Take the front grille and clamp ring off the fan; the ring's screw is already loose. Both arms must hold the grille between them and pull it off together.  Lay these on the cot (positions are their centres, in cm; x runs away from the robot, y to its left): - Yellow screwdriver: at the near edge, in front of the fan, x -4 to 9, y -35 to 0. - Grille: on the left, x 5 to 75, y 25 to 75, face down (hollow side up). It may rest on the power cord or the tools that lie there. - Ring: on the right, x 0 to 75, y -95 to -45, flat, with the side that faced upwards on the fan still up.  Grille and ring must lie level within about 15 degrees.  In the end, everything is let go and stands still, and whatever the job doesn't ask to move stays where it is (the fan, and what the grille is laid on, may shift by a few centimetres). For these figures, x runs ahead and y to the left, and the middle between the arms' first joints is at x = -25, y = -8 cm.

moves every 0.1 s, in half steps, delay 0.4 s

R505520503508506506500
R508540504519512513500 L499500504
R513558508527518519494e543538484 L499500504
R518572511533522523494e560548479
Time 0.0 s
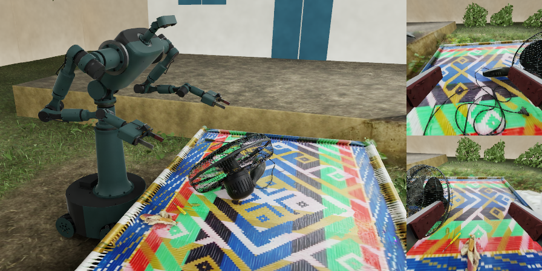C521 R452644601588536469468497405086e319625648 L538655792588535468465502406086e404638837

R523586512538524528494
R526596515545528530495
R529598518545530530494
R528600521545530530495
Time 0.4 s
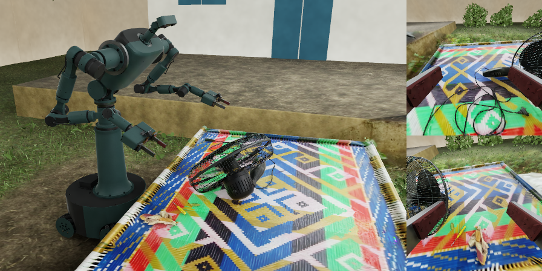C521 R454655602579551467457509410081e328632648 L538655792588535468465502406086e405638837

R529598518545530530494
R526598517548530531495
R527598519548530531494
R529598518545528530495
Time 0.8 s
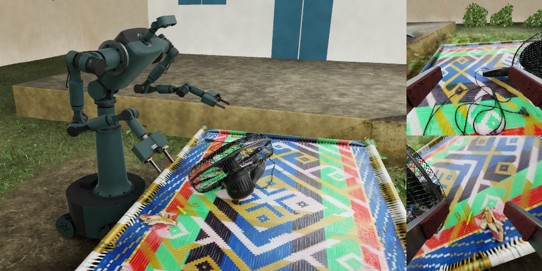C521 R460677606558577473435524428072e352643648 L538655792588535468465502406086e405638837

R527594519545528530494
R526594517545528530495
R521574514534522523500
R516554510526518517500e549490449
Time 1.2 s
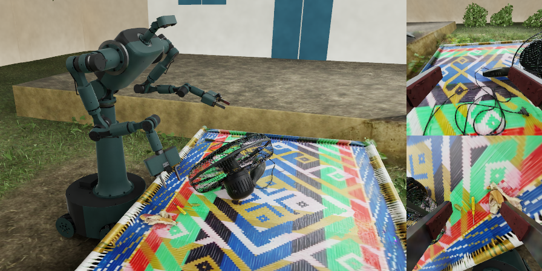C521 R466699610533594494415527455063e377647646 L538655792588535468465502406086e405638837

R511544507521514514500e534490449
R508538504518510511500
R505520503510506505500
R494506494
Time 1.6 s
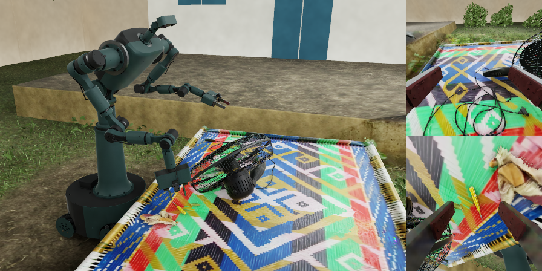C521 R471717614515597519404518480058e396646637 L538655792588535468465502406086e405638837

R496502499
hold
hold
hold
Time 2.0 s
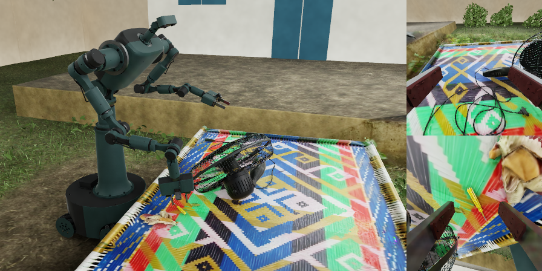C521 R473723614510596527401513489058e400644626 L538655792588535468465502406086e405638837

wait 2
R501508508497498499493
R503518516497496499493
R503536530496494499489
R505548541494492500491
R508548537496494499494
R509546527
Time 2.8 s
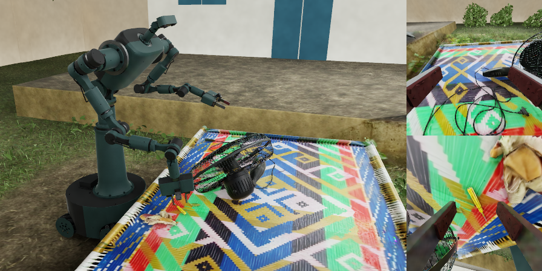C521 R473725615510596527402514488052e400644627 L538655792588535468465502406086e405638837

R505532517e508496493
R505518509
R501510502
R497504499
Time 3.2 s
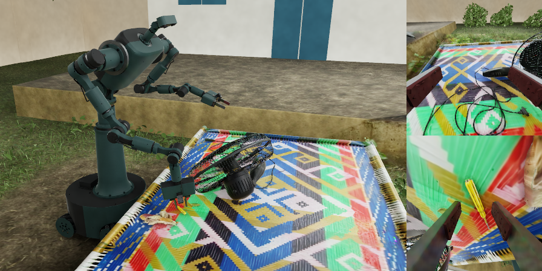C521 R474735622509597524402513483039e401644630 L538655792588535468465502406086e405638837

hold
Re501502510
Re501502510
R497506499498500501495
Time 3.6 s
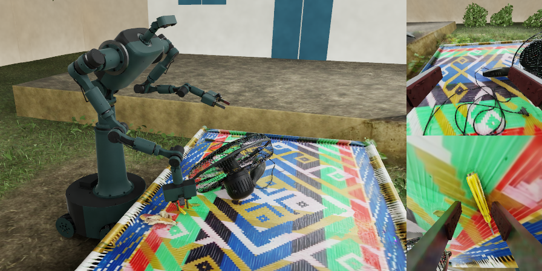C521 R475738625509597524402514483039e402643627 L538655792588535468465502406086e405638837

R495512497498500501495
R496514499500500500495
R497512499
R497506497500500500468
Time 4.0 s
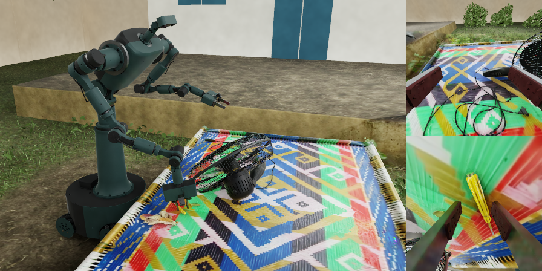C521 R475738625509597524402514483037e402643626 L538655792588535468465502406086e405638837

R497502499500500500469
R500500500500500500485
R500500500500500500489
R500500500500500500489
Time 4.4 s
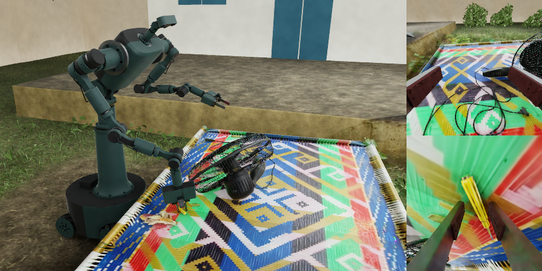C521 R474741625510597523402514483023e402643625 L538655792588535468465502406086e405638837

R500500500500500500489
R496486499
R491470499
R478442505
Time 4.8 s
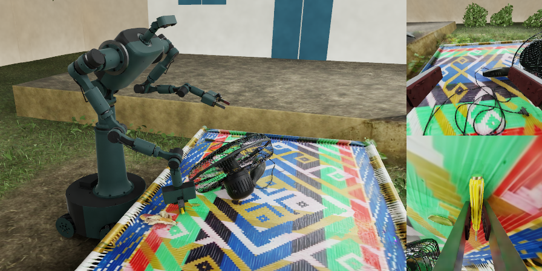C521 R474741624510597523402514483012e401643625 L538655792588535468465502406086e405638837

R468418510500502500490
R456446552500510500490
R447478590500516500490
R444492608500516500490
R446496607500516500490
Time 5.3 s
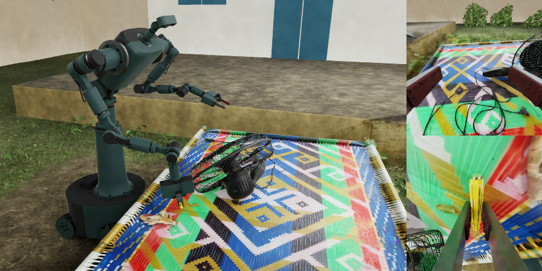C521 R472731625510597523402514483012e394645626 L538655792588535468465502406086e405638837

R459528582503510501490
R473558553500506500490
R486560523
R496552506
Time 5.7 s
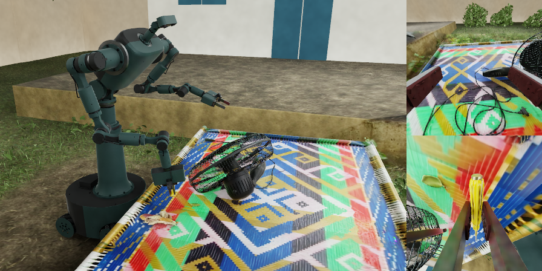C521 R460726642512597521401514495012e380648637 L538655792588535468465502406086e405638837

R500536500
R500522500
R503510501
hold
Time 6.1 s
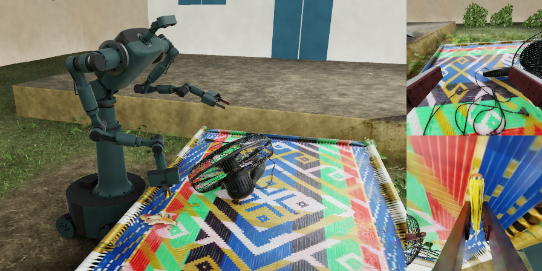C521 R455736652513597520401513499012e375647644 L538655792588535468465502406086e405638837

hold
hold
R500500500502500499517 L501502496500500500492
R500500500500500500517 L503504491501502502492
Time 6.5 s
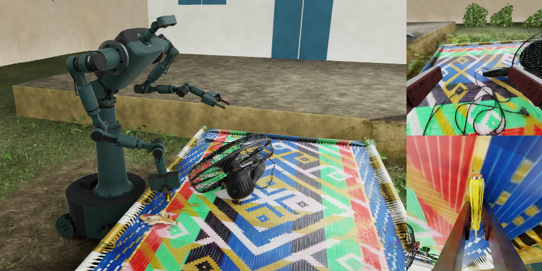C521 R455740652513597520401513499012e376647644 L538655792588535468465502406086e405638837

R500486500500500500511 L508506487501502504482
R500474500 L511506482503504503485
R500466500498500501508 L514510472503506503480
R502458499498498501508 L520514464504506505484
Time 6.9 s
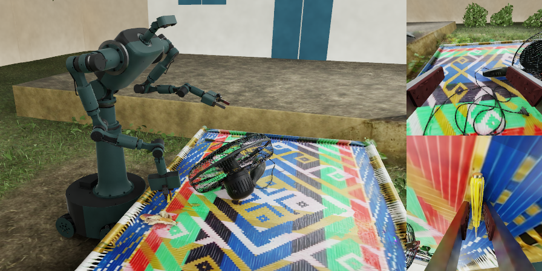C521 R455740653513597521401514499022e376647644 L538655791588535468465502406080e405638837

R514450485484490495506 L529520447504508507489
R526444475470482491500 L536526434505512509493
R530432469463474491500 L549534415508516512500
R534420462457470489500 L558540398509518516500
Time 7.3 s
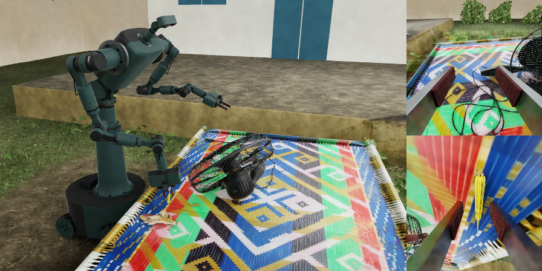C521 R456734652513597520401514499035e375647644 L540657786586539466462502407049e412641837

R535418459454470487500 L560536393509518516500
R536418461454470487500 L561536395509518514500
R540418462454470487500 L563538394509518514500
R543418463457470489500 L563538394509518516500
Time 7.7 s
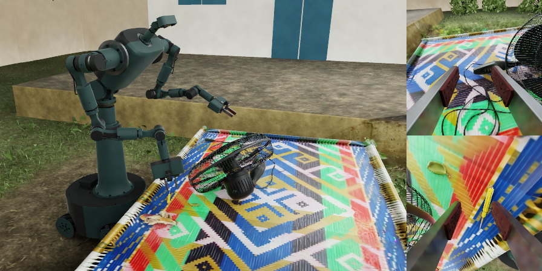C521 R462720646518598500404518480039e375647645 L549665770578549460453503412041e430646834

R543424465457472489500 L561534395509518516500
R544430467458474488500e513500488 L559534395509518514500
R541444476466478492500e512500492 L552528412508516512500
R537458484473482494500 L544520427506512511500
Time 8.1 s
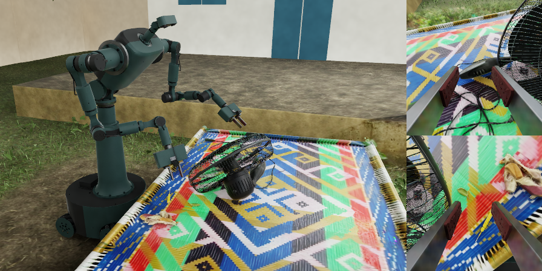C521 R470702638530591472413514453039e377647642 L561676748565561455441503419041e457647824

R528472489482488495500 L532508450504508505500
R518484492491492497500 L519504469503506503500
R508494498495496497500 L508504487
L503498497
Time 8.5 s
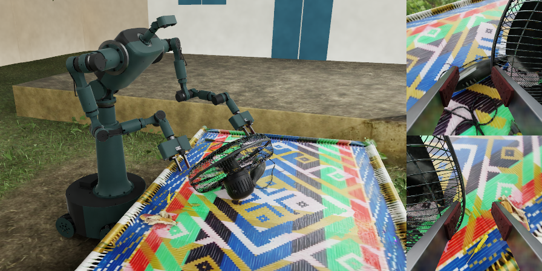C521 R479688632544578454425504435039e380647639 L572685728551572453431501427041e480640812

hold
hold
hold
hold
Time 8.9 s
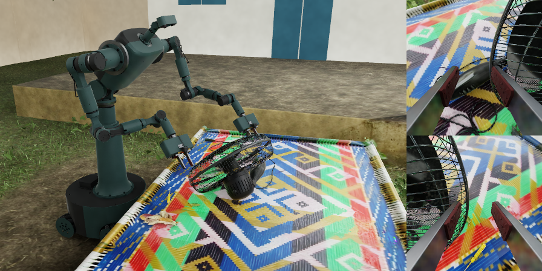C521 R482685631548573451428500431039e382647637 L576686723548574452429501430041e487635807

R504508492 L503512491
R508518485 L507522481
R512526479 L510528472
R515532474 L512532465
R516520491 L498516469
R517508507e512498524 L484502478e479506475
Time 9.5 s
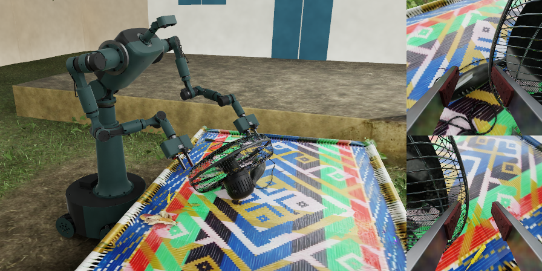C521 R483687630548573451428500430039e382647637 L576688721548574452429500430041e487635805

R514502512e509498527 L482500483e477510480
R511498515 L482500485
R507500508 L491502492
R504500505 L494502496
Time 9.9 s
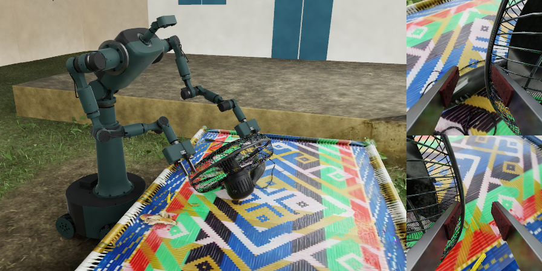C521 R486692626548573450428500431039e383647635 L577692715548574452428501430040e488633799

R504500505 L494500496
R504500505 L494502496
R502500506 L496502495
R502500506 L497500497
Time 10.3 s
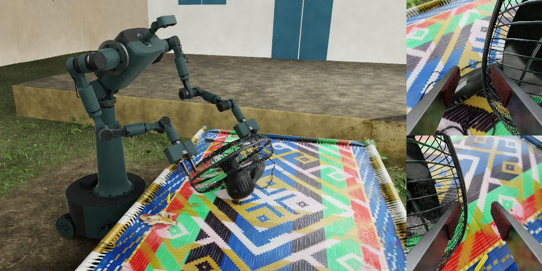C521 R487692626546572449426499432038e385646638 L576691714549573453429503430038e485634796

R504500505 L495502497
R504502505 L494502496
R502502506 L496502495
R502500506 L496502495
R504500505 L496500495
R504500505 L494500496
R505500509 L494502494
R510500512 L491502490
R509500510 L489498493
R514504517 L488496495
R509504510 L487494498
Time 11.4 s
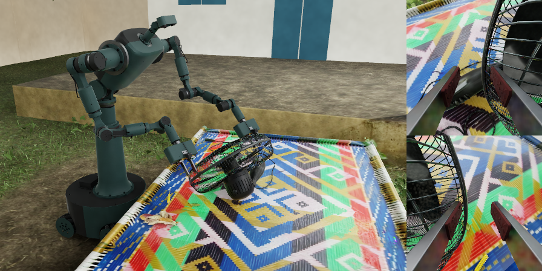C521 R487692626546572449426499432038e385646638 L576691714549573453429503430038e485634796

R516506522504492501500e502500518 L485492500
R510502512e498500520 L487490500e480510496
R508502512 L487490500e481508493
R506500511 L486490496
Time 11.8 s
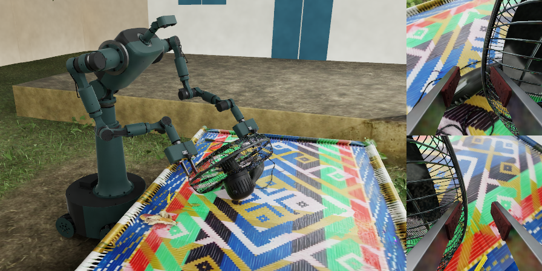C521 R487692625545572447425498434037e386646639 L575691714549574454429503430038e484635796

R504498511 L489492497
R502496514 L492496494
R500492515 L493500492
R500490515 L497502490
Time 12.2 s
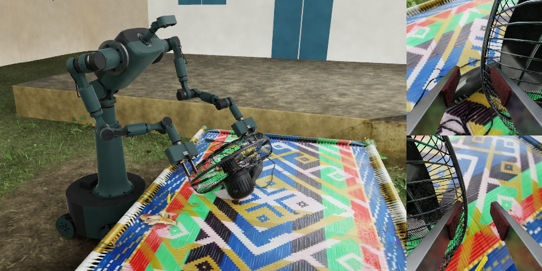C521 R488693625544573448425498434036e386646640 L573690716549574454429503429038e482636797

R500492515e492500519 L496504489
R502494514e494500521 L494502489
R504494513 L495500491
R504492513 L495500491e490500488
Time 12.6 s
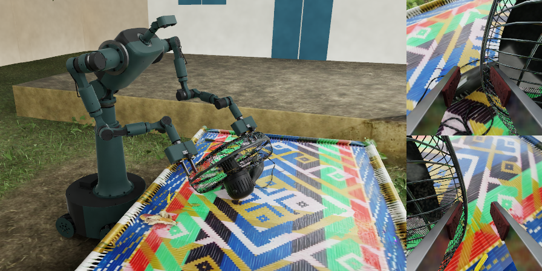C521 R487692626545573448426498433036e385646641 L573689716549574455429504429037e481637797

R502490514 L495500491e489502487
R504492511 L494500489
R506494511 L493500492
R506492513 L492498494
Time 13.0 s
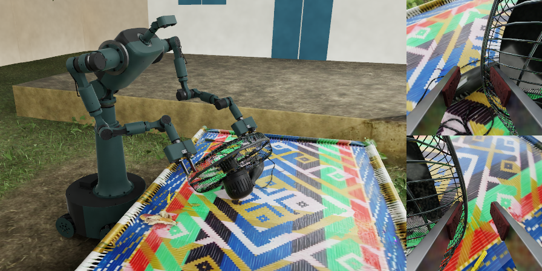C521 R486691627544573448426498433036e384646644 L573689716549574454429504430037e481636796

R504490513 L492496494
R504492511e493498517 L494496494
R504494511e495498516 L494498494
R502490514 L490496495
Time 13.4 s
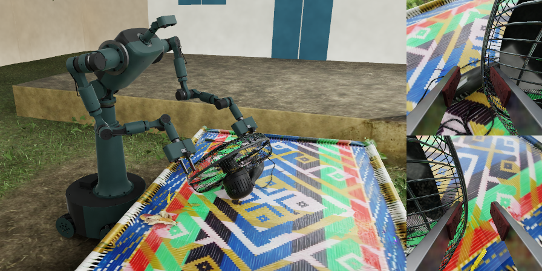C521 R485690628544574448426497433036e383646644 L573689716549574454429504430037e480636795

R499486517 L488492495
R502490514 L490494495
R506496511 L492498494
R507496508 L493500492
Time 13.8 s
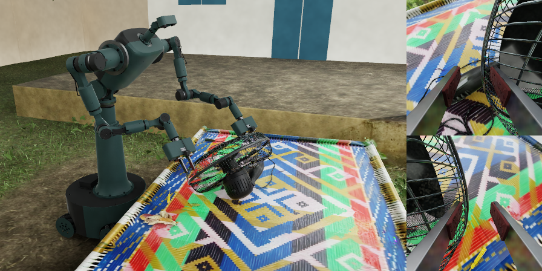C521 R484689629544573448426498433036e383646646 L573689717549574454429504430037e480637795

R507496508 L493500492
R507498510 L493500492
R507498508 L494500489
R507496508 L495500491
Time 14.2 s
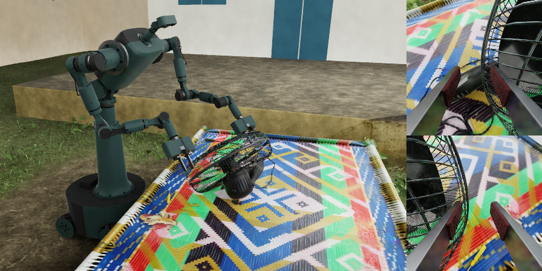C521 R484688630544573448426498433036e382646647 L572688717549574455429504430037e479637796

R507496508 L493498492
R507498508 L493498490e491502492
R507498508 L495498491
R507498508 L493498492
R507498508 L493500492
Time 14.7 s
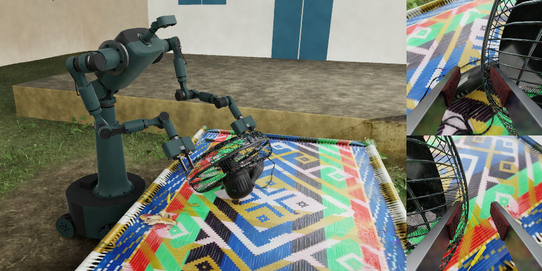C521 R484688630544573448426498433036e382646647 L572688717549574455429504430037e479637796

R507496508 L493500492
R507496508 L495500491
R507498508 L494500489
R507498510 L493498492
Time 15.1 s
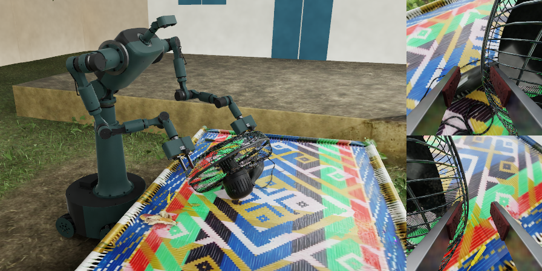C521 R484688630544573448426497433036e382646647 L572688717549574455429504430037e478637795

R507498508 L493498492
R507498508 L493500490
R507496510 L495500491
R507496508 L495500491
R507498508 L493498492
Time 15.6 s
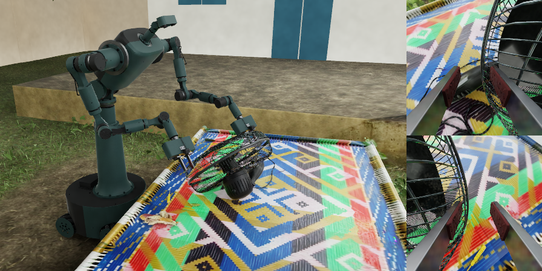C521 R483688630544573448426497433036e382646647 L572688717549574454429504430037e478637795

R507498508 L493498492
R507498508 L495500491
R507498510 L495500491
R507496508 L493498490
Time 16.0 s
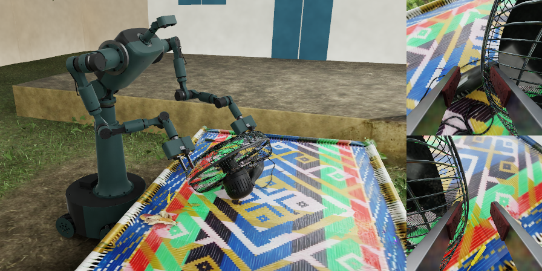C521 R484688630544573448426498433036e382646647 L572688717549574455429504430037e478637795

R507498508 L493498492
R507498510 L495500491
R507498508 L493500490
R507496508 L493498492
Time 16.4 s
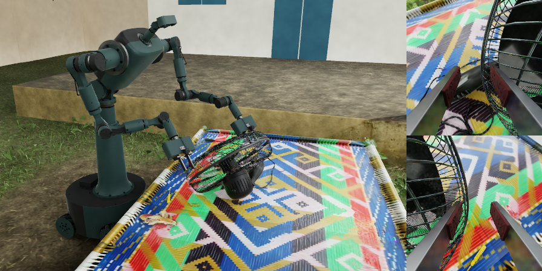C521 R484688630544573448426497433036e382646647 L572688717549574455429504430037e478637795

R507496508 L493498492
R507498508 L493500492
R507498510 L495500491
R507496510 L495500491
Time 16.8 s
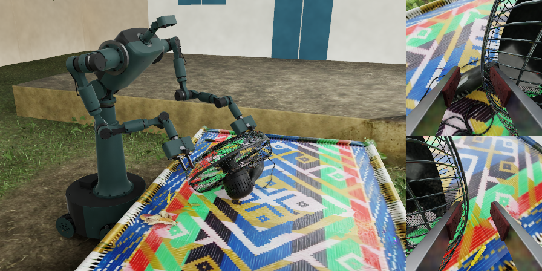C521 R484688630544573448426497433036e382646647 L572688717549574455429504430037e478637795

R507496508 L493500492
R507498508 L493498490
R507498508 L494498489
R500492515503494495500 L489492497492502502500
R495486518504490492500 L481484506491504505500
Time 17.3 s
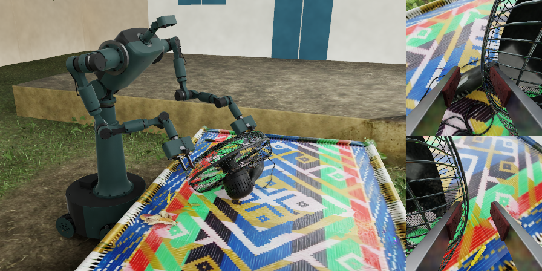C521 R484688630544574448426497433036e382646647 L572688717549574455429504430037e478637796

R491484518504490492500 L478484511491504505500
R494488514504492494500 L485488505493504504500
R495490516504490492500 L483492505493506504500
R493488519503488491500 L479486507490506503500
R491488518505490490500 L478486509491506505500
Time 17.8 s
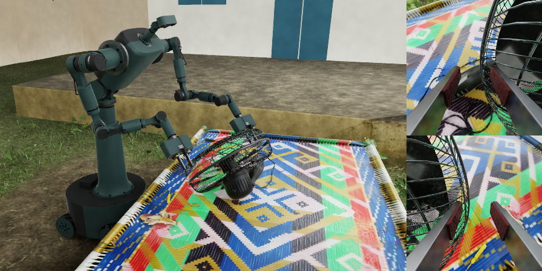C521 R482686631548573451428501431036e378646646 L571686719548573451428501431037e478639798

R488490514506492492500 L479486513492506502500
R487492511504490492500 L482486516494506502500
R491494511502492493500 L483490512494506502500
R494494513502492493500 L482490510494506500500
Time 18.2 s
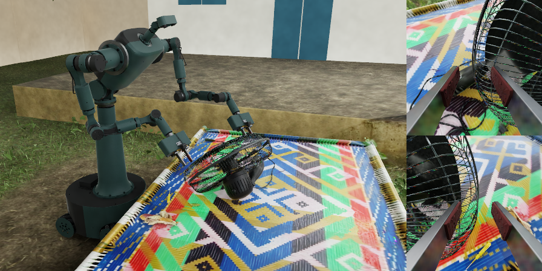C521 R482682637558570459435509425039e372646645 L566682718543570444424494435039e476640803

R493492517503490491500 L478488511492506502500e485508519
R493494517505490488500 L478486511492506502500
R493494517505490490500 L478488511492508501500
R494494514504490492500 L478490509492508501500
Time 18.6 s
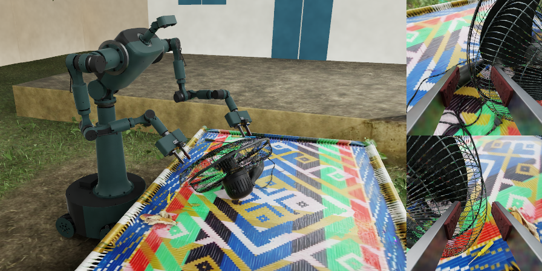C521 R480681639564568464440515421039e365646642 L562679721539568438421490439039e475642809

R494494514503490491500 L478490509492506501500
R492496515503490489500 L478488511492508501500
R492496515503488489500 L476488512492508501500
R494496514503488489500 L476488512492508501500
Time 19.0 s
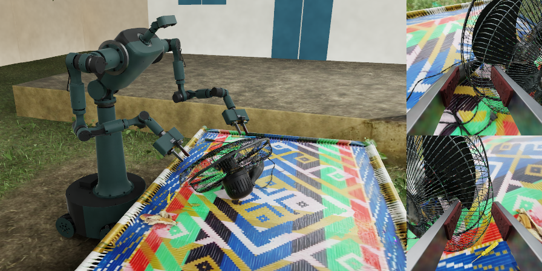C521 R479679643571564472448522418039e359645638 L557676723535564432418486445039e473643814

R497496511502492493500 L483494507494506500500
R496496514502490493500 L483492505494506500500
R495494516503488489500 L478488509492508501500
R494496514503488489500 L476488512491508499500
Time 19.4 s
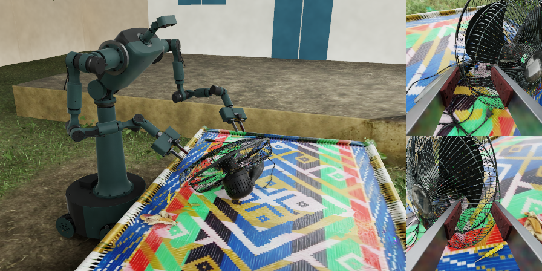C521 R478678646579558479457528414039e353644634 L552673725530560426415482451039e471644821

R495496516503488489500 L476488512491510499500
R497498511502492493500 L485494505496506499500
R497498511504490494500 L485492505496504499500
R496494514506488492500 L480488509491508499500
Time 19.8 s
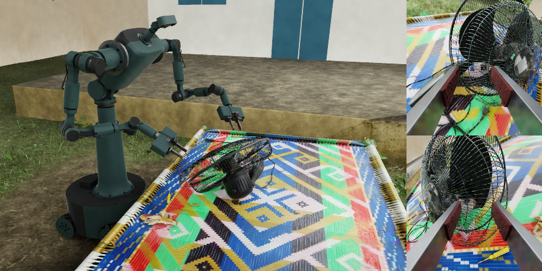C521 R477677649584552487466533412039e349642630 L548671726526555421412480457039e470644826

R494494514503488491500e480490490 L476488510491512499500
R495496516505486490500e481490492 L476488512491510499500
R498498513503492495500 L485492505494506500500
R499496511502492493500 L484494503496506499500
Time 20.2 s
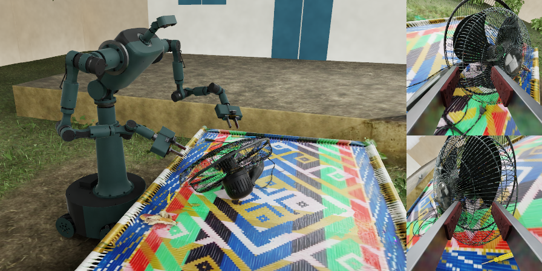C521 R476676653588547496476538411039e346641626 L543668728522550417410479463039e469643831

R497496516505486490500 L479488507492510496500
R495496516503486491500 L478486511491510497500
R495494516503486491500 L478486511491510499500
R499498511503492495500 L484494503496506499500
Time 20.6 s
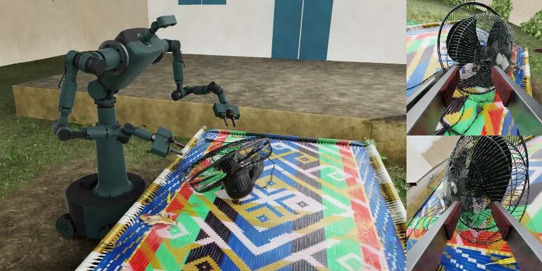C521 R476675657591541505486542410039e342639624 L539666729517545413407478470039e469642837

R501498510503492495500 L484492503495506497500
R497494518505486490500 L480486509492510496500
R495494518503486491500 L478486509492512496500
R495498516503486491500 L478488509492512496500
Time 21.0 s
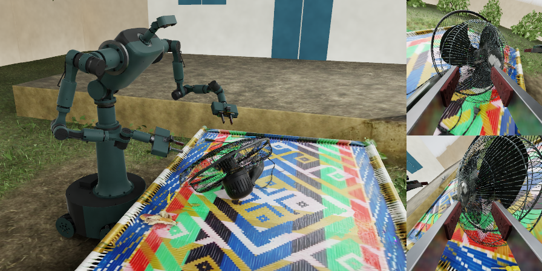C521 R475674660593534516498545411039e340638624 L535663731512540409405479478040e468641841

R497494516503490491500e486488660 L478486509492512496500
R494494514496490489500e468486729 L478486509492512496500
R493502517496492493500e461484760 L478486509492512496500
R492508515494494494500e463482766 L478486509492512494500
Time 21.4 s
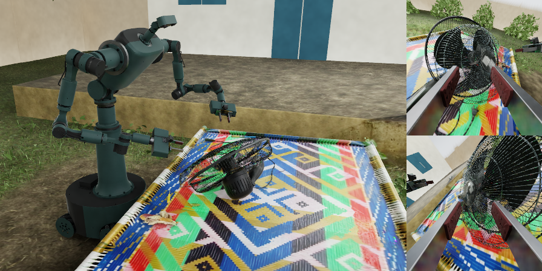C521 R474673663593529524507550413039e338638628 L530660732506534406403481487040e468640844

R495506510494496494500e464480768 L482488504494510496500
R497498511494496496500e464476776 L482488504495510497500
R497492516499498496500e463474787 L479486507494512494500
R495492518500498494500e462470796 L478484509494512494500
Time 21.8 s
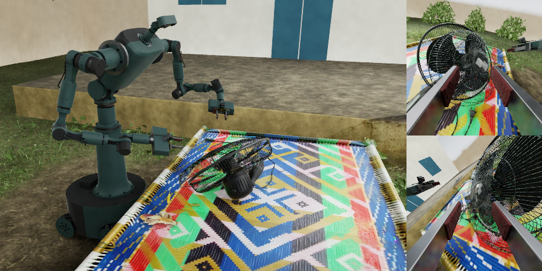C521 R473670668592523530515551415039e340638620 L525657734498528404401485498040e468640846

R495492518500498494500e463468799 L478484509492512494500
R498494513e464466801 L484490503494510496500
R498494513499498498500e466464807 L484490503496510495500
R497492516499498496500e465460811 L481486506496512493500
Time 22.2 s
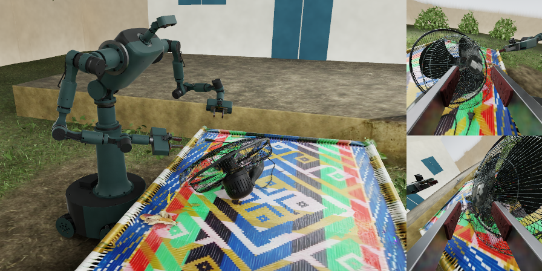C521 R473670669593520531518548414039e340638621 L521654736490524403401489507040e468639847

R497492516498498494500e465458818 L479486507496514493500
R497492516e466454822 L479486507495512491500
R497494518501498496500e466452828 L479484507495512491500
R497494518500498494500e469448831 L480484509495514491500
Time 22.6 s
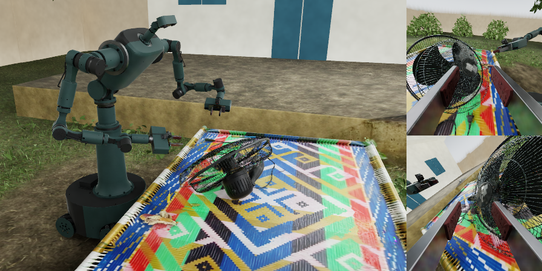C521 R472668673593518532521547414039e340638622 L516651737483521404402494516040e468639847

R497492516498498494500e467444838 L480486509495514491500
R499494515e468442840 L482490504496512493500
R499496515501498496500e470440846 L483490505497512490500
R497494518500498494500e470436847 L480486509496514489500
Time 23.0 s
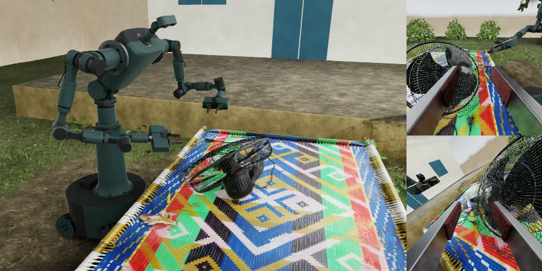C521 R471667677593514534524546415039e340638623 L512648738474519405403501526040e469638847

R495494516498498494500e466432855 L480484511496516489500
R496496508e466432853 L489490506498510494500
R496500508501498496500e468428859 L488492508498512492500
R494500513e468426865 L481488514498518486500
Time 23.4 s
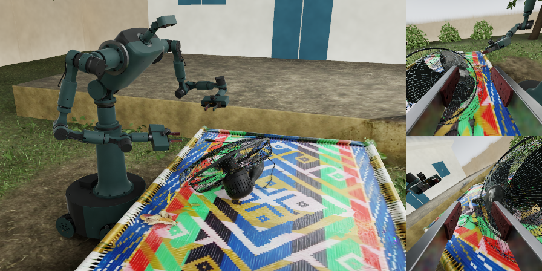C521 R471666680593511535527545415039e340639624 L508646740467518407407509535040e472637847

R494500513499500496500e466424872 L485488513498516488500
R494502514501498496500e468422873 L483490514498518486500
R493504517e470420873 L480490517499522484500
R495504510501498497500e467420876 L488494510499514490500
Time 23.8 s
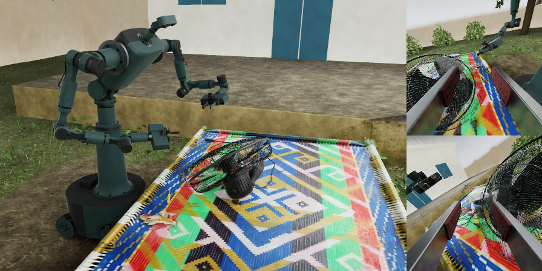C521 R470665683593508536530544415039e341639625 L504643742458519411412517545040e475636847

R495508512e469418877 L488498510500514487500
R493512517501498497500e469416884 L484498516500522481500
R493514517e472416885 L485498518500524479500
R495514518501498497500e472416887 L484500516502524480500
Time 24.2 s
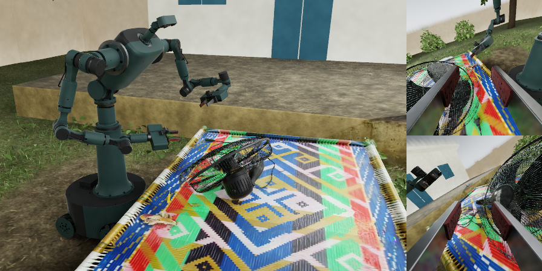C521 R468666686593506538532543416039e341639625 L501641745448523417422526556040e480633847

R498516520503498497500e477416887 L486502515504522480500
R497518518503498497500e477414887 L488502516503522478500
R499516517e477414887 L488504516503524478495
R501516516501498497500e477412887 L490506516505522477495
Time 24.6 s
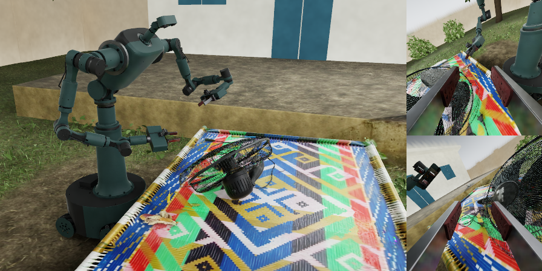C521 R467668689592504539533544416039e342640626 L497641748439530427436536568040e485631846

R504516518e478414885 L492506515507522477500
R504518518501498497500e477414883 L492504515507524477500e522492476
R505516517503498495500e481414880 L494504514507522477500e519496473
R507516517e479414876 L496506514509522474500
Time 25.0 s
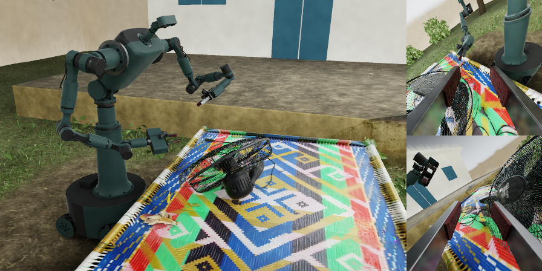C521 R466672693592501540535544418039e345641627 L494642752433543439455542579036e491628845

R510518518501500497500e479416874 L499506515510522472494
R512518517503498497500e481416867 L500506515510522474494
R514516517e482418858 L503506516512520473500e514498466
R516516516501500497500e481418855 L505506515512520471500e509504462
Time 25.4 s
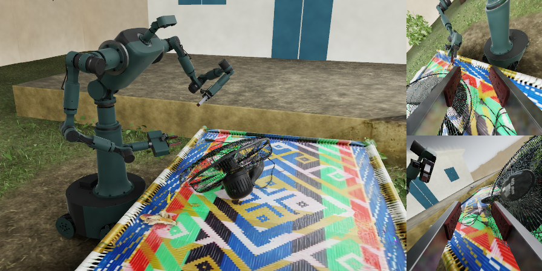C521 R467676697591499541538544419039e350643629 L493643756433558454478543587035e495625841

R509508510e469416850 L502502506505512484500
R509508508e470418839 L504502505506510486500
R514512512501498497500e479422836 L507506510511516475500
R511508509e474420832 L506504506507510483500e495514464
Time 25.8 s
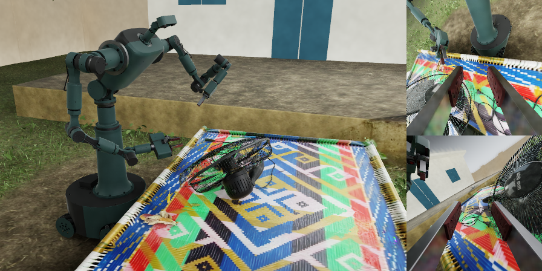C521 R470680700591497542539545420039e355644632 L493645759441575471501538593030e500623836

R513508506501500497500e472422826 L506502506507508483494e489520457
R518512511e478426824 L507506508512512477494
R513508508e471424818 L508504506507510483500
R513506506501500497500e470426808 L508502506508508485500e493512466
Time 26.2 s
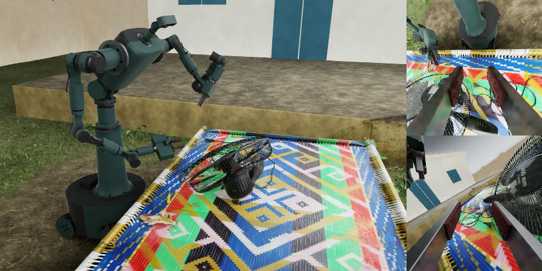C521 R472682703590495543540545420039e360646634 L494646761450585481516531594030e503621832

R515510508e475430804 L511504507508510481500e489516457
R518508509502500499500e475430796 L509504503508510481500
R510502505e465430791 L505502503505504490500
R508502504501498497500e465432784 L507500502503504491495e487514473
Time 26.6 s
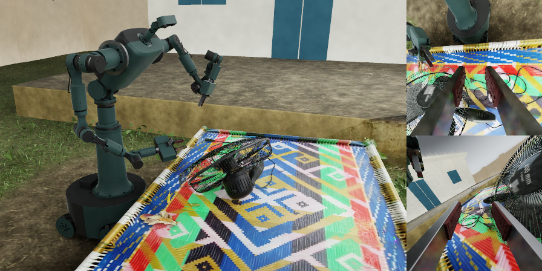C521 R475685704590494542540545421039e364646636 L495646763461592490526521594024e502623826

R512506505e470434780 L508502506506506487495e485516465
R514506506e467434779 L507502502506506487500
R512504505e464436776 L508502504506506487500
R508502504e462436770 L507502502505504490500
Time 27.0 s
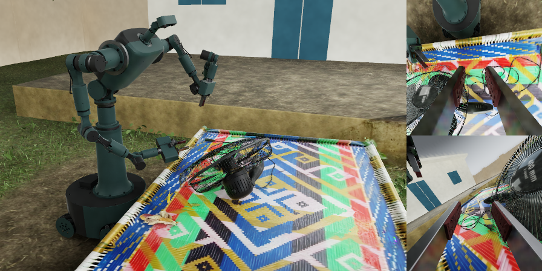C521 R478686706590493543541546421039e368647639 L497647764471596497534513593022e501625820

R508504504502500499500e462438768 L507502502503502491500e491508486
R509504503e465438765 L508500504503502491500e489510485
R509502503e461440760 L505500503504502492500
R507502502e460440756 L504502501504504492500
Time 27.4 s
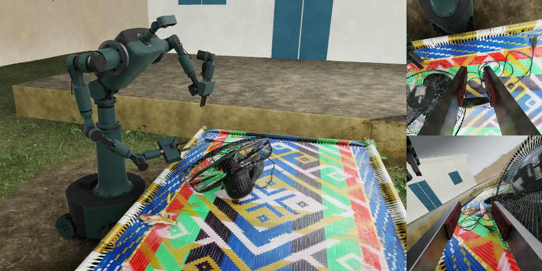C521 R480687706590492543542546421039e372647640 L498647764480598502539506592019e500626815

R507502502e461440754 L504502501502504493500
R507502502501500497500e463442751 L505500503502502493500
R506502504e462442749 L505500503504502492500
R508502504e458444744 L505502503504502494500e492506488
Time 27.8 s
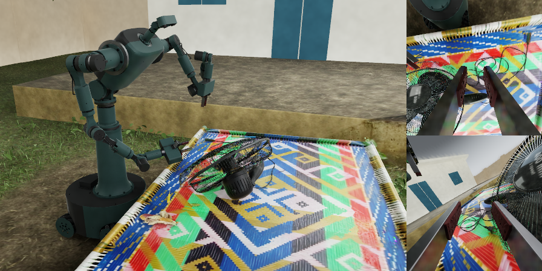C521 R482688707590491543542546422039e375647641 L500648765487599506541500591019e499627813

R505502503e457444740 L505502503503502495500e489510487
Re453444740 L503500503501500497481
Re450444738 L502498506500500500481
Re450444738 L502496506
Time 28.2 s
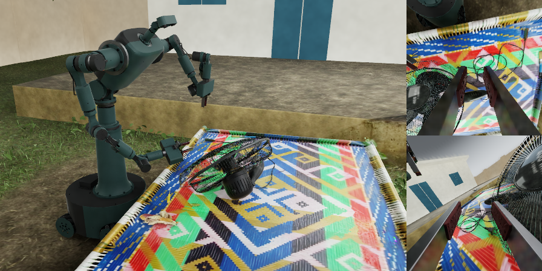C521 R483689708590490543542546422039e377646643 L501648766492599508543496590019e500626813

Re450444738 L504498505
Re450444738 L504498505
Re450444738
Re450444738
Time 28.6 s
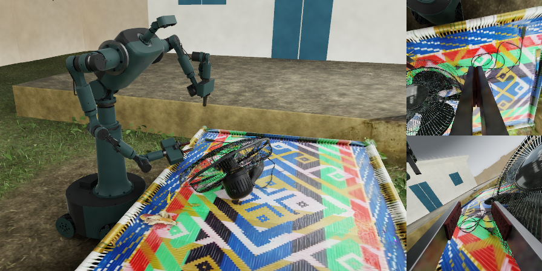C521 R484689708590490543542546422039e378646643 L502647766494599509543494590000e499627812

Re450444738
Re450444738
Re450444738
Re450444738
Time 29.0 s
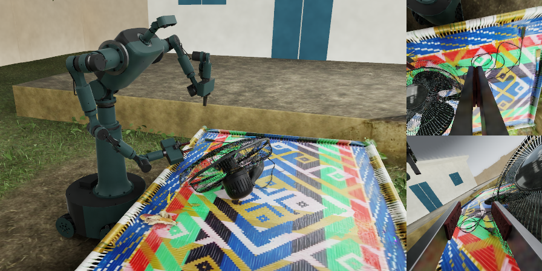C521 R484689708590490543542546422039e378646643 L502647767494599509543495590000e499627812

Re450444738
Re450444738
R487488506504498492500 L501504489501490496514
R474478510506496487500 L503506478502480493506
R446456507514494479500 L507512458505464488500
R419436503524494469500 L509518443505450482500
R418440465533506479500 L510520440502444479507
R425444429539516490500e450500476 L513522441498440475507
R444462403539528504500e433498462 L516524446492438475507e449526451
R462482382540534519500 L518526450488440475505e438532457
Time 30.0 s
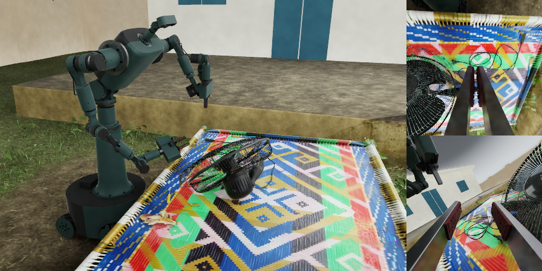C521 R475680710586473544552547428039e377646643 L504649761500599511522489597002e497628806

R474494374541536529500 L519530454486440475506
R482504371538536534500 L524532457484442476505
R483508373539534538500 L530534463478442476506
R481514376540532540500 L531536467475444474505e428534491
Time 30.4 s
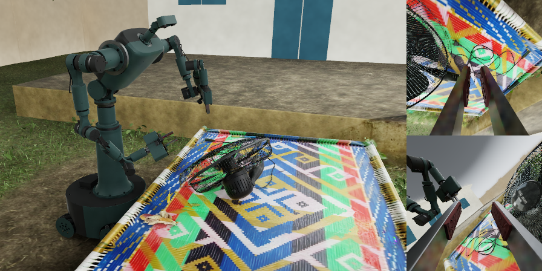C521 R461670694589461521543565437039e365646640 L507654749514598510474494596012e490632796

R481512380541530544500e414458473 L538540473471446476506e418536495
R481508387542526545500e417454478 L538542475467446477505
R489486399544518547500 L545544483464450478507
R497466406545512549500 L550546484460452479506
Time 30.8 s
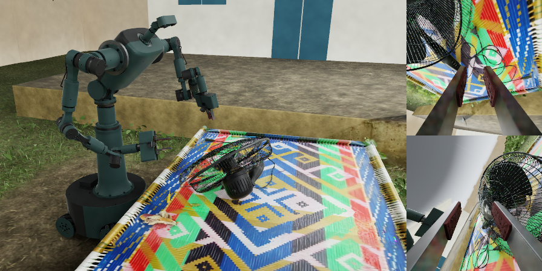C521 R457670666598485487507589454039e343640635 L514661740530595505435517574021e480637794

R511478429517504541500 L556552491457454482509e434524531
R519492467498496526500 L533530498476478491507e452514515
R527496466490496528500 L532532500474478491500
R523498474489494525500e543534476 L528522495477480493500
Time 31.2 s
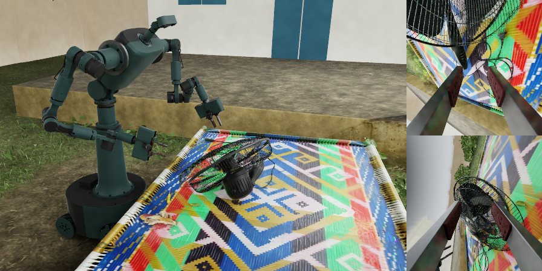C521 R455670641592528472467593485039e326631634 L523670734546588494418545534031e466643796

R523528493480490529500e556540472 L537538505472480498500
R525560492461484542500 L570554501449468499500
R523566499460484546500 L578562509447464511500
R521564506461482548500 L583554505447464519500
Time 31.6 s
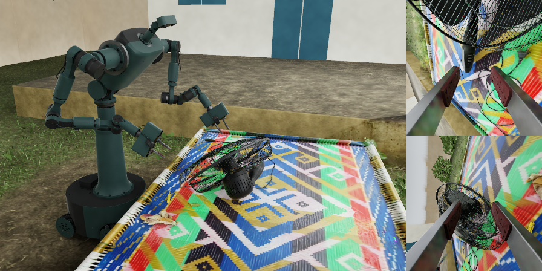C521 R459668631583549472445582482039e328632641 L532678733556581486418557503039e457647801

R517558513463480548500 L580536493452466526500
R514552519465480547500 L572524481453468532500
R512540519471482541500 L555508470459472530500
R510528518477484533500e558508530 L539498464465478528500
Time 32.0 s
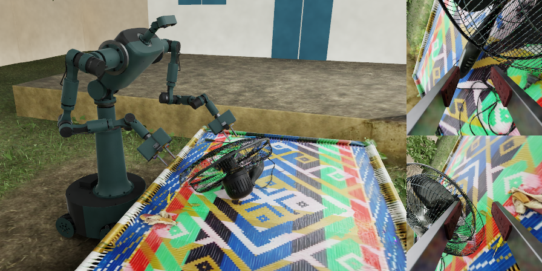C521 R463680630567565464427551455039e343640639 L546689733557577471419547465039e455648805

R506520513484490522500e537504524 L524494469477486520500
R503514510490494516500 L515492481487492511500
R501506504494496508500 L508496491493496504500
hold
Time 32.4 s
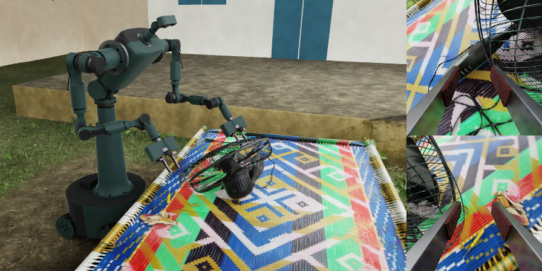C521 R466691633549575456424512436039e360645642 L560694729548577458424513436038e463645801

hold
hold
R507508496 L506512492
R515518489 L513522483
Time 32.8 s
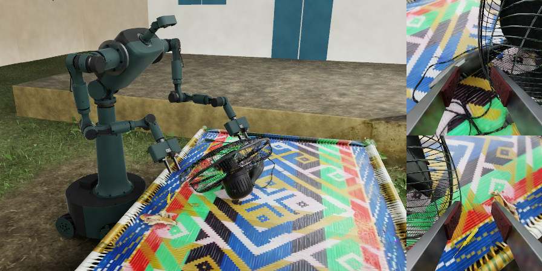C521 R466693635544576452426500432039e366646645 L563693726545577454427501432038e468642797

R522528484 L517528476
R528534483 L522532472
R526520496 L505518475497502499500
R522506510 L489502478
R519500513 L484500484
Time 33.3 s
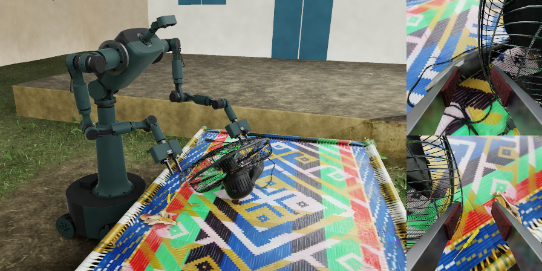C521 R469696635544576453427500432039e367646645 L564697723544577454427501431038e469641796

R514498512 L485498486
R507500508 L489500493
R504500505 L495502497
R503498503 L497502497
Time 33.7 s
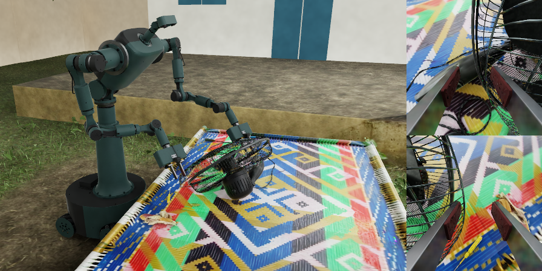C521 R473700633543576452426499432039e372647644 L565700719545576453427501432038e471640793

R503498503 L497500497
R504500505 L497500497
R503500503 L497502497
R503498503 L497502497
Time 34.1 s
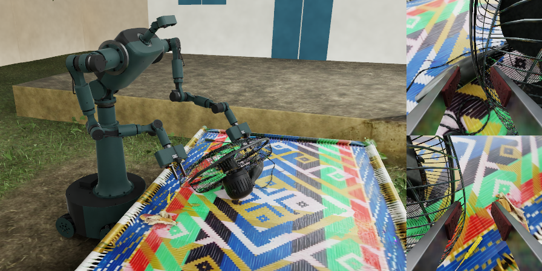C521 R473700633542576451426498433038e374646645 L565699718546575453428501431037e470640792

R504498505 L497500497
R506498506 L492500494
R510496512 L486498490
R509494514 L485494492
R504490513 L487494498
R501482516 L484488501
R496478520 L482484504
R495476523 L481482506
R495474525 L477478507
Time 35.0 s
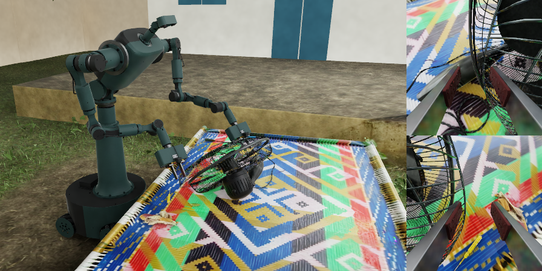C521 R473700633541576450425496434037e374646645 L564698719547576454428502431036e468641792

R495472523 L477480507
R495474523 L477482507
R499484517 L484490501
R506494511 L489500493
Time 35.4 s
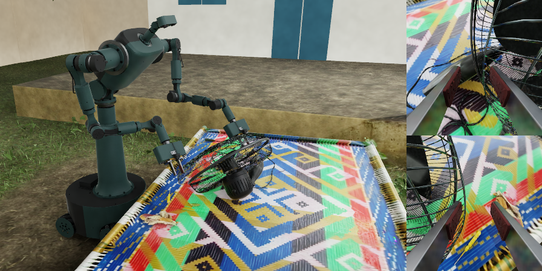C521 R471696636540576450425496434037e373646647 L562694721547575454428502430036e466642794

R507496508 L493502492
R507496508 L493502492
R509496508 L491502492
R509498508 L491500492
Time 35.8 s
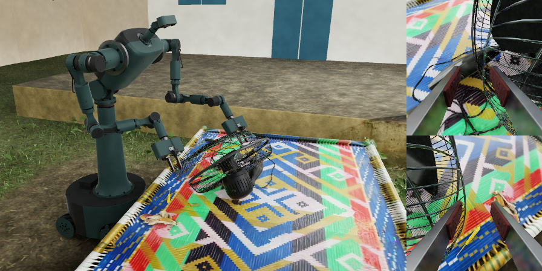C521 R469693638540576450425496434037e371646649 L559691724547576454429502430036e463643795

R507496508 L493500492
R507496508 L493502492
R509496508 L493502490
R507496508 L491502492
R507496508 L491500492
R509496508 L493500492
R509498508 L493502492
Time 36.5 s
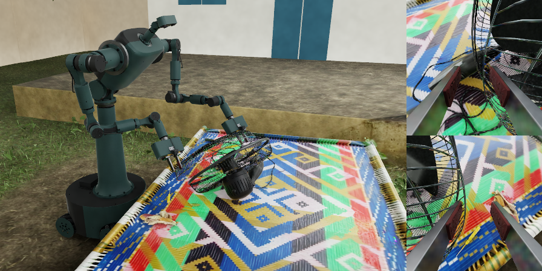C521 R469693638540576450425496434037e371646649 L559691724547576455428503430036e463643795

R507498508 L493502490
R504492511503498495500 L488496495
R502488514504496492500 L485490500497504503500
R499482515505492490500 L483484505493508504500
R495480518506490487500 L480480509491508505500
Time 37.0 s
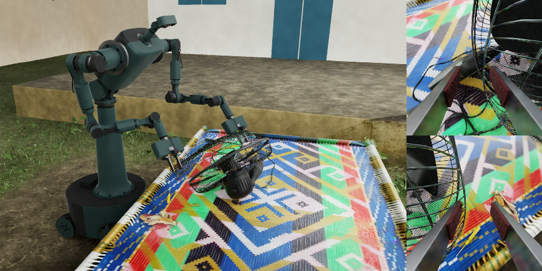C521 R469693638540576450425496434037e371646649 L559691724547576455428503430036e463643795

R495482518506490487500 L480482509491508505500
R497482516506490487500 L480484509491508505500
R498486513505492490500 L483488505493508504500
R498488513505490488500 L482486504492508502500
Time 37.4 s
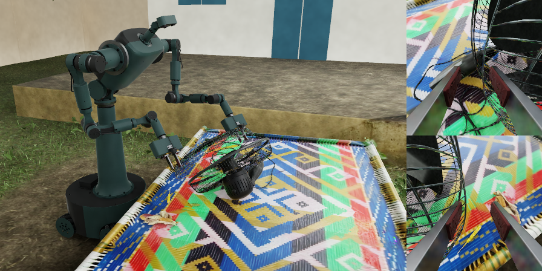C521 R467690640545575452428500431037e367646648 L558687726545575451427500432036e463644798

R497486518506488486500 L481482506490508503500
R499488515505492490500 L480488504490508503500
R500488513505490490500 L481488506490508503500
R499486515506486486500 L480484509489510504500
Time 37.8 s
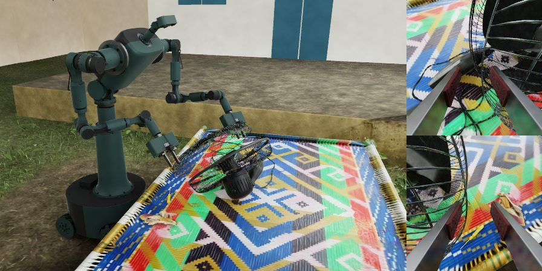C521 R466687642554573458433507426037e360645644 L555684728541573445424495436036e462645803

R498488513505490488500 L482486504490508503500
R498490513505490488500 L482488504492508502500
R499488515505486484500 L479484507490512501500
R498488513504488486500 L481486506490510501500
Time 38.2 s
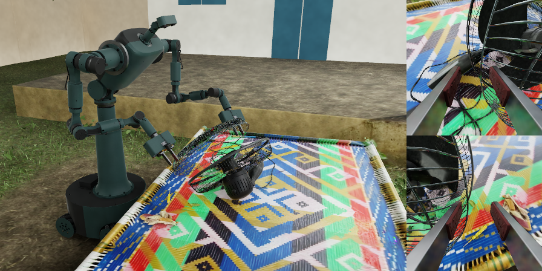C521 R465685644562569464439514422037e354644639 L553680731538569438421490440036e462646809

R498488513505488488500 L481486506489510504500
R499488517506484486500 L477484507488512502500
R500490515504486486500 L479486507490510501500
R500490513504486486500 L479486507490510501500
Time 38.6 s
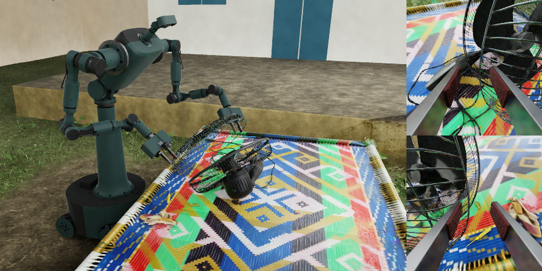C521 R464684645571564471447522418037e347642633 L550677734534565432417486445036e462646815

R499488515505484484500 L479482507488512502500
R499488515503486484500 L479484507490512501500
R499488515504484486500 L479484507489512499500
R497488516506482486500 L477484507487514500500
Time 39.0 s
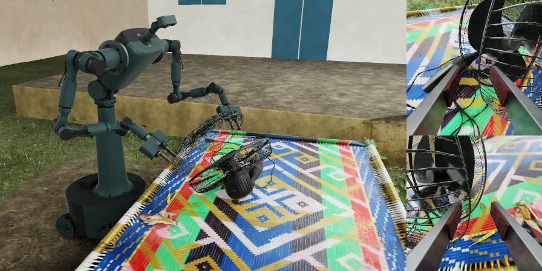C521 R463682647579558480457528414037e342639626 L548674736529560425414482452036e462646822

R497488516506484486500 L477484507487514500500
R497490516506484487500 L478482509489514499500
R499488515506482487500 L478480509489514499500
R499488515506480487500 L476480510487516500500
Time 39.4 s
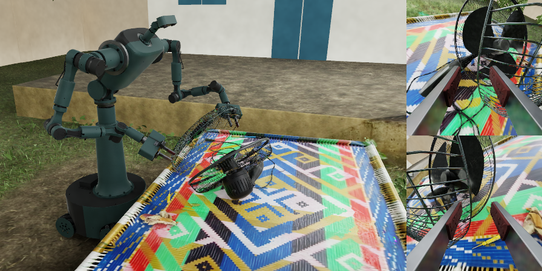C521 R463680648587549490470534411037e338636618 L545670739524554419411479460036e463645828

R497492511504488492500e494492487 L482490504492510501500
R497492511504488492500e496492487 L482490504493510498500
R499490515506484487500 L477482507491514497500
R496490514504482486500 L476480510489516497500
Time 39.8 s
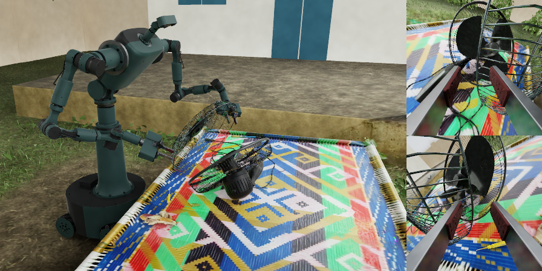C521 R462678651591541503485541410037e337633610 L542666742517546413407478470036e464644834

R497492511501486491500 L483486505491512499500
R497492511502488493500 L483486505493512498500
R496488514503486491500 L478482509491514497500
R496488514501486489500 L478478509489516497500
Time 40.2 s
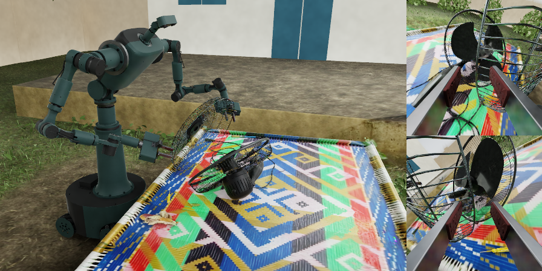C521 R462677652593533513497545411037e337630604 L540663744511540409405479479036e464643837

R497490511501488491500 L479482507491514497500e511492515
R495490512500492494500 L480482509492514494500
R494488513498496494500 L478480509492516494500
R494488514500498494500 L478478509492518494500
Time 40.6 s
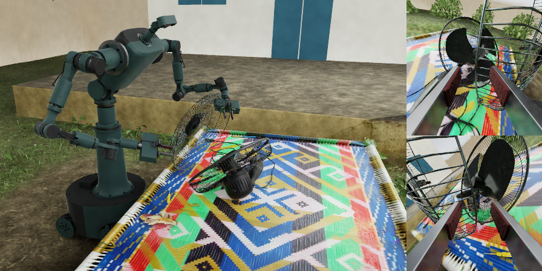C521 R461675654594527523508547412037e341628596 L537660746504534406403480489036e466642840

R494488514500498494500 L478478511492518494500
R497492509 L485488505495510497500
R497492509499496496500 L485488505494510496500
R496488514500496494500 L480482509492516494500
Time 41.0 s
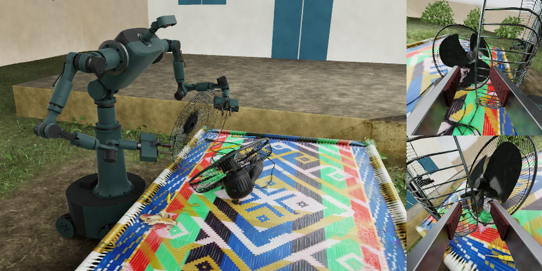C521 R460674656594522527514547413037e344627592 L533656749495529404401485500036e468640842

R496488514500498494500 L478478511492516494500
R495490512499498496500 L480480511493514492500
R494490513500496494500 L480480511493516492500
R494488514500496494500 L480480511493518492500
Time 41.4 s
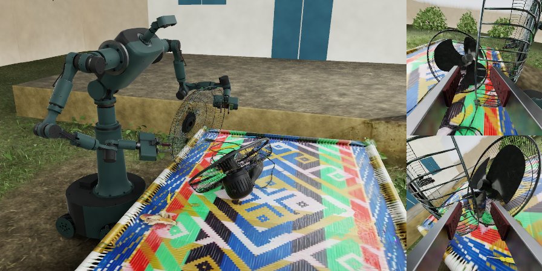C521 R459672658594520529517546413037e344627592 L531653751488525404401489510036e470639843

R494488514498496494500 L480480511495518491500
R497490511 L483484505496512493500
R498492513501498496500 L481484506495512491500
R494492514500498494500 L478482511494518489500
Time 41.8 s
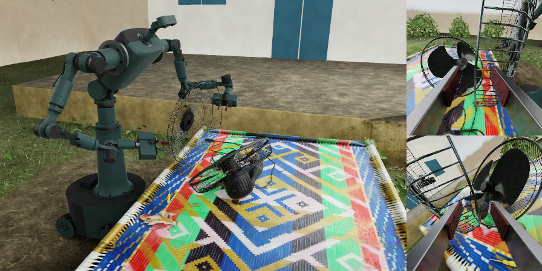C521 R458671660594516530521545413037e344627591 L527648753478521405402496522037e473637844

R495490516500498494500 L481482512494518489500
R497492511 L486488509498512494500
R495494512500498494500 L484488509498512492500
R494494514499496492500 L481484512496518489500
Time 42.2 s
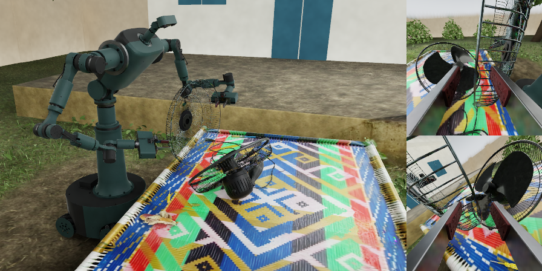C521 R457669662594513532523543413037e345627592 L524645756470520407405504532037e476636845

R494494514500496494500 L481484512496518489500
R493496517 L479486513496520487500
R494500521501498496500 L477488514497522484500
R497500516 L484492509499516490500
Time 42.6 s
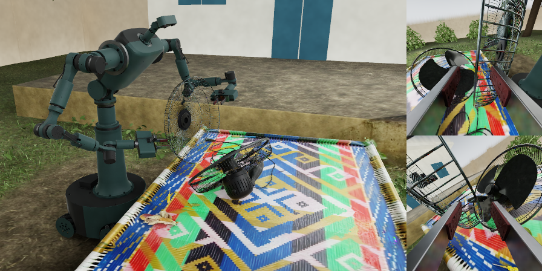C521 R456668664594509533526542413037e345628592 L520642758461520410410511542037e479634846

R495502518501498497500 L484494509500518487500
R493504523503496497500 L481494512500524481500
R493508525503496495500 L481496514500526479500
R494512521503498495500 L482498516500526481500
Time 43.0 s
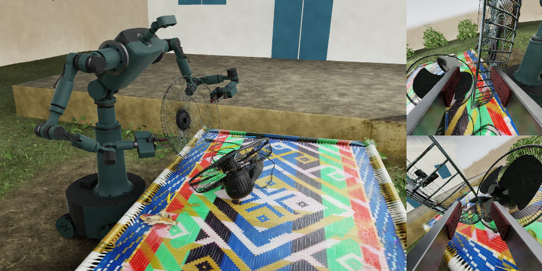C521 R455669667594507534529541413037e347629593 L516639761450523416419521554038e484631846

R495512523 L484500516502524480500
R497512524503496497500 L486502515503524478500
R499514523503496497500 L487502512503524478500
R501514523 L487504512504524480500
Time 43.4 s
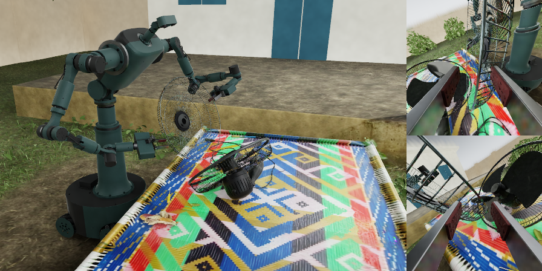C521 R454671671593504536531541414038e348631595 L512638765439531427434531568038e489628845

R503512524503498497500 L487504512506522479495
R505512523503498495500 L489504512507522477495
R505514522503498495500 L493506511507524475495e515492482
R505514523 L494504513507524475500e515494481
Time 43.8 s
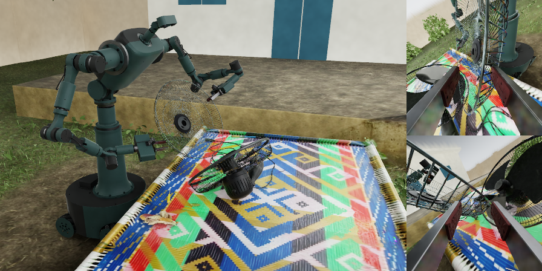C521 R453675675593503537533542416038e351634598 L509639768433543440454538580039e494624844

R509512522503498497500 L495504512509522474500
R511512522 L497504511510522474500
R513498540506496494500e529518524 L497504505506512486500
R512502525503496495500 L501504504506510486495
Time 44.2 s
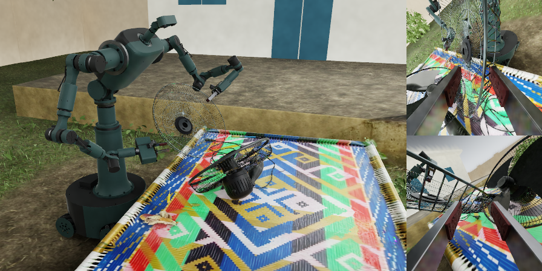C521 R454679679592500538534543416038e355637602 L507641772432559456477540589034e498622842

R513508521 L502504508509518476494e507502477
R507504515 L501500504503512484500e501508477
R508504512503498497500 L502502499503510484495
R516510516 L499502496505518475500e505502477
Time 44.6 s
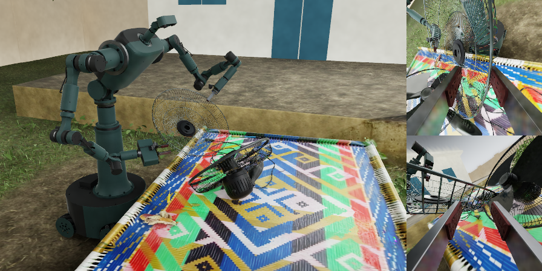C521 R456683681592499539535543417038e358639605 L506642775438572470495535594033e501619841

R511504515 L503500503505512484500e502506479
R511502515503500495500 L505500503505510484500
R518508515 L509504503509514476500
R513504515 L506504500507510483500
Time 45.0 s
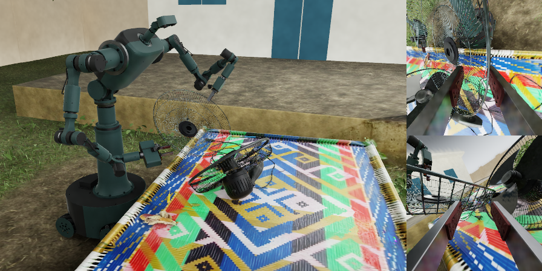C521 R458685684592497540537544418038e362641608 L508643778447583481511528595028e503619838

R512502513503498497500 L506502500506508486494e495512472
R517504513 L509502501507510481494e494514468
R517504513 L506504498507510481500
R507498510 L501502497503504491500
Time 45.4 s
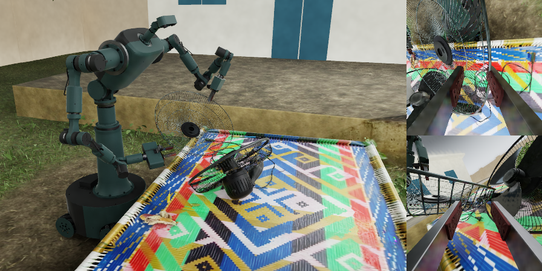C521 R461688686592495539537543418038e366643612 L509643780458590492524519595028e504619834

R507498510 L503502497501504491495
R512500511503498497500 L508502498504506486505e499506484
R512500511 L508502498505506488500e498506482
R512500511 L505502496503506489500
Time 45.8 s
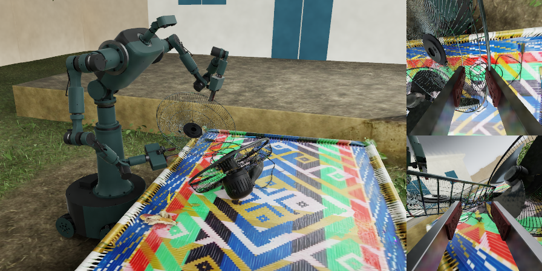C521 R464689688592494540538544419038e369644615 L511644781470595500531510594024e504620830

R509498510 L503502497503506491500
R509498508 L503502497504506492505
R507498508 L503502497501504491500
R507498510501498497500 L503502497499504492500
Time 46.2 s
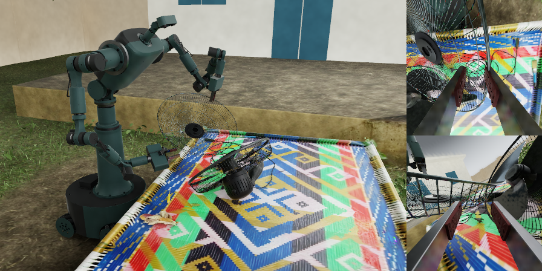C521 R467691688591493540538544419038e372644617 L513644782479598506535502594022e504621829

R507498508 L503502497502504493500e496506489
R507496508 L503502497503504495500e496508487
R507496508 L501502496501504496500
R507496508503500497500 L501502496500504494500
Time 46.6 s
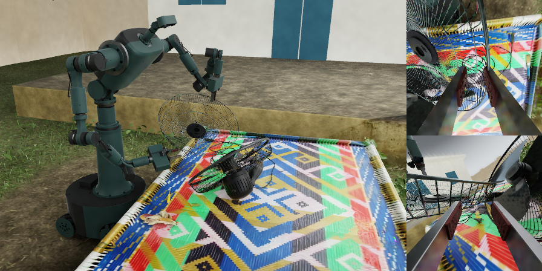C521 R469692689591493540539544419038e373645618 L514644783486599510538496593020e505620828

R507498508 L503502495500504494500
R504496507 L503502495501504496500
R502494506 L501500497499504498490
R500494506 L499498498
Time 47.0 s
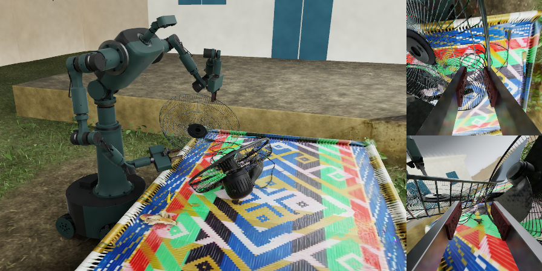C521 R470692690591492540539544419038e375645620 L515644783491599512539492592020e504621827

R500496506 L499498498498502501486e494506496
R500496506 L500498500498502501488e495506497
R498494507 L499500498
R500492506 L499500496
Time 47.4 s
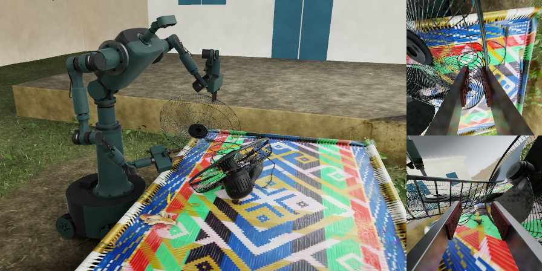C521 R471693690591492540539545419038e376645621 L516644784495599514540489591014e505620827

R499492504 L496500495
R500494506 L496502493
R500494506 L498502492
R499494504 L498502494
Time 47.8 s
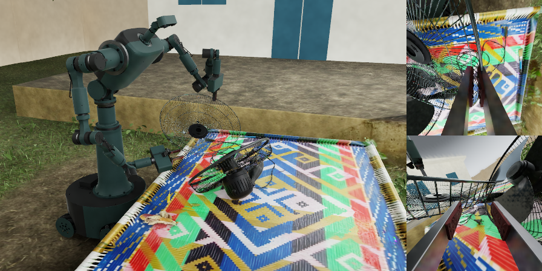C521 R471693690591492540539545420038e376645621 L517644785495599514540489591004e504621827

R500494506 L496502495
R500494506 L496500493
R499494504 L498500494
R499494504 L498502494
R500494506 L496502495
R500494506 L496500495
R500494506 L498500494
R500494506 L498502494
R494500494 L498502492
R488508481 L498502492
R485512471500500500496 L498500513497500499497
R486516463499504504495 L498498534499498496497
R499510452499516515490 L500498565501494489497
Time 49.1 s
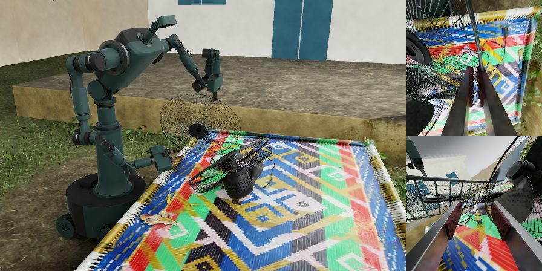C521 R471693690591491540539545420038e376645621 L517644785495599514540489591004e504621827

R511502450498526526491 L500498586501490485497
R518498440499534536500 L499498597501490485500
R522498430499542542500 L500496599501490483495e464476617
R521500426498544545500 L500496599503490482494e457466621
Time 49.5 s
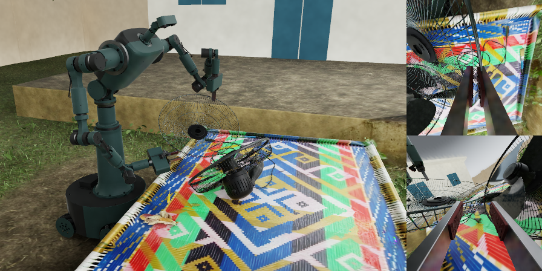C521 R468694685592493538537546419031e373645619 L516644788497599512540491591005e502621832

R519500427500544546500 L501498602503490484493
R519498429502544546500 L504504599503480484493
R520498431501546544500 L508512598504472486494
R522496430501548544500 L515520586503466489494
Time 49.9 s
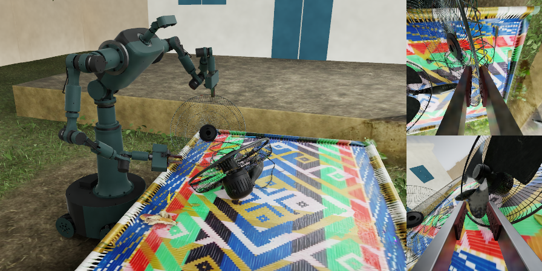C521 R473694670597521511500547412026e358643620 L516643809509599512532486594007e494620853

R521496434503546543500 L518524576501458489495
R518496446503536535500 L520526563499456492495
R516496459500528527500 L521528554500456494495e468508506
R512496471499520517500 L522526548500458494495e478506503
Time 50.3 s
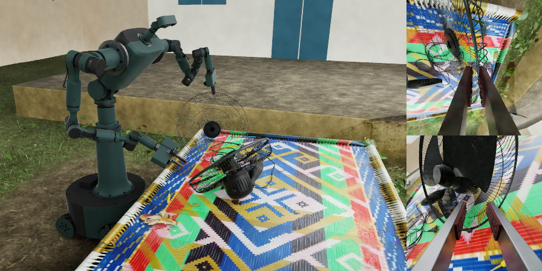C521 R477694654583552478456536418026e351643644 L518644829518597516514482597006e480617870

R509496482499512511500 L521526546500458494495
R503500491500506506500 L517518532501470496495
L511510520501480497495
L506506511499490498495
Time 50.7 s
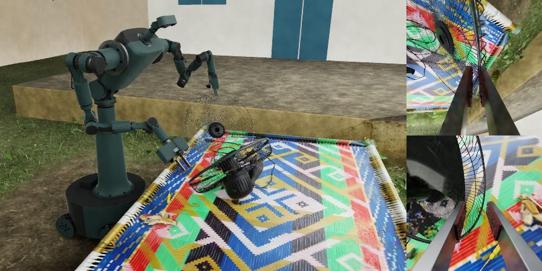C521 R481693642560569459429522433026e365643658 L522650842517596522482481597006e470620873

hold
hold
hold
hold
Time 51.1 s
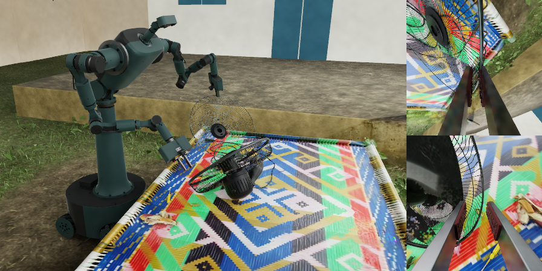C521 R482692641556571457426519436026e369643660 L525653849515596526464481591006e468622873

L497508509497500497495
L493516519494500496495
L490526528492502496495
L489532533490504495495
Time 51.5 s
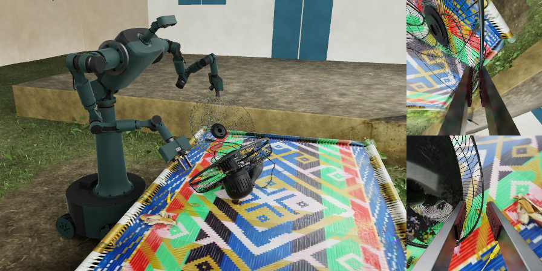C521 R482692641556571457426519436026e369643660 L525654849515596525463482591006e466622873

L493536536488504495495
L498540539488506495495
L505542542487510494495
L509544541487510494495
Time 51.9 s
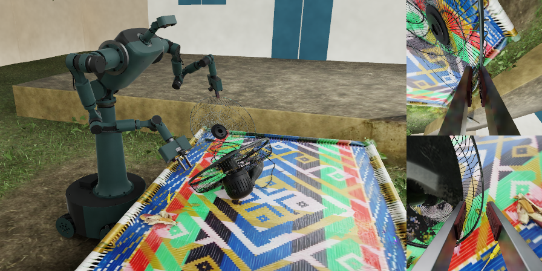C521 R482692641556571457426519436026e369643660 L525657854520596520464488592006e457623874

L513544542488510495495
L518544543489510497495
L523546539491510497495e486476523
L527546538492508496495e494466533
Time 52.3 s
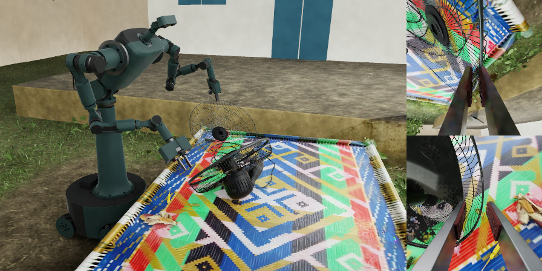C521 R482692641556571457426519436026e369643660 L526665863525596510469498595006e444625874

L525546538497508497495
L526546536497506499495
L527548533e519466532
L526550529502502499495e520458538
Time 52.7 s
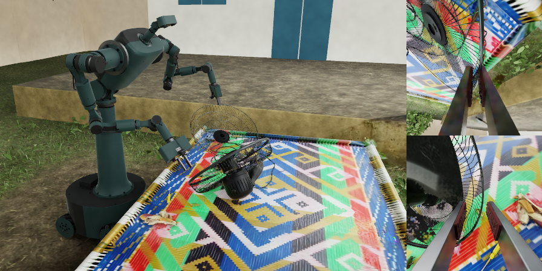C521 R482692641556571457426519436026e369643660 L530676871528596500476507597006e439624875

L519556527504500501495
L517558526504496499496
L512558517504492499496e519484513
L505562509504490501496e521478519
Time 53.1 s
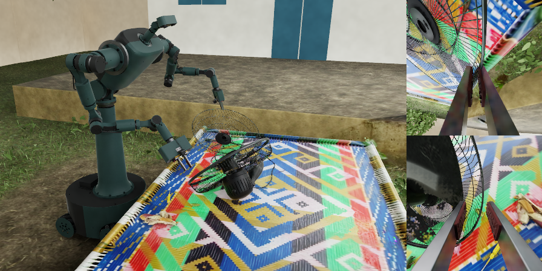C521 R482692641556571457426519436026e369643660 L536686879530595498480509598005e441619880

L499558509504492501496
L499554504503490501496
L500550500498490501495
L503544501497492499495e515500500
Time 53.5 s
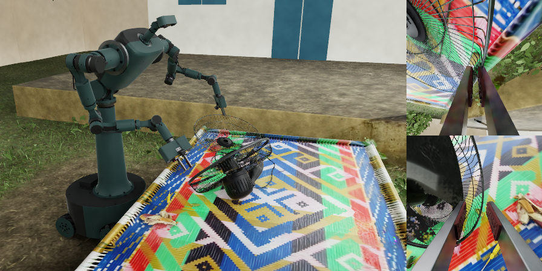C521 R482692641556571457426519436026e369643660 L539699884530595502475506597005e446616882

L501540502495494497495e514492506
L499538504493498498495
L499530504493498498495
L501522504493498498495
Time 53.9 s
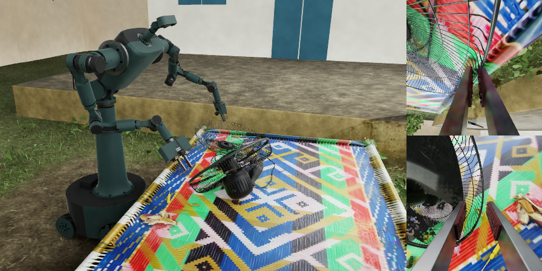C521 R482692641556571457426519436026e369643660 L539711885529596505468504595005e448618881

L501512502e510486512
L499502498e506484513
hold
hold
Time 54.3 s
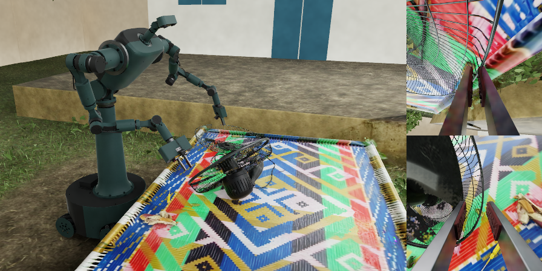C521 R482692641556571457426519436026e369643660 L539718887531595502466509594005e450618881

hold
hold
R499504496 L500500500500502500514
R500506494 L500500500500502500513
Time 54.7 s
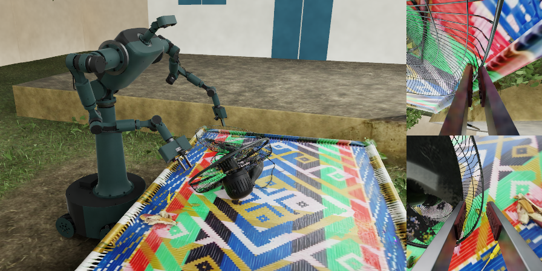C521 R482692641556571457426519436026e369643660 L539719886531595500465511593005e452617882

R501514489498500501495 L500500500500500500523
R501520485498500501495 L500500500500500500516e508482512
R501520483500500500495 L494484500500500500505e500472521
R501520485 L488468502
R504520486 L480444502
R505516488498502501500 L473422502
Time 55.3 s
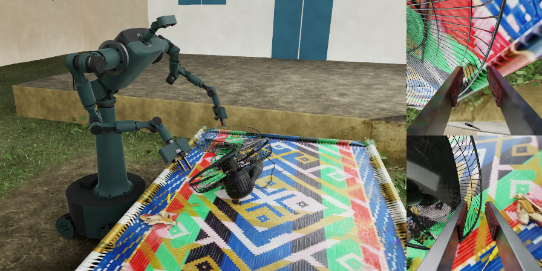C521 R482695639555572457426519436022e369644659 L539719886531595500465511593031e451616883

R505512490 L469416508
R508512491 L469414508
R506510494 L475420508e464456520
R503506497 L480426509e471462515
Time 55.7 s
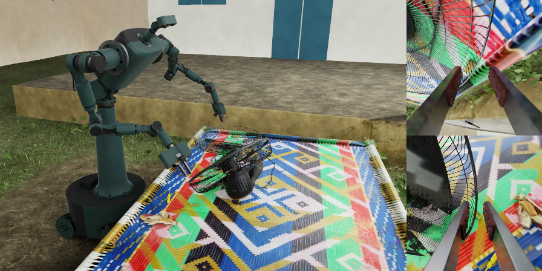C521 R482699636555572457426519436018e370644656 L537709886532595500465512593034e447609887

L485450505
L489472504
L494488502
hold
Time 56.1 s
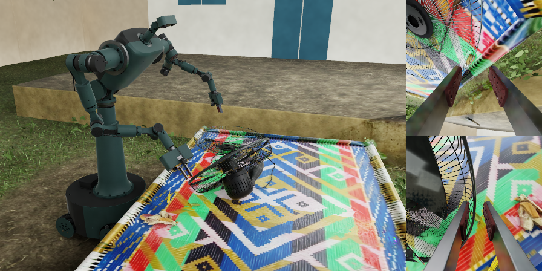C521 R484701635555571456425518436018e372645655 L532691887532595500465512593034e439601891

hold
hold
R501502497
R503504497
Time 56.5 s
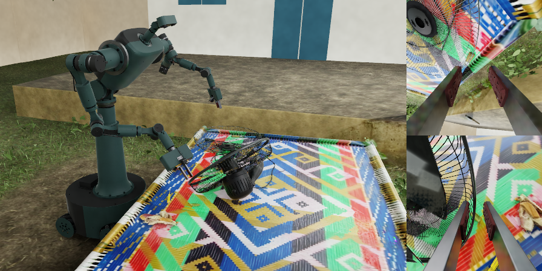C521 R484701635555571456425518436018e372645655 L530685888532595500465511593034e436599892

R504504494
R503504495
R503506497
R504506499
R503504497
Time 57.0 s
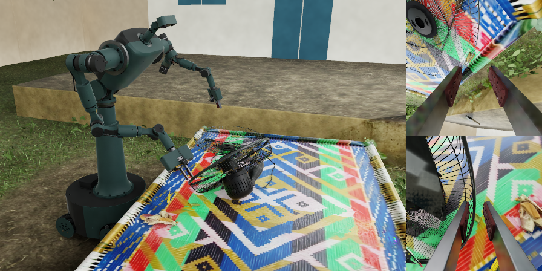C521 R484702634555571456425518436018e372645655 L530685888531595500465511593034e436599892

R503504497
R503506497
R505506496
R505504496
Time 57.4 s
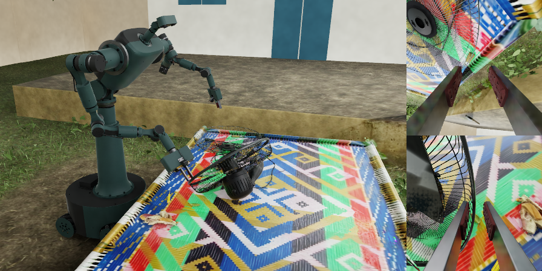C521 R485703633555571456425518436018e373645654 L530685888531595500465511593034e436599892

R500500500
R500500500
hold
R500498500
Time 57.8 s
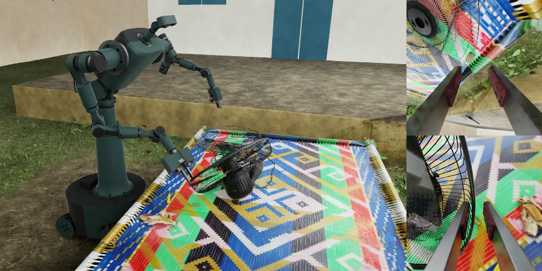C521 R486704633555571456425518436017e374645653 L530685888531595500465511593034e436599892

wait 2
R498498501
R501498504500500500483
R504498505500500500483
R503498503500500500495
R503500501500500500495
R500500500500500500495
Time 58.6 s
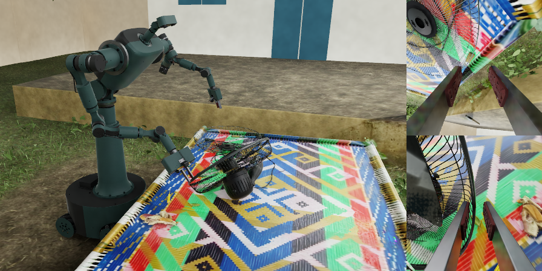C521 R486704632555571456425518436011e374645653 L530685888531595500465511593034e436599892

hold
hold
R499496503
R496492506
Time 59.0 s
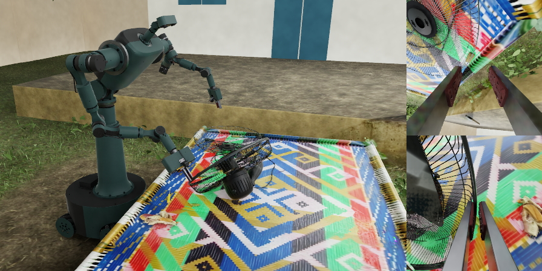C521 R486704633555571456425518436006e374645653 L530685888531595500465511593034e436599892

R493486511
R490482514
R490478516
R490476516
R493476517
R493476519
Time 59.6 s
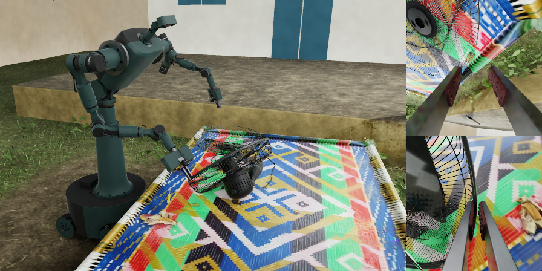C521 R485702634555571456425518436006e373645654 L530685888531595500465511593034e436599892

R495474518
R496474520
R494474521
R492474521
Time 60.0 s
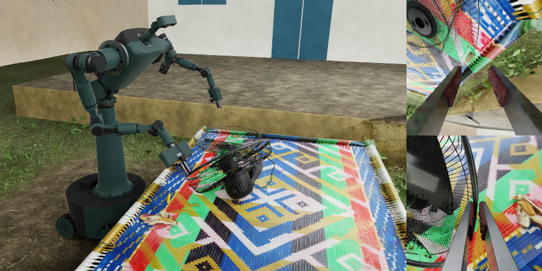C521 R482697637554572456424518437006e371644657 L530685888531595500465511593034e436599892

R489476518
R487476517
R488480514
R491486511
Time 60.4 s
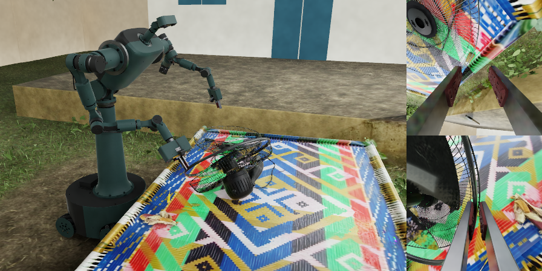C521 R481692641554571455424517437006e370643660 L530685888531595500465511593034e436599892

R496492506
hold
hold
hold
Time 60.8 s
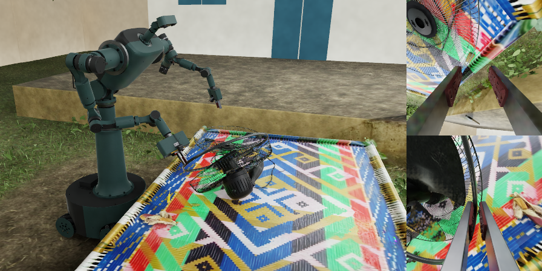C521 R479687644554571456425518437006e368642663 L530685888531595500465511593034e436599892

R490486507
R482474516
R464478478523504486494
R444484438546508473494
R437496407552514471494
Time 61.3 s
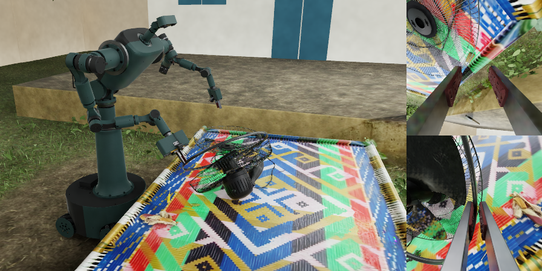C521 R478686645554571456425518437006e366642663 L530685888531595500465511593034e436599892

R441506395556516472494
R443508386555522476494e417482430
R442512384553526481494e431478434
R446516385552532485494
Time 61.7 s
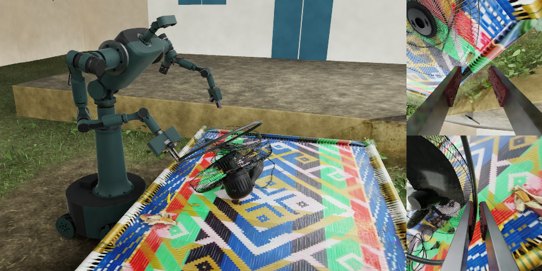C521 R469681639563572470426542447006e352640658 L530685888531595500465511593034e436599892

R450520382548536493494
R454530382545538502494
R457538384542540512494
R466550387534540523494
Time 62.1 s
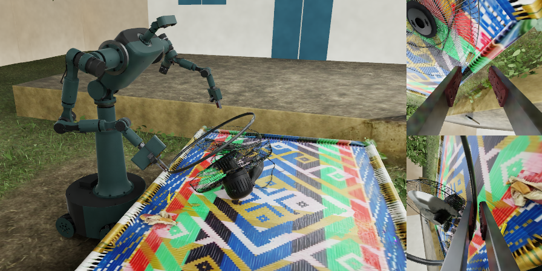C521 R457684614571569488430570485006e335637642 L530685888531595500465511593034e436599892

R474562391529538531494
R488578403520532542494
R496592415512528551494e628532440
R507590435503518549494e630522452
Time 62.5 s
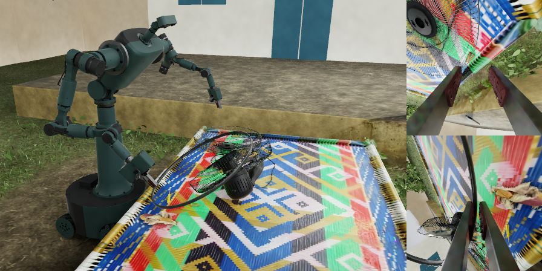C521 R447692589564576491429563530006e335637626 L530685888531595500465511593034e436599892

R515586453500508546494
R510578472499502530494
R508570487499502511494
R501562497
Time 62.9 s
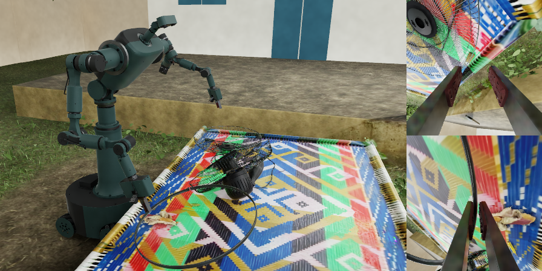C521 R443710569533594490423533555006e355643613 L530685888531595500465511593034e436599892

R500552500
R500540500
R500534500
R502528499
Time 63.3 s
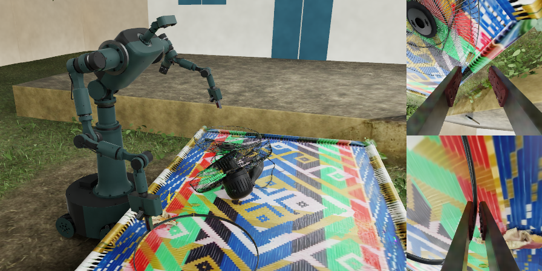C521 R445727564514598490420518558006e372644608 L530685888531595500465511593034e436599892

R500522500
R500512500
hold
hold
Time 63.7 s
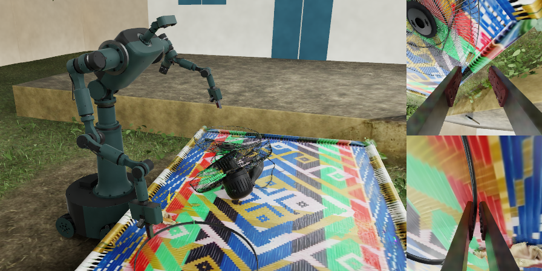C521 R445736564515598489420518558006e374644609 L530685888531595500465511593034e436599892

hold
R500506500
R500510500
R500510500
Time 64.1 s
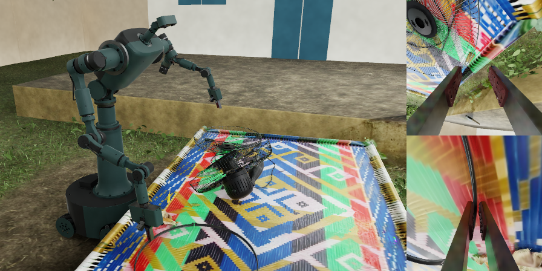C521 R445738564515598489420518557006e375644609 L530685888531595500465511593034e436599892

R500508500
R500504500500500500521
R500500500500500500521
R500500500500500500512
hold
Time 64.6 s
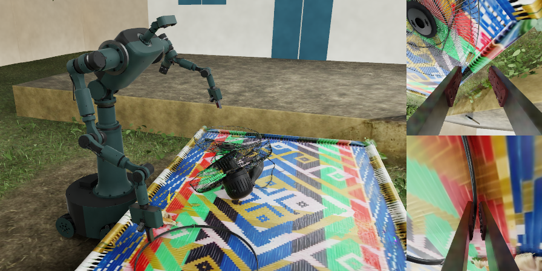C521 R445740563515598489420518557006e376644609 L530685888531595500465511593034e436599892

hold
hold
R496482501
R495462504
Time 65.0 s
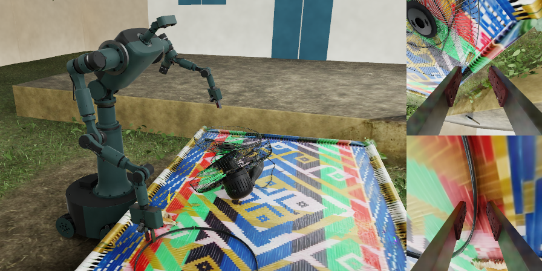C521 R445740563515598489420518557026e376644609 L530685888531595500465511593034e436599892

R492434507
R482416510
R476408510
R472404511
R471412509
R473420509
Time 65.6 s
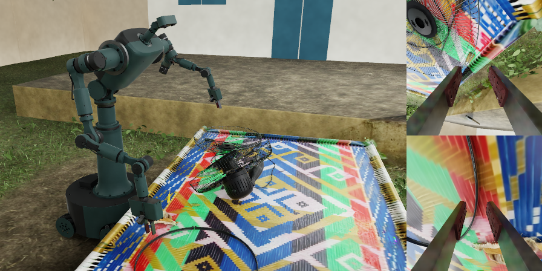C521 R445729566515598489420518557026e371644610 L530685888531595500465511593034e436599892

R481444506
R489466504
R494486502
hold
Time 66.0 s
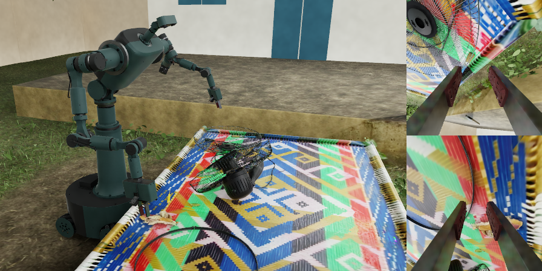C521 R439709568515598490420518557026e363643609 L530685888531595500465511593034e436599892

hold
hold
hold
hold
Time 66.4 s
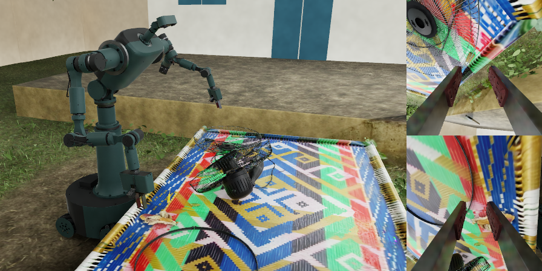C521 R437703569515598489420518556026e361643608 L530685888531595500465511593034e436599892

hold
hold
hold
hold
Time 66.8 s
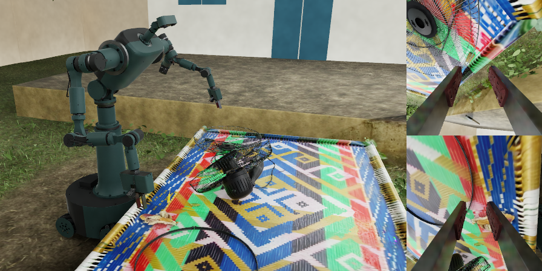C521 R437703569515598489420518556026e361643608 L530685888531595500465511593034e436599892

hold
hold
hold
hold
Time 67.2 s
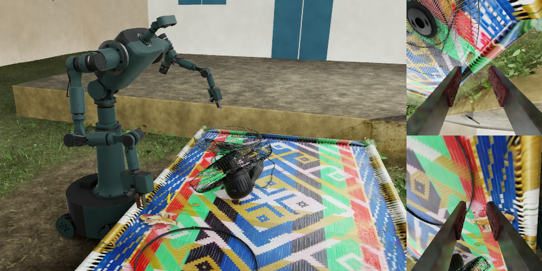C521 R437703569515598489420518556026e361643608 L530685888531595500465511593034e436599892

done
